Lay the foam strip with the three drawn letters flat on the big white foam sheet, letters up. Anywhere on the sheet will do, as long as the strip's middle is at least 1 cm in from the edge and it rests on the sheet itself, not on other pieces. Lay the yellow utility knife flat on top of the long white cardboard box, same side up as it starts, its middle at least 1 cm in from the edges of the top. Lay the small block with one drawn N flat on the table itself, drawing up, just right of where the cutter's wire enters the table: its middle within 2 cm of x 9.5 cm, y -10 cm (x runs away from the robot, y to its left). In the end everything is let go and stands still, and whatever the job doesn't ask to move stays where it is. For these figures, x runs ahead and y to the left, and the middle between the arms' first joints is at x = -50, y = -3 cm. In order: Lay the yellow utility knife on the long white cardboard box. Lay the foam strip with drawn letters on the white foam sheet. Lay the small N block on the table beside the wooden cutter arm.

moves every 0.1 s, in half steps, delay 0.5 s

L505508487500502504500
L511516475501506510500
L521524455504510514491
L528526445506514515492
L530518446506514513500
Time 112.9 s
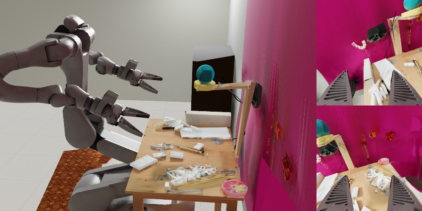C520 R486659617593536488478526406119e329605594 L503652744594533490479531407119e367596812

L534514448507512511492
L536520444508512513492
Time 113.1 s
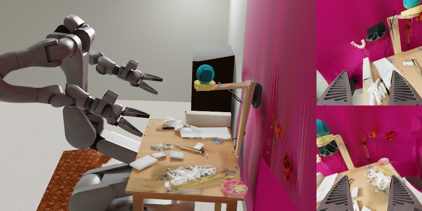C520 R486659617593536488478526406119e329605594 L503655742592537489477529407119e370598813

L544514447509514511500
L539494472506508503500
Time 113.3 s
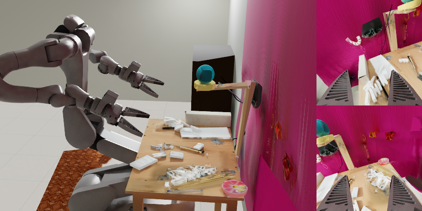C520 R486659617593536488478526406119e329605594 L505660736588544485470528409110e376603814

L541496473506508503491
L531524452508510513491
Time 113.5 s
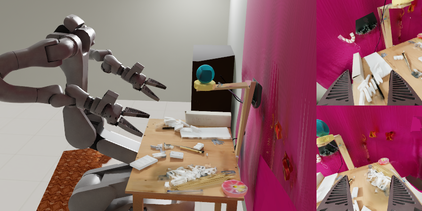C520 R486659617593536488478526406119e329605594 L506665728583552481463526411104e389611814

L547514453509510511500
L549488474506506501500
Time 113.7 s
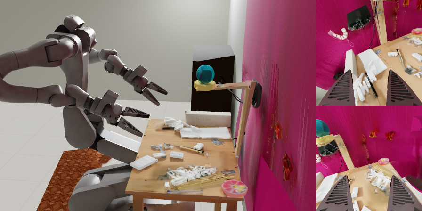C520 R486659617593536488478526406119e329605594 L508668723579557478458526413101e397615814

L547490473504506502490e589474488
L531520452506508513489e616434491
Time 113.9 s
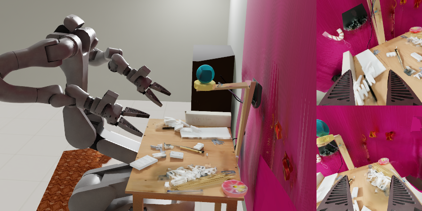C520 R486659617593536488478526406119e329605594 L510670720576560477454525415097e408618813

L553510456507506509500
L561484485506500499500
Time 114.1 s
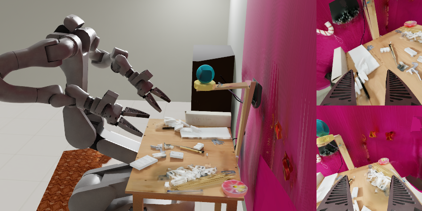C520 R486659617593536488478526406119e329605594 L511675714571566476449524418092e418620811

L562478475504500500489e588426478
L546506457505502508488e604432458
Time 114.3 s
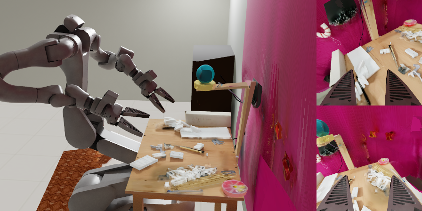C520 R486659617593536488478526406119e329605594 L513677710568569474445523420086e429618809

L567498446505502508495e610440442
L566478459e576458455
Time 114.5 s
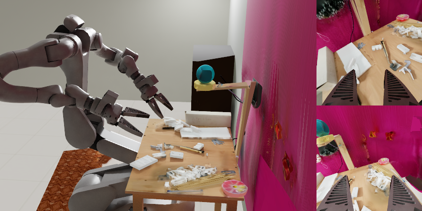C520 R486659617593536488478526406119e329605594 L513683704561575473440520423081e440611808

L559476453498500498486
L534514444499500508486
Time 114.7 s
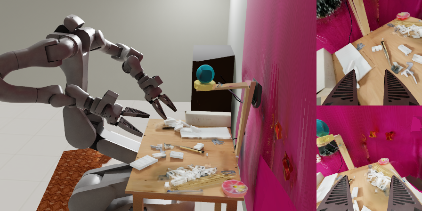C520 R486659617593536488478526406119e329605594 L515684702559576473439520423074e449605805

L525530435499502512495
L515518456499502506500
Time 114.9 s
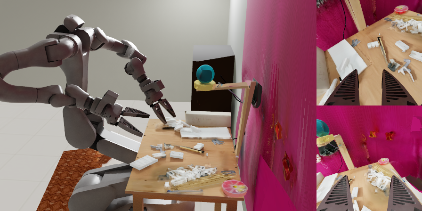C520 R486659617593536488478526406119e329605594 L517689698553581475437518425068e458600801

L513520456497498506490
L520532447495496509490e533504452
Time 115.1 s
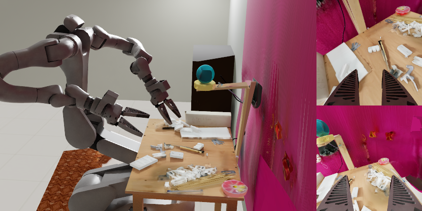C520 R486659617593536488478526406119e329605594 L524685694554580474438518424060e465598796

L521532439493496509495e534500446
L523510457494496505500
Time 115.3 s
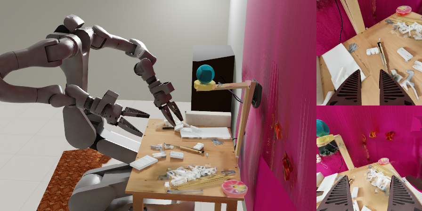C520 R486659617593536488478526406119e329605594 L527689688551582474437515424053e469599791

L518510464494494503500
L514516464494494503500
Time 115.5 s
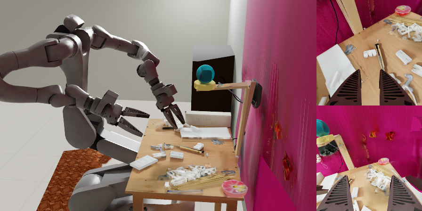C520 R486659617593536488478526406119e329605594 L528691685550583474437514424048e472600787

L508520467494494505500
L507516473494496505500e513494476
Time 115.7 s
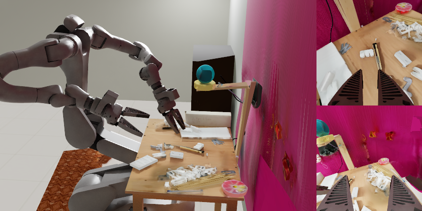C520 R486659617593536488478526406119e329605594 L530695679546584473438510422043e475601782

L504514477496498502500e512488481
L512500483496496500500
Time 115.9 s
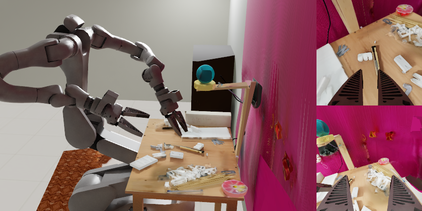C520 R486659617593536488478526406119e329605594 L532696676547584473439508421043e477602779

L508500483
L504504485
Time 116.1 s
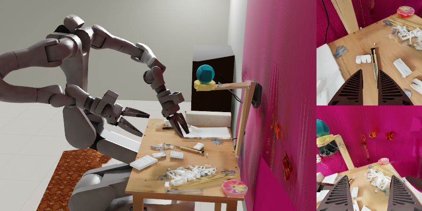C520 R486659617593536488478526406119e329605594 L534698673546584472441506419043e478602777

L502504486498498502500
L503504488e509486489
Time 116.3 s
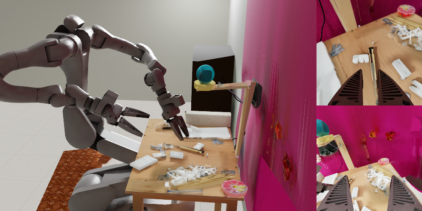C520 R486659617593536488478526406119e329605594 L534700672545585472442504419043e479602775

L503504490496498500500e509482491
L509496489
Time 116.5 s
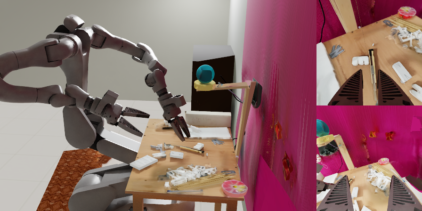C520 R486659617593536488478526406119e329605594 L535700670545584472443503418043e479602774

L508496495
L504498498
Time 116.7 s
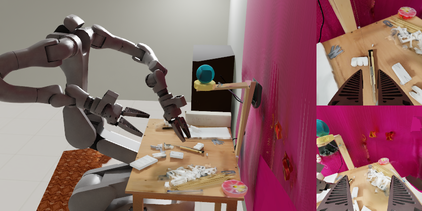C520 R486659617593536488478526406119e329605594 L535701669545585472443503418043e480602772

L504498498
L502498498
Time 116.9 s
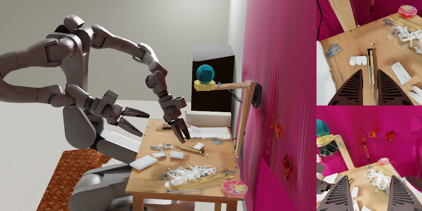C520 R486659617593536488478526406119e329605594 L534702668544585471443502418043e480601772

hold
hold
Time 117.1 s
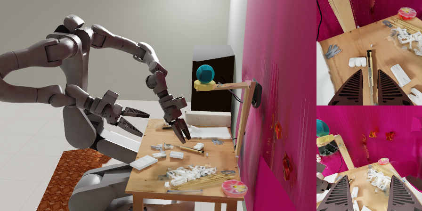C520 R486659617593536488478526406119e329605594 L535702668545584471444501417043e481600771

hold
L502502498500500500495
L504506496500500500495
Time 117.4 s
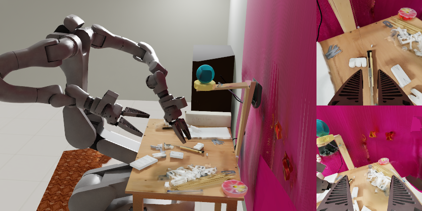C520 R486659617593536488478526406119e329605594 L535701668545584471444501417043e481600771

L504510498500500500495
L502512498
L500510500e507488491
L500510498e507486491
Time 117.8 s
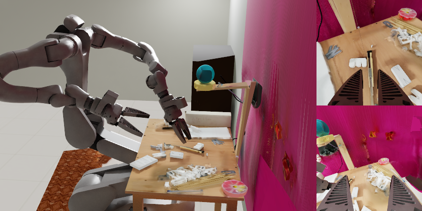C520 R486659617593536488478526406119e329605594 L535701668545584471444501417040e481600771

L510498495
L506506497
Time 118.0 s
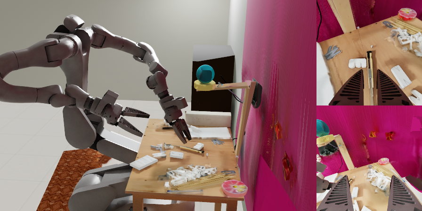C520 R486659617593536488478526406119e329605594 L536702667545584470444501417037e481600771

L504510498
L502508500
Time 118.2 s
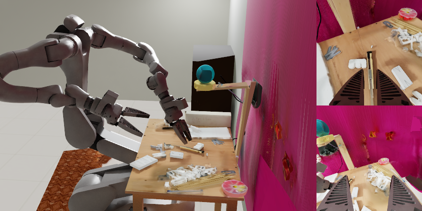C520 R486659617593536488478526406119e329605594 L535704667545585471443501418035e481600770

L500510500
L500512500e507490489
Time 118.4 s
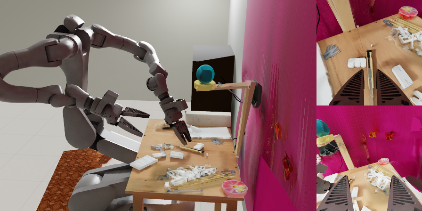C520 R486659617593536488478526406119e329605594 L536704667545584471444501417035e482599769

L500512498500498502500e507488487
L510500495
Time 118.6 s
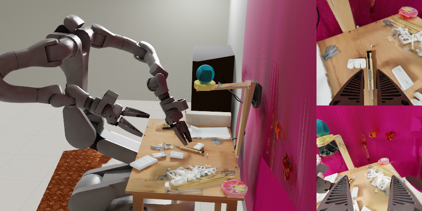C520 R486659617593536488478526406119e329605594 L537704666545584471444501417035e482599769

L506502497
L500508500
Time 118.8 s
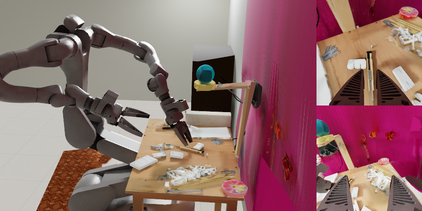C520 R486659617593536488478526406119e329605594 L537705666545584470444501417035e482599768

L498510500
L498510500
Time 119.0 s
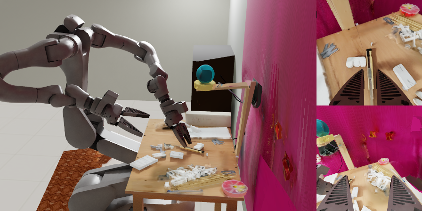C520 R486659617593536488478526406119e329605594 L537707666545584471444501417035e483598767

L498512500e503494492
L498512500e505492491
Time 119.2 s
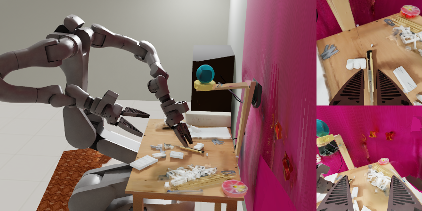C520 R486659617593536488478526406119e329605594 L538707666545584471444501417035e483598767

L504502498
hold
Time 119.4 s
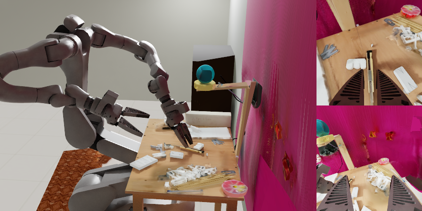C520 R486659617593536488478526406119e329605594 L538707666545584471444501417035e483598767

L498504500
L498506502
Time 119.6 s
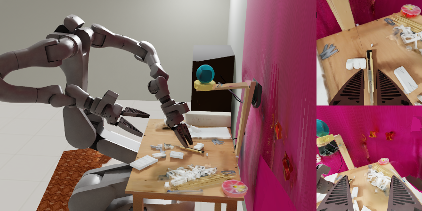C520 R486659617593536488478526406119e329605594 L537709666545585471444501417035e483598766

L498506502
L500506502
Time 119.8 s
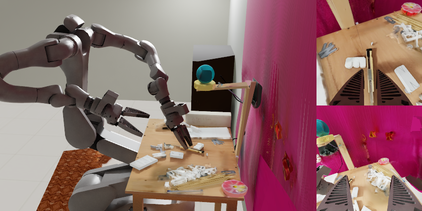C520 R486659617593536488478526406119e329605594 L538709666545584471444501417035e483597765

L500508502e505490491
L498508500e505490491
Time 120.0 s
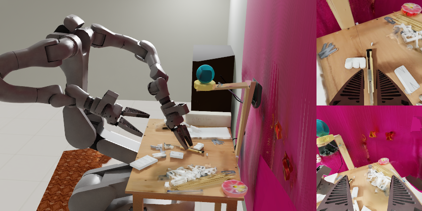C520 R486659617593536488478526406119e329605594 L538709666545584471444501417035e483597765

L500500500
L500500500
hold
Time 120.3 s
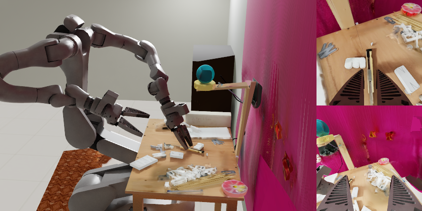C520 R486659617593536488478526406119e329605594 L538710666545584471444501417035e484597765

hold
L500500500500500500495
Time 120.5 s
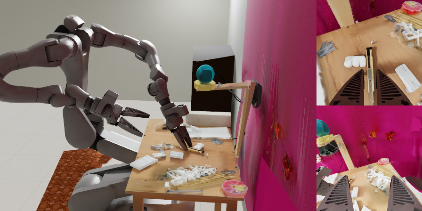C520 R486659617593536488478526406119e329605594 L538711666545584471444501417035e484597765

L500500500500500500495
L498500500500500500490
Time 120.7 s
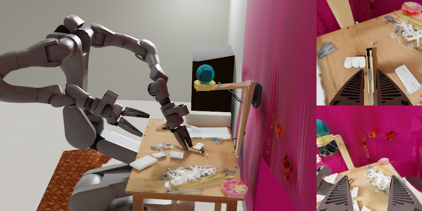C520 R486659617593536488478526406119e329605594 L538711666545584471444501417035e484596764

L498500500500500500490
L500500500500500500490
L500500502500500500490
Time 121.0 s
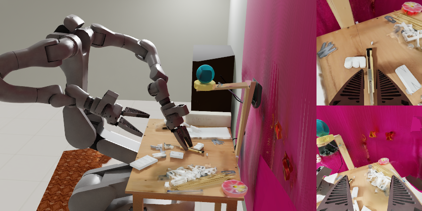C520 R486659617593536488478526406119e329605594 L538711666545584471444501417032e484596764

L500500502500500500492
L500500500500500500493
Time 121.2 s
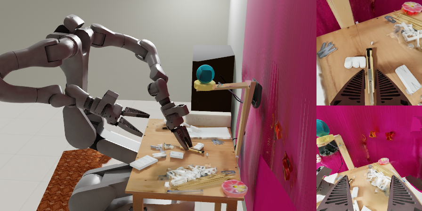C520 R486659617593536488478526406119e329605594 L538711666545584471444501417025e484596764

L500500500500500500495
L500500500500500500495
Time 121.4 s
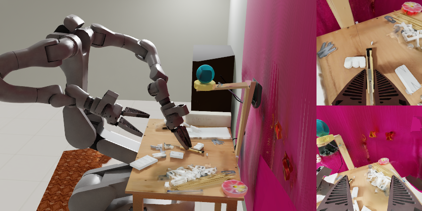C520 R486659617593536488478526406119e329605594 L538711666545584471444501417017e484596764

L500492500500500500505
L498482498
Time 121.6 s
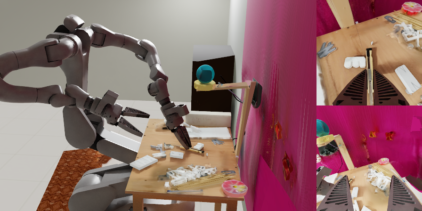C520 R486659617593536488478526406119e329605594 L538711666545584471444501417015e484596764

L494464501
L488452503
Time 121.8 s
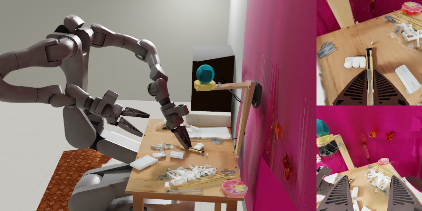C520 R486659617593536488478526406119e329605594 L538711666545584471444501417015e484596764

L485454508
L483458512
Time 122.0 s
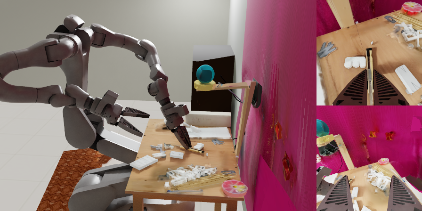C520 R486659617593536488478526406119e329605594 L537710666545584471444501417015e484596765

L491476509
L501492506e502486500
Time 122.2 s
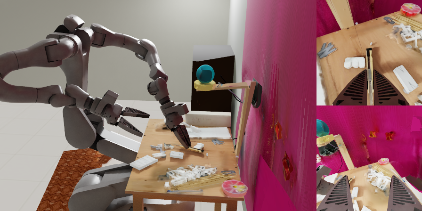C520 R486659617593536488478526406119e329605594 L536707665545584471444501417015e484595765

Le502490498
L502496498
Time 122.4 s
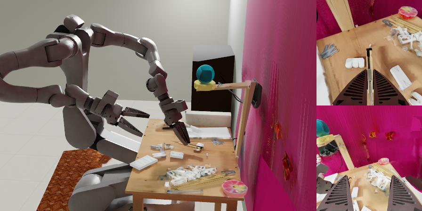C520 R486659617593536488478526406119e329605594 L535702666545584470444501417015e484593767

L500496496
L502496498
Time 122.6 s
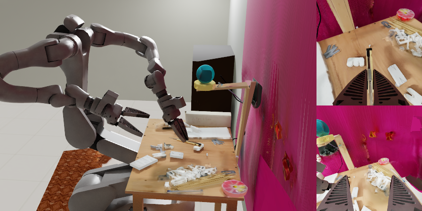C520 R486659617593536488478526406119e329605594 L533700666545584470444501417015e484591768

L500498498
hold
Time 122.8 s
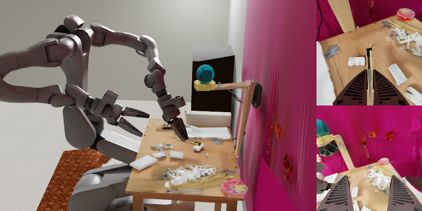C520 R486659617593536488478526406119e329605594 L533700667545584471444502417015e484590769

L490494503
L479490508500502500500
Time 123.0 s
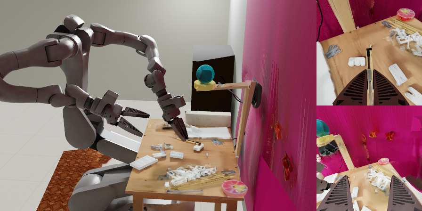C520 R486659617593536488478526406119e329605594 L533700667545584471444501417015e484590769

L469482530
Re487512528 L463476550502502500500
R500506502500496502500e483510530 L481478566e476466559
R500510502498492502500 L498482577502498500500e472464559
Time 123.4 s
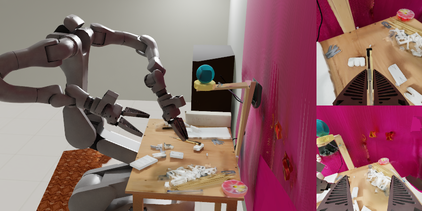C520 R486659617593536488478526406119e329605594 L532699667545584471444501417015e484590769

R498510500498492504500 L509478567
R492524505499488508500 L517484566500494500500
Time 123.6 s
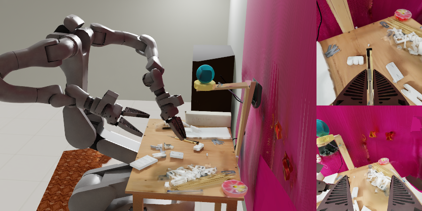C520 R486659617593536488478526406119e329605595 L529697668545584470443501418015e483589772

R493532511497482510500e492502515 L526488572502490500500
R491540511495480511500e492512521 L530488573502490500500
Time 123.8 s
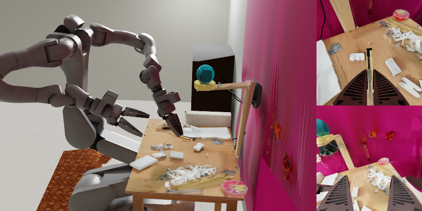C520 R486660617593536489479526406119e328606597 L526695674544585470442501418015e480586778

R494540505495480511492 L530490571500490500500
R495542507495478511492 L536490570500488500500
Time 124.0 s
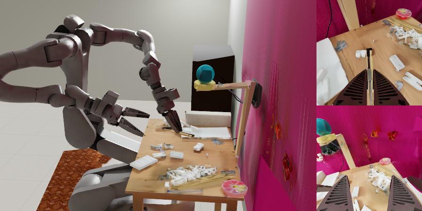C520 R487660617593537492482525405119e328605597 L527693681545584470443501418015e478584783

R493544513495476511500e508522501 L540490568502488500500
R493530507497486508500e497534525 L525494544502494500500
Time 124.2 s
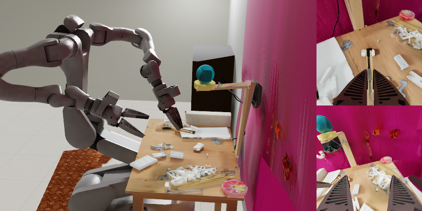C520 R486663619592540498488523404119e327605597 L529691687546584472446501416015e475582787

R498524498497488506500 L525494542502494500500
R497532506495480507500 L534494555500490500500
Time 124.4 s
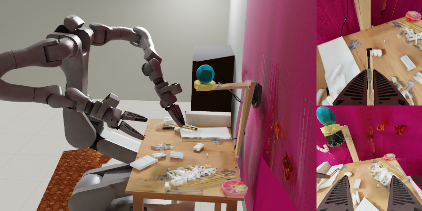C520 R486667619590543505496521402112e328605596 L533690696547584474450501413015e471580792

R493544511493476509500e521526488 L541490566500488500500
R495528507497486506500e509534509 L525496546502492502500
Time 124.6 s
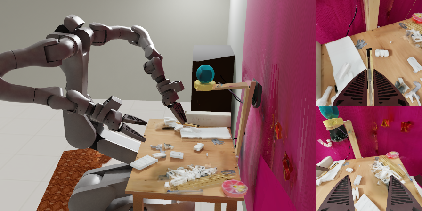C520 R484671621588546511502520402110e328607597 L536689700548584475453501412015e470579794

R500522500494488505493 L525494544502492500500
R498530504493482507493 L534492555500490500500
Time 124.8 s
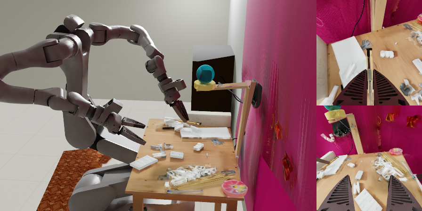C520 R484673621587548514506518402110e329608596 L538688704548584476455501411015e468578796

R497536506491476509500 L541492566500488500500
R496522504494486505500e517522494 L525496544502492500500
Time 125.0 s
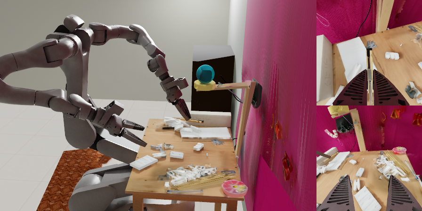C520 R483678623583551521514517402110e331610595 L542687710550584478458501409015e467577797

R496522504492486505500e514524500 L523496542502492502500
R495528509493480507500 L532494557500490502500
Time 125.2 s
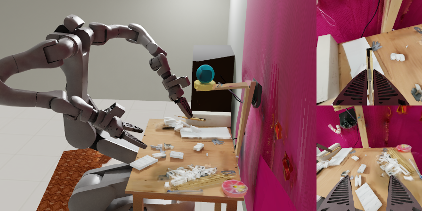C520 R483680623582552523517516403107e333612594 L544687713550584480461501408015e465577798

R497532506491476507500 L541492566500488500500
R496530504489476505500 L540498568502490500500
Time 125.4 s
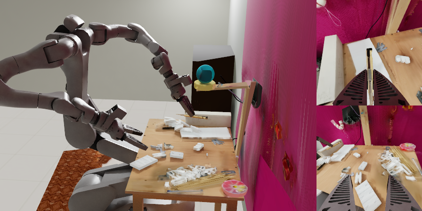C520 R483683624578555528525514404103e335613592 L549686719551584482465501406015e464576799

R496530504489476505500 L539500566502490500500
R496526504490476505500 L537502562502490500500
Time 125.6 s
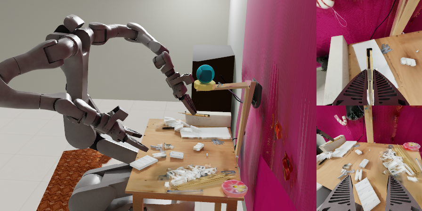C520 R482686625575558532531512406103e338615590 L552685724551584484468501405015e463575800

R498526504490478505500 L530508553500494500500
R500522502490480503500e536504478 L523514546500496500500e494512505
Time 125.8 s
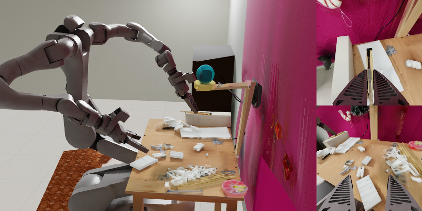C520 R482688626572560535537510408103e341615587 L555685729552584485471501404015e463575801

R498520504490482503500 L519516540
R494518505492486505500 L506528534502496504500
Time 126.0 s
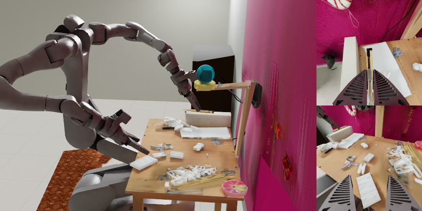C520 R481691627568562539545508411103e344615584 L559685735552584487475501403015e462574801

R494514503496490504500 L500518522
R494516501496490502500 L499518512
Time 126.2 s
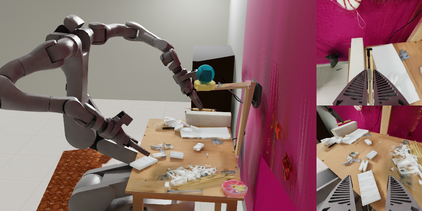C520 R481694627563565542551505414103e348614581 L563685740553584488477501403015e462574802

R494516503494490503500 L499520510
R497514506496490502500 L499522510
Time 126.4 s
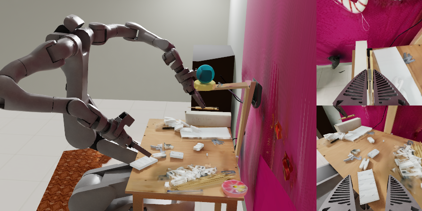C520 R481695627560566544557503418103e351614578 L565685743554584489478501402015e461575802

R494514505496490502500 L499518508
R496510502496492500500 L499516506
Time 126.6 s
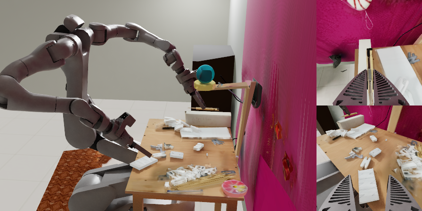C520 R481697628558568545560502420103e354614577 L566687746553584490480501402015e461576802

R496510502498492500500 L501516506
R496510502498492502500 L501516506
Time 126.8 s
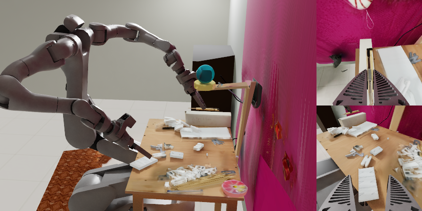C520 R481698628556569546563501422103e355613576 L566688746553584490480501402015e462576802

R498510502496494502500 L499516508
R496508502 L499514506
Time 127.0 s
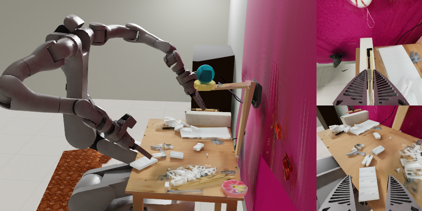C520 R480699628554570547566500425103e357613575 L566689747553584490480501402015e462577802

R496506498 L498510504500498500522
R496506496 L496506502500498500522
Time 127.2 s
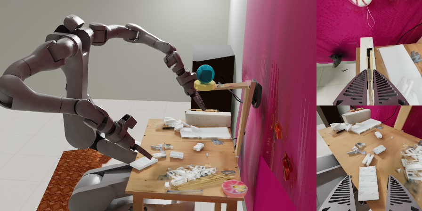C520 R480700629553571548568499426103e358613574 L567690747553584490480501402015e462577801

R496506496 L494506503502500502513
R496504496 L494508505
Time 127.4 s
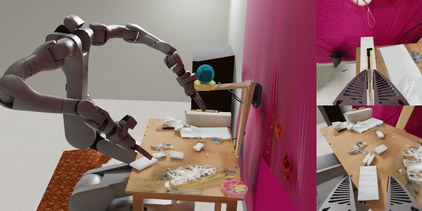C520 R481701629551571548569499428103e360612573 L567691748553584490479501402015e462577801

R496504496 L496508504
R498504498 L496504504
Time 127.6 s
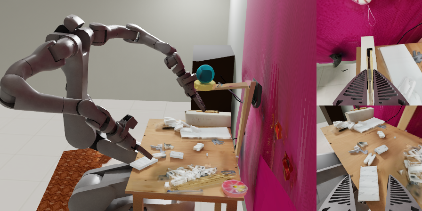C520 R481701629551571548570499428103e360612573 L567691748553584490480501402023e462578801

L496504502
hold
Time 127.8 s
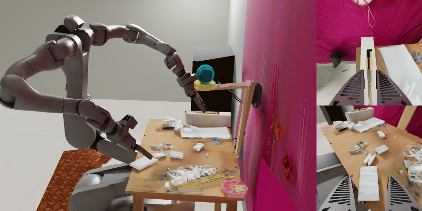C520 R480701629551571548570499428103e360612573 L567691748553584490480501402035e462578801

hold
hold
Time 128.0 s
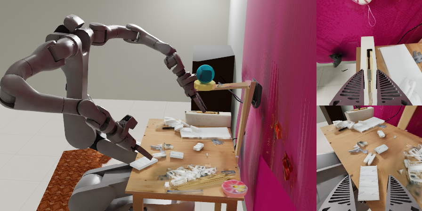C520 R480701629551572548570499428103e360612573 L567692748553584490480501402035e462578801

hold
R502508504500498500495
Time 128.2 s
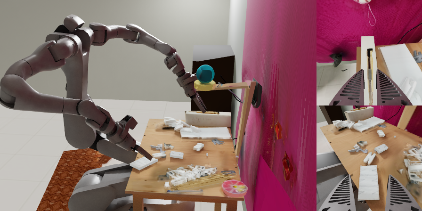C520 R480701629551572548570499428103e360612573 L567692748553584490480501402035e463578801

R507514507500498500495
R515520510500500498492
R517526512500500496492
R515524510502500498492
R515520504502500498495
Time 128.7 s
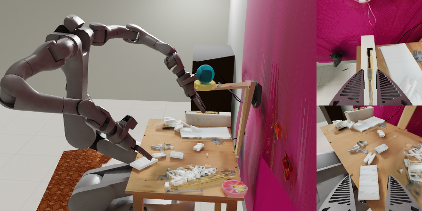C520 R480703629550572548570499428100e361612573 L567692748553584490480501402035e463578801

R512510503e503520508
R510502503e497522510
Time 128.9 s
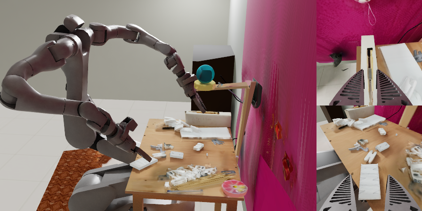C520 R480706630550573548570499428095e362613572 L567692748553584490480501402035e463578801

R508498499500500498495
R504498500500500498495
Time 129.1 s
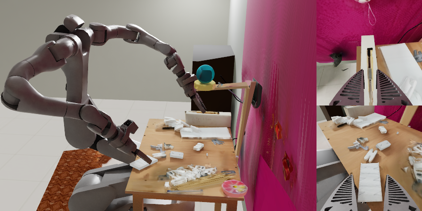C520 R481709631550572548570499429087e364613572 L567692748553584490480501402035e463578801

R502500502500500500492
R500498502500500500492
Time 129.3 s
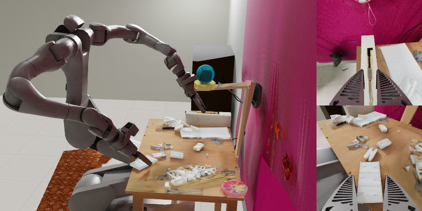C520 R481711631550572548570499429085e365615572 L567692748553584491480501402035e463578801

R502498500500500500492
R502498500500500500492
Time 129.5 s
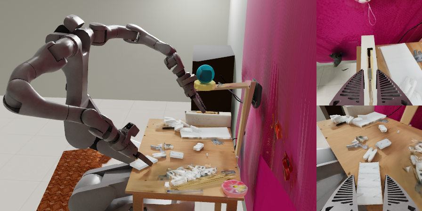C520 R482711631550572548570499429082e364616573 L567692748553584491480501402035e463578801

R502498500500500500492
R502498500500500500492
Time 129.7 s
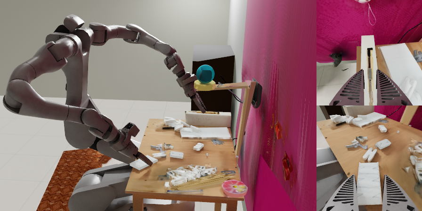C520 R482711631550572548570499429077e364616573 L567692748553584491480501402035e463578801

R502498500500500500492
R502498500500500500495
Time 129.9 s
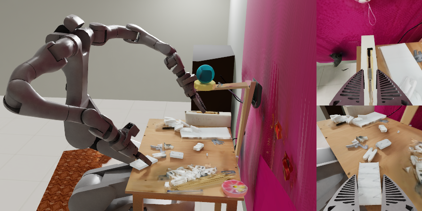C520 R482711631550572548570499429070e364616573 L567692748553584491480501402035e463578801

R502498500500500500495
R502488500500500500506
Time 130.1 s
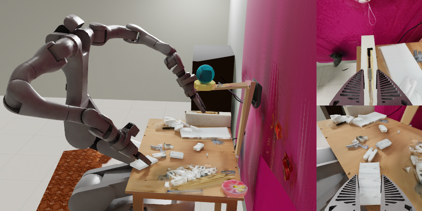C520 R482711631550572548570499429063e364616573 L567692748553584491480501402035e463578801

R504478502
R499462508
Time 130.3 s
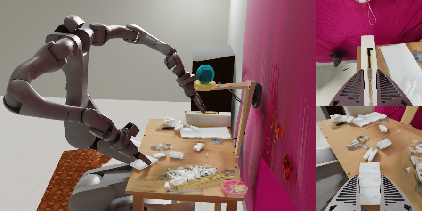C520 R482711631550572548570499429063e365616573 L567692748553584491480502402035e463578801

R501448512e490502505
R499456512
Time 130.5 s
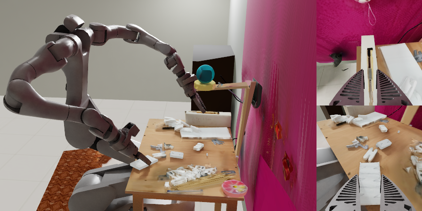C520 R482711631550572548570499429063e365616573 L567692748553584491480502402035e463578801

R503464510
R501480508
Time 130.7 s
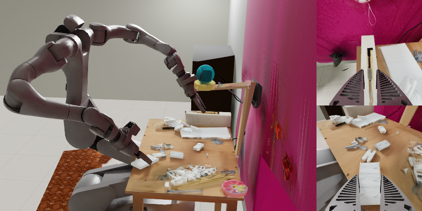C520 R483708631551572548570498429063e365616572 L567692748553584491480502402035e463578801

R499494506
hold
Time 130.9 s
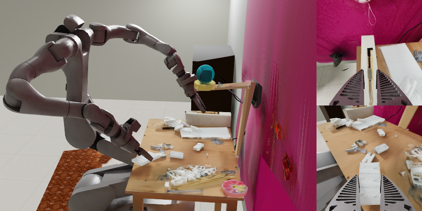C520 R484703632550572548570498429063e365616573 L567692748553584491480502402035e463578801

hold
hold
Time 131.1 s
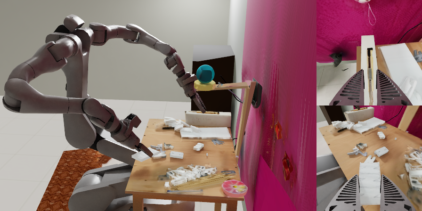C520 R484699632550572548570498429063e364616573 L567692748553584491480502402035e463578801

hold
R507496511502504500500 L498488500
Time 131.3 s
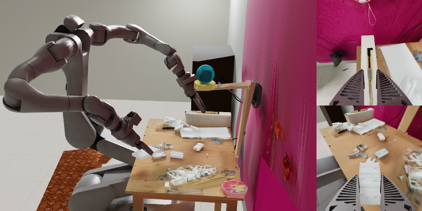C520 R484698633550572548570498429063e365616573 L567692748553584491480502402035e463578801

R519492522502508500500 L498478500
R534488536500510500500 L486462504498500498505
R547482547498512498500 L477450507498498498505
R544480537498510498500 L479454510
R548480537498510496500e559536502 L471454511498500498506
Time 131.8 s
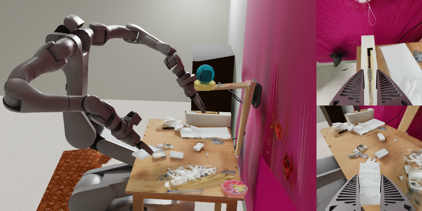C520 R485698633551572548569499428063e365616573 L566692748552585491480502402035e462577801

R555486542498514496500e568552511 L456454517498500498506
R570472547499514494500 L450452522
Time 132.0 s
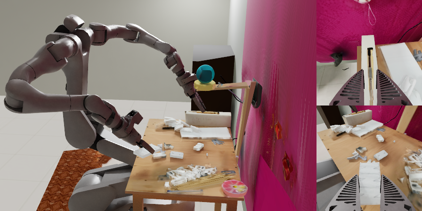C520 R488697637552572546566500425063e368618572 L565689748553585491479502402037e461576802

R575470544497514494500 L454454519500500500507
R577472544497516494500 L456456519500500500506
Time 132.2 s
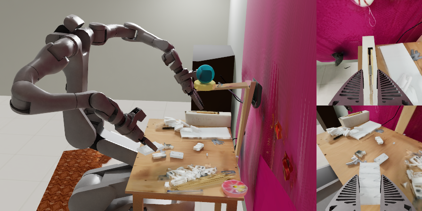C520 R492696643554572543562500421063e375620571 L561684750553585491480502402040e457574805

R578468548499516492500 L456456517
R574474550501514494500 L465466514
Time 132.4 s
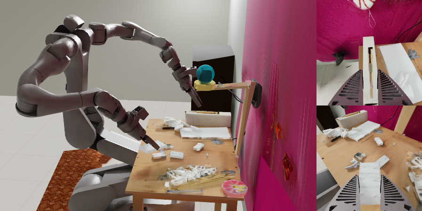C520 R494697647555573541559501419063e380624572 L558681751553584490480501402043e453573808

R568484551502514498500 L483466508
R566488549502516498500e573540560 L510438503494500487500
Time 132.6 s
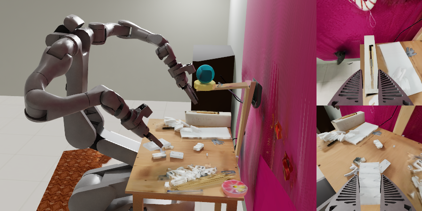C520 R500697651557573537554500416063e388631575 L552677753552585491480502402046e447572810

R564488553502514498500e568526553 L528428497494500485500e472460503
R570486547502514496500 L532434494494498485500e480470502
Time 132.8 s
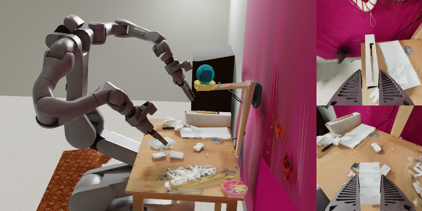C520 R507695656560573532549498413063e395638581 L547675755551586491480502402048e444570812

R568488547504514496500 L539440492496498486500
R564492549504514498500 L529462491497500492500
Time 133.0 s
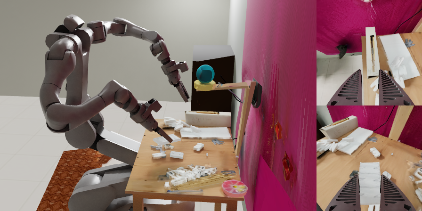C520 R513694660562573529544498410063e403644588 L540679757547588492480502402048e442568813

R566494547502514500500 L509486493
R565494545500514498500e559502558 L503492494
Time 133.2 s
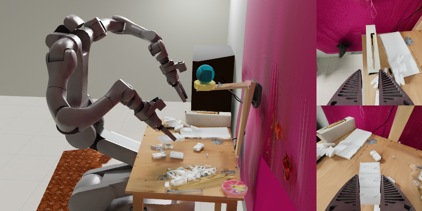C520 R518694665563573526540498408063e410648594 L539677757547588492479502402048e440565813

R565494545502512498500e548504569 L503494494
R569494541502512498500 L502496496
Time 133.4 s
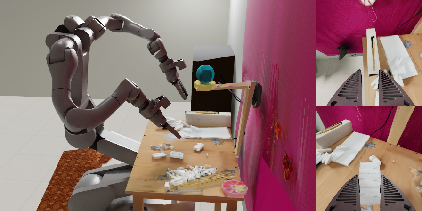C520 R524694670565572523536498407063e415650600 L542671757552585491480502402048e439563813

R565498541500510500500 L502496496
R561500544500508500500 L502498498e504482496
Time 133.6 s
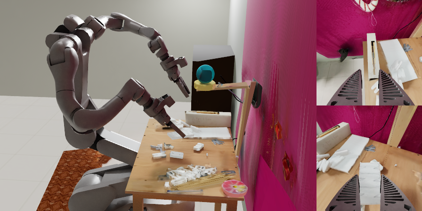C520 R531694674566572520531498405063e421652607 L543670757552585491480502402048e439562813

R565498539500506498500 Le503480494
R563500541502506500500 L514482500
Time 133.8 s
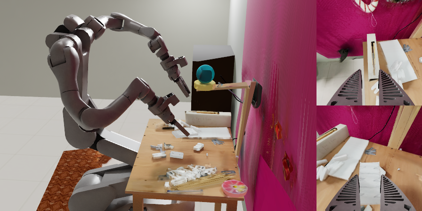C520 R537694678567572518527499404063e425652615 L543670757552585491480502402048e439562813

R568498537
R569500539 L492510503
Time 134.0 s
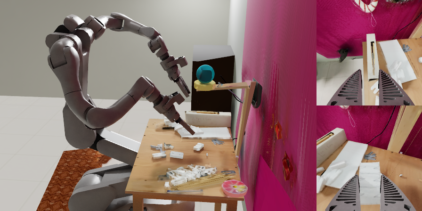C520 R543694682568572515523499403062e429653623 L543670756552585491480501402048e439561812

R568500535 L496506502
R568504535e536468550 L500500502
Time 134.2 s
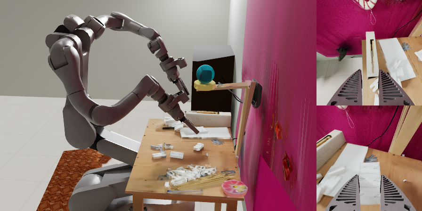C520 R549695686568572514521498402062e434651629 L544669756553584490480501402048e439560812

R566508537e534464557
R557510542
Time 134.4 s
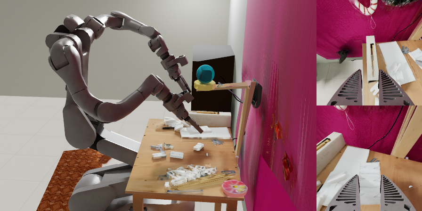C520 R556695690568572513520499402062e438648633 L544669756553584490480501402048e439560812

R548514537500502498500
R539516528498504496500
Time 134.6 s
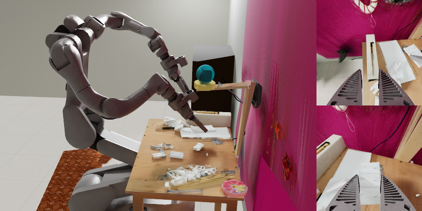C520 R562696694568572513520499402062e443645637 L544670756552585490480501402048e439560812

R529516525498504498500
R523512522500504498500
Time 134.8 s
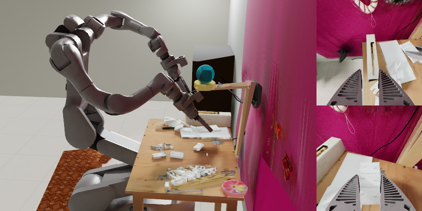C520 R568697697568572513519499402062e447641642 L544670756552585490480501402048e439559812

R515504512 Le502490496
R509508507 Le502488496
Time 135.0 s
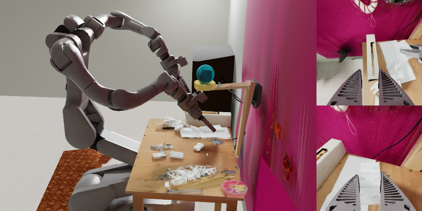C520 R573699701568572513519500402062e449638646 L544670756553585490480501402048e439559812

R509512505498502498500 L506492499
R507512505
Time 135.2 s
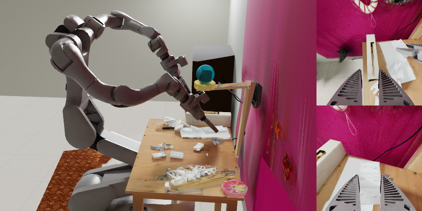C520 R576702703568572511517499402062e451635650 L544670756552585490480501402048e439559812

R507508505
R506508503500502498500
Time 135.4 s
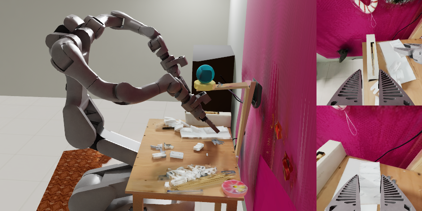C520 R577702705568572511516499401062e451634652 L543671756552585490480501402048e439559812

R506508501
R504508504
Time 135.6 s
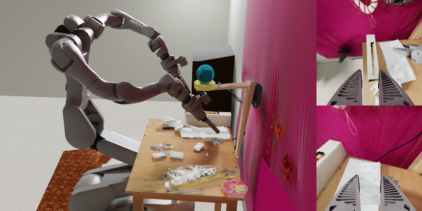C520 R578704705568572510516499401062e452633653 L544669756553584490480501402048e440558811

R506508501
R506504501
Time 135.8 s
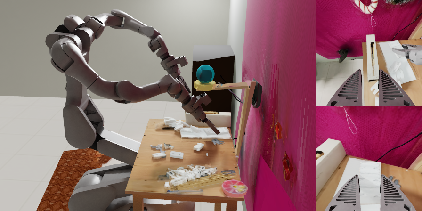C520 R578705706568572510516499401062e452633654 L544669756553584490480501402048e440558811

R504500500498502498515
R504498500498502498515
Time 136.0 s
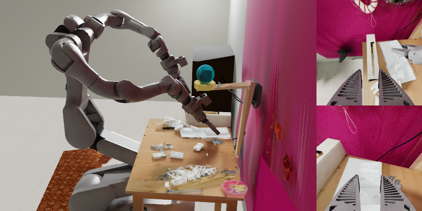C520 R578706706568572510515500401062e452632655 L544670756552585490480501402048e440558811

R504498498498500498510
R506496495
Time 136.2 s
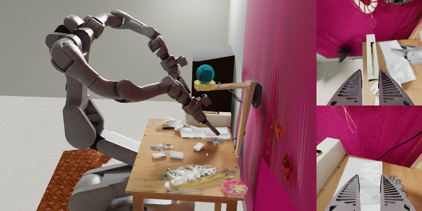C520 R578707707568572510515500401062e452632655 L544670756553585490480501402048e440558811

R504498496
hold
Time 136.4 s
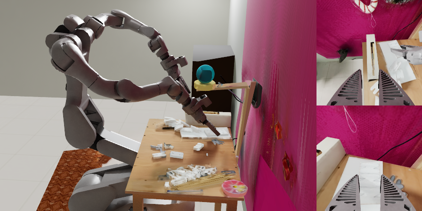C520 R578708707568572510514500401067e452632656 L544670756552585490480501402048e440558811

hold
hold
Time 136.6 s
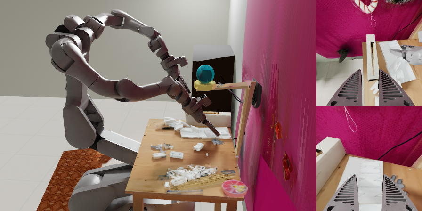C520 R578707707568572510514500401075e452632656 L544670756552585490480501402048e440558811

hold
hold
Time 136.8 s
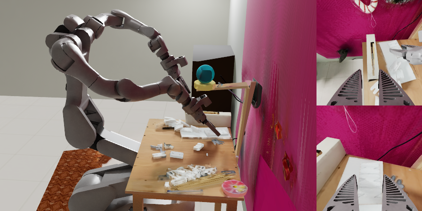C520 R579707707569572509514499401076e452632656 L544670756552585490480501402048e440558811

hold
R498490498
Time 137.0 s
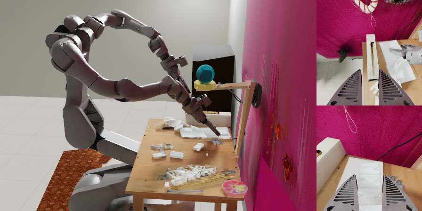C520 R579707707569572509514499401076e452632656 L544670756552585490480501402048e440558811

R494478497500500498500
R468468487502496496500
R445460480504492496500
R432474469504492496500
R430486465502494496500
R428494466502494496500
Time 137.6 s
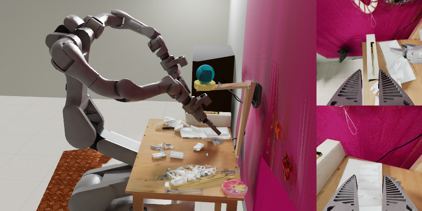C520 R579704706570571509515497401076e451634654 L544670756552585490480501402048e440558811

R453500477
R453504473500498502496e453530491
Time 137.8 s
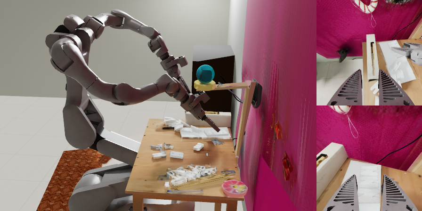C520 R575698705572568511517498402076e448639649 L544670756552585490480501402048e440558811

R442496468502500500500e441534492
R426502472502498500500
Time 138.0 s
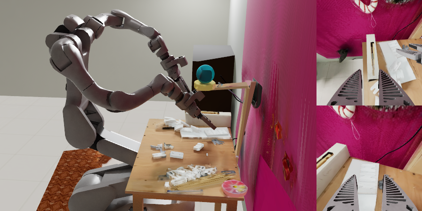C520 R568696702574566513519498402076e442644642 L544670756552585490480501402048e440558811

R451508475
R454508469
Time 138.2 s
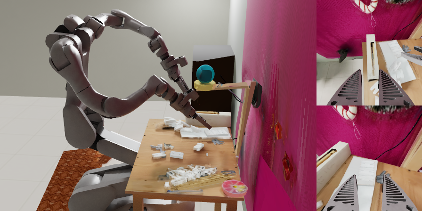C520 R563695700574565515521498402076e438648639 L544670756552585490480501402048e440558811

R445504460500502500500
R435508455e430526490
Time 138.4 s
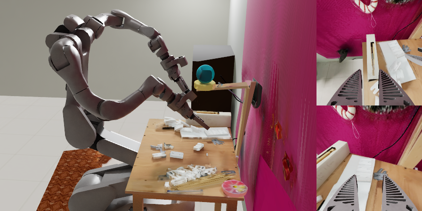C520 R556693696575564516521499402072e431652637 L544670756552585490480501402048e440558811

R453510471e448518506
R455512471500504504500
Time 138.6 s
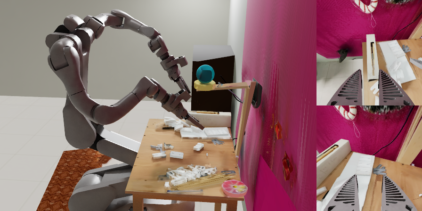C520 R552693694575564516522499402072e427654634 L544670756552585490480501402048e440558811

R453506457500508504500
R446510446500508504500
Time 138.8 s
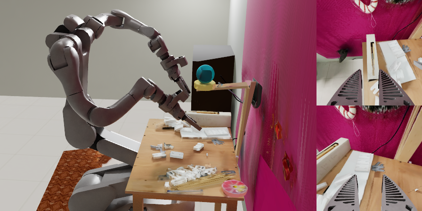C520 R548693691576563515521498402072e423656633 L544670756552585490480501402048e440558811

R460510466
R463512460499506506495
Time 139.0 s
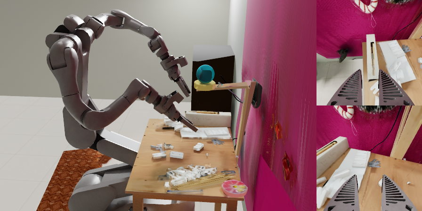C520 R543693687576564515521498402072e417658632 L544670756552585490480501402048e440558811

R462510444499510508495e462506516
R455512441501510506500e454506521
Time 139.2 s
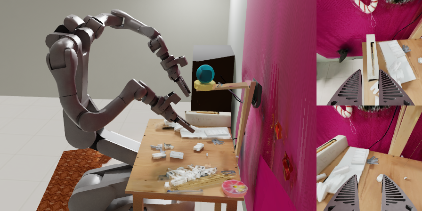C520 R539693683576564512517498402072e413659632 L544670756552585490480501402048e440558811

R466512466500506504500
R470516463501508508500
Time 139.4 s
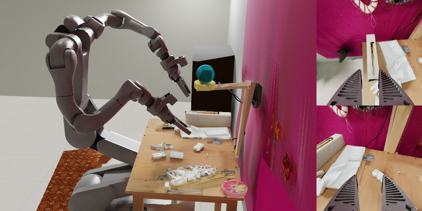C520 R535694679576564511516499401072e409660631 L544670756552585490480501402048e440558811

R470516443499514508500
R466518443501514508500
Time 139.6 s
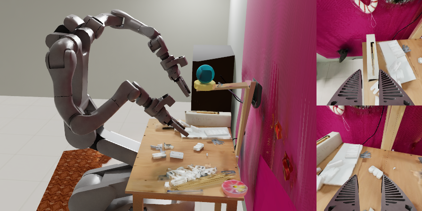C520 R532694673575566508512498401066e405661632 L544670756552585490480501402048e440558811

R472514465501510508500
R479516470501508506500e485498532
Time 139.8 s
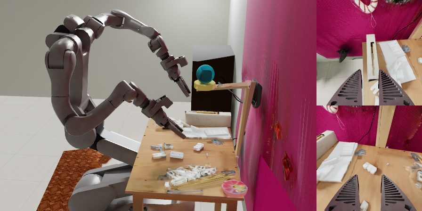C520 R528695669574567506510499400066e402661633 L544670756552585490480501402048e440558811

R481516472503508506500
R481518472501508506500
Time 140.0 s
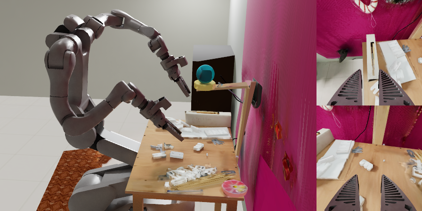C520 R526696662573568502504498400066e399661634 L544670756552585490480501402048e440558811

R485514477500508504500
R487512477500506504500
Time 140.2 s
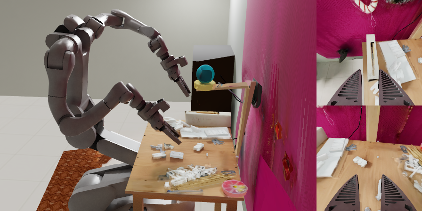C520 R523697658571570498500498400066e397661636 L544670756552585490480501402048e440558811

R492510479500506504500e496498523
R492508485e496498521
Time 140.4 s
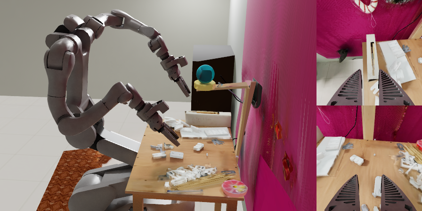C520 R522699655570571497497499400066e396661639 L544670756552585490480501402048e440558811

R493506493502502502500
R493506489500504502500
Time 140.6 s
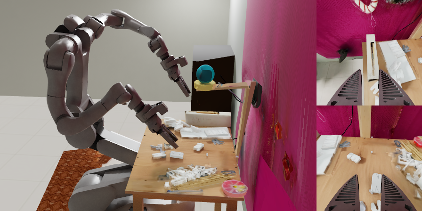C520 R520700653569572496495499400066e395661640 L544670756552585490480501402048e440558811

R492506487
R494506485500504502500
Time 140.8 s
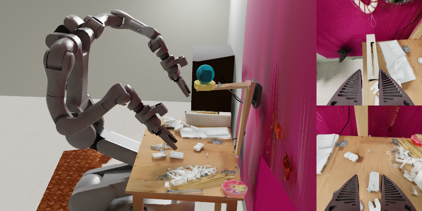C520 R520701650568573494493498400066e394661641 L544670756552585490480501402048e440558811

R494506485
R495506490
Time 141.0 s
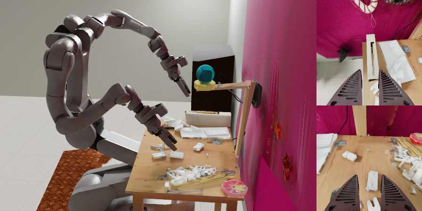C520 R519701650568573494492499400066e394661643 L544670756552585490480501402048e440558811

R497504494
R500502496
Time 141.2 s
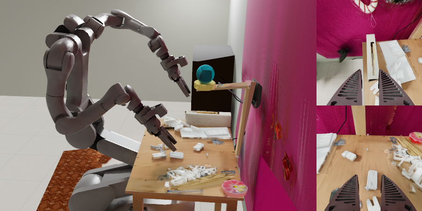C520 R519701650568573493491499400066e393661643 L544670756552585490480501402048e440558811

R500502496
R500502496
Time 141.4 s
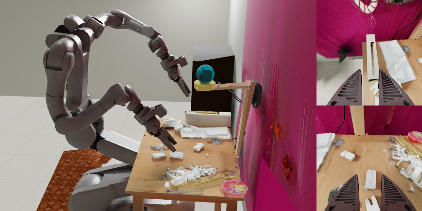C520 R518702648568573493490499400066e393661643 L544670756552585490480501402048e440558811

R500502496
hold
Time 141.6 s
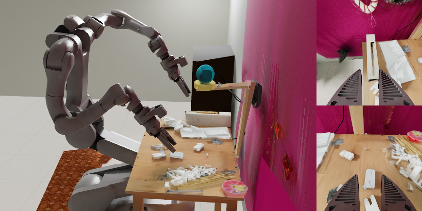C520 R518702648567573492490499400066e393661643 L544670756552585490480501402048e440558811

hold
hold
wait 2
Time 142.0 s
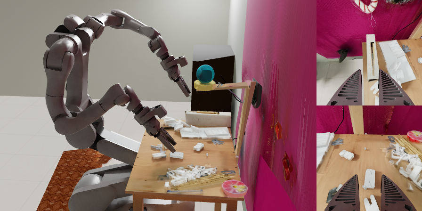C520 R518702648567573492490499401066e393661643 L544670756552585490480501402048e440558811

R506506499500500500495
R512512499500500498495
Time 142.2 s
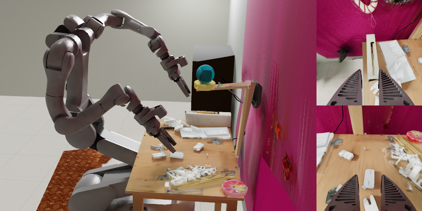C520 R518702648567574492490499401066e393661643 L544670756552585490480501402048e440558811

R520520496499502494492
R522528498497500494494
R512532497
R506528497e487500495
R504518500e489500505
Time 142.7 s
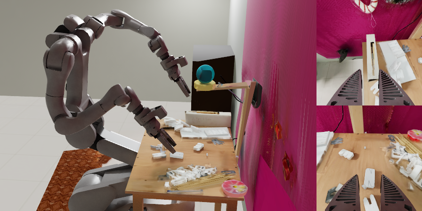C520 R519704647567574492490499401061e393661641 L544670756552585490480501402048e440558811

R499512506
R500504504502502498495
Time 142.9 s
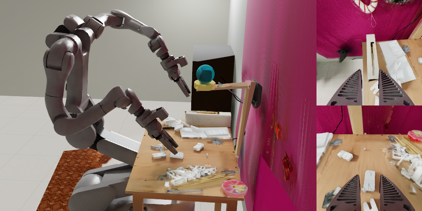C520 R521707647569572492490499401055e392661637 L544670756552585490480501402048e440558811

R500502504502500498495
R498502504500500500492
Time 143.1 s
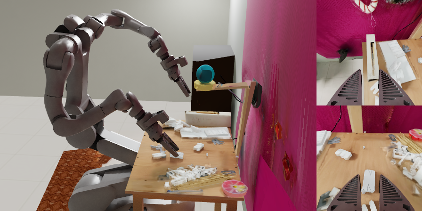C520 R522710646569572491490498401055e391661637 L544670756552585490480501402048e440558811

R498500502498500500492
R500500504498500500492
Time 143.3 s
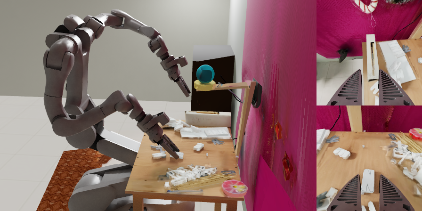C520 R522710646569572491490498401055e390661637 L544670756552585490480501402048e440558811

R500500504500500500492
R500498500500500500492
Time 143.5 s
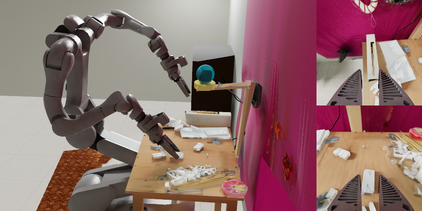C520 R522711647569572492489499401050e390661637 L544670756552585490480501402048e440558811

R500498500500500500492
R500500500500500500492
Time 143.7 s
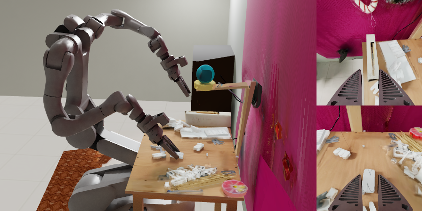C520 R522711647569572492489499401042e390661637 L544670756552585490480501402048e440558811

R500500500500500500492
R500500500500500500492
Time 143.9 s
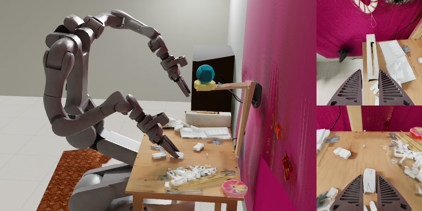C520 R522711647569572492489499401036e390661637 L544670756552585490480501402048e440558811

R500500500500500500495
R500500500500500500506
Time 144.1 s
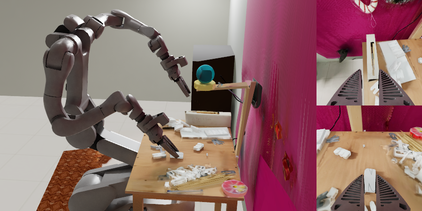C520 R522711647569572492489499401030e390661637 L544670756552585490480501402048e440558811

R502490500
R502482500
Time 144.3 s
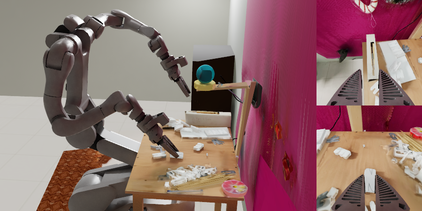C520 R522711647569572492489499401029e390661637 L544670756552585490480501402048e440558811

R508466501
R512454503
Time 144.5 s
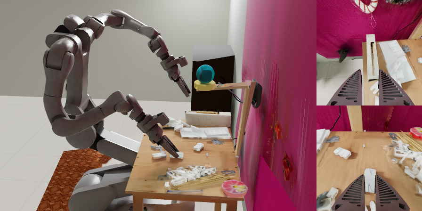C520 R522711647569572492489499401029e390661637 L544670756552585490480501402048e440558811

R513456507
R513464507
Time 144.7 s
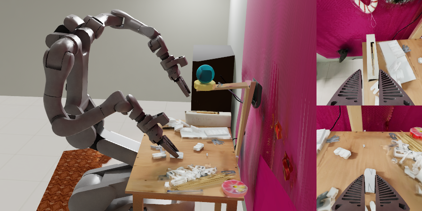C520 R522710647569572491489498401029e390661638 L544670756552585490480501402048e440558811

R509480505
R504492504e504498516
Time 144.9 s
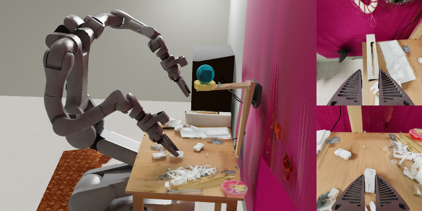C520 R522708647569572491489498401029e392661640 L544670756552585490480501402048e440558811

Re497498510
hold
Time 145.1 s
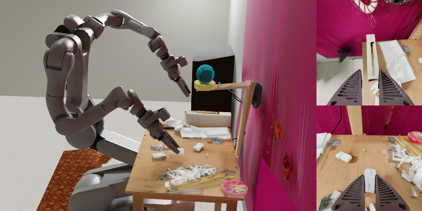C520 R523703647569572491489498401029e395661642 L544670756552585490480501402048e440558811

R498502496
R498502496
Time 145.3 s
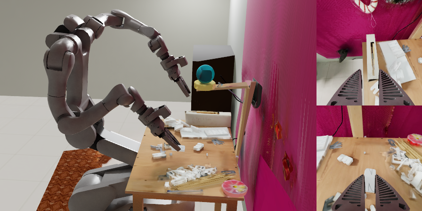C520 R524701648569572491489498401029e396661644 L544670756552585490480501402048e440558811

hold
hold
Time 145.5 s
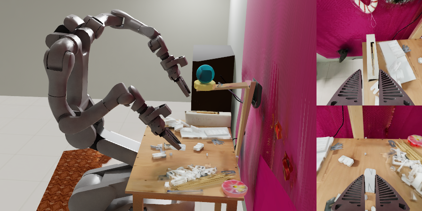C520 R525700648569572492489499401029e397660645 L544670756552585490480501402048e440558811

hold
hold
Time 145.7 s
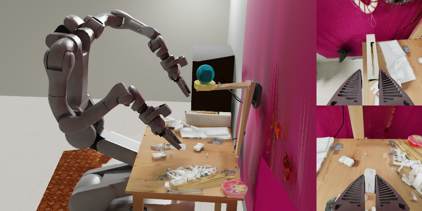C520 R525700648569572492489499401029e397660645 L544670756552585490480501402048e440558811

R515502504
R529504509
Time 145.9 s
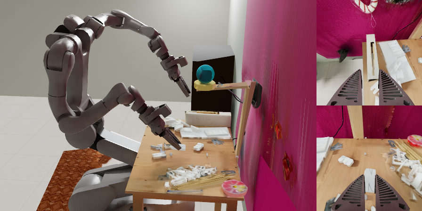C520 R525701648569572492489499401029e397660645 L544670756552585490480501402048e440558811

R552504518
R568506529
R559502522
R557508520
R563518523
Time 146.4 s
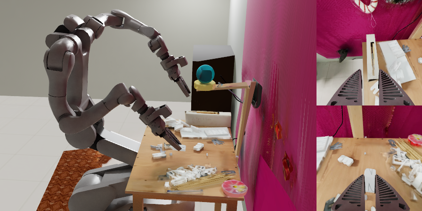C520 R526702648568572491489498401029e399660646 L544670756552585490480501402048e440558811

R546512515
R531512507
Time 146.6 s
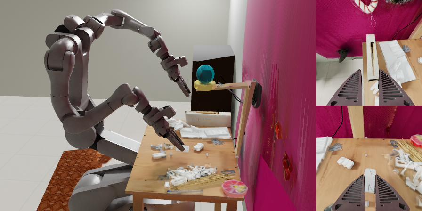C520 R532704650568572491489498401029e403660646 L544670756552585490480501402048e440558811

R525522507e508498503
R517518504e502498504
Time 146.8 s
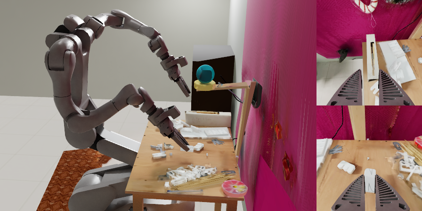C520 R537705652568572492489499401029e408659646 L544670756552585490480501402048e440558811

R507510509
R505502508500500498514
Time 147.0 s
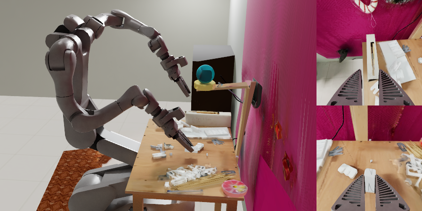C520 R542707653569572492489499401029e411659646 L544670756552585490480501402048e440558811

R502500504500500498513
R502498504500498498509
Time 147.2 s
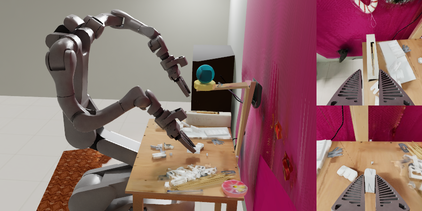C520 R544709653569572491489498401029e412658645 L544670756552585490480501402048e440558811

R502498504
R502498504
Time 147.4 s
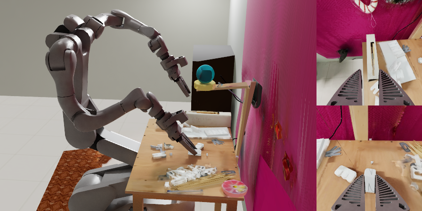C520 R545711654569572492489499401029e412658646 L544670756552585490480501402048e440558811

R503498506
hold
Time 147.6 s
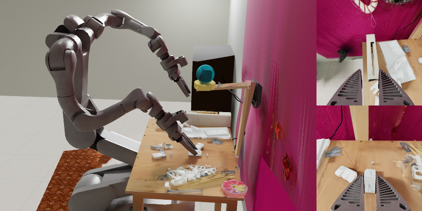C520 R545711654569572491489499401040e412658646 L544670756552585490480501402048e440558811

R498488500
R496478500
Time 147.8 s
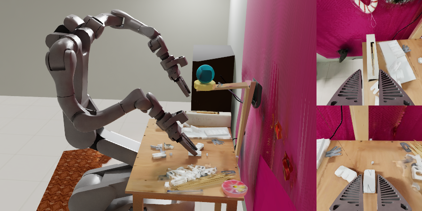C520 R545711654569572492489499401041e412659645 L544670756552585490480501402048e440558811

R479460496500500498506
R463446492500502496506
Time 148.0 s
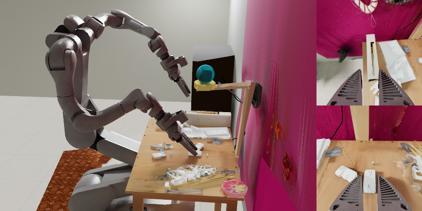C520 R545711654569572492490499401041e411659645 L544670756552585490480501402048e440558811

R445444490499500494511
R435446491501500494509
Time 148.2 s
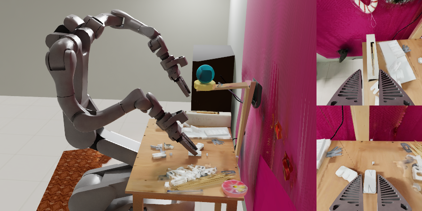C520 R545710654570571492490499401041e411658645 L544670756552585490480501402048e440558811

R446464488502500496508
R461478492
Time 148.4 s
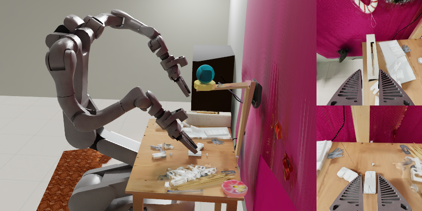C520 R544705654571570491490498401043e410659646 L544670756552585490480501402048e440558811

R479492494
R492500499
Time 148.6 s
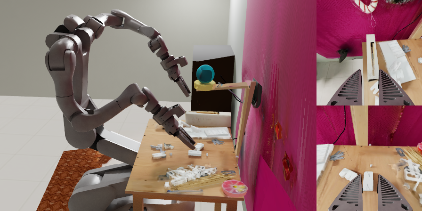C520 R539699653573568491489498401049e406659647 L544670756552585490480501402048e440558811

R496502498
R496502498
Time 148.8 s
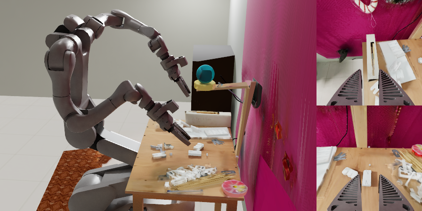C520 R534694652574567491489499401054e402660648 L544670756552585490480501402048e440558811

R496504498
R498502498
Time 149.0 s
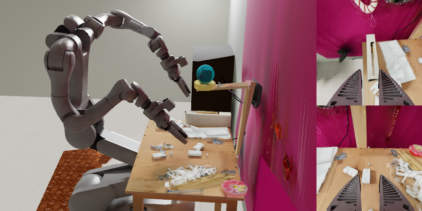C520 R532693652574567491489499401056e400660648 L544670756552585490480501402048e440558811

hold
hold
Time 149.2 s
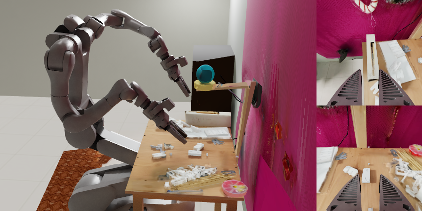C520 R532693652574567491489499401056e400660648 L544670756552585490480501402048e440558811

hold
hold
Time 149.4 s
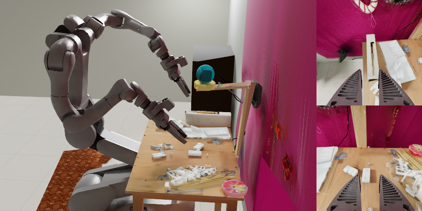C520 R531693652574567492489499401056e400660648 L544670756552585490480501402048e440558811

hold
hold
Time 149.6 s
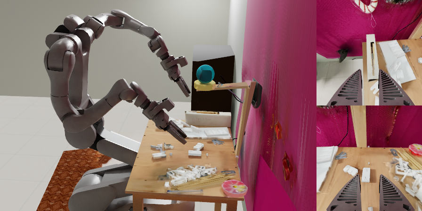C520 R531693652574567491489499401056e400660648 L544670756552585490480501402048e440558811

hold
hold
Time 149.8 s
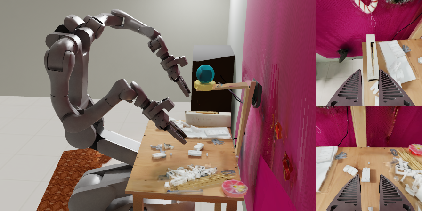C520 R531693652574567492489499401056e400660648 L544670756552585490480501402048e440558811

hold
hold
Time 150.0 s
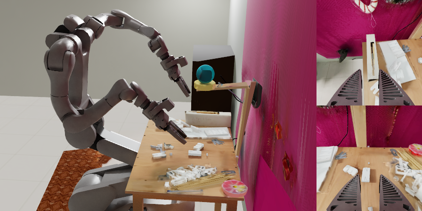C520 R531693652574567492489499401056e400660648 L544670756552585490480501402048e440558811

hold
hold
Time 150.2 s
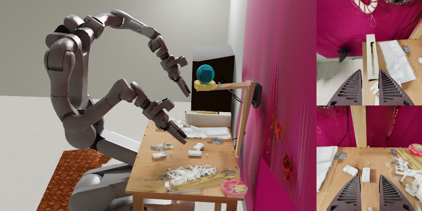C520 R531693652574567492489499401056e400660648 L544670756552585490480501402048e440558811

hold
hold
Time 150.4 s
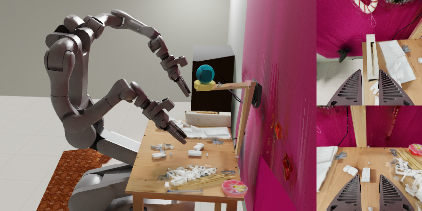C520 R531693651574567492489499401056e400660648 L544670756552585490480501402048e440558811

done
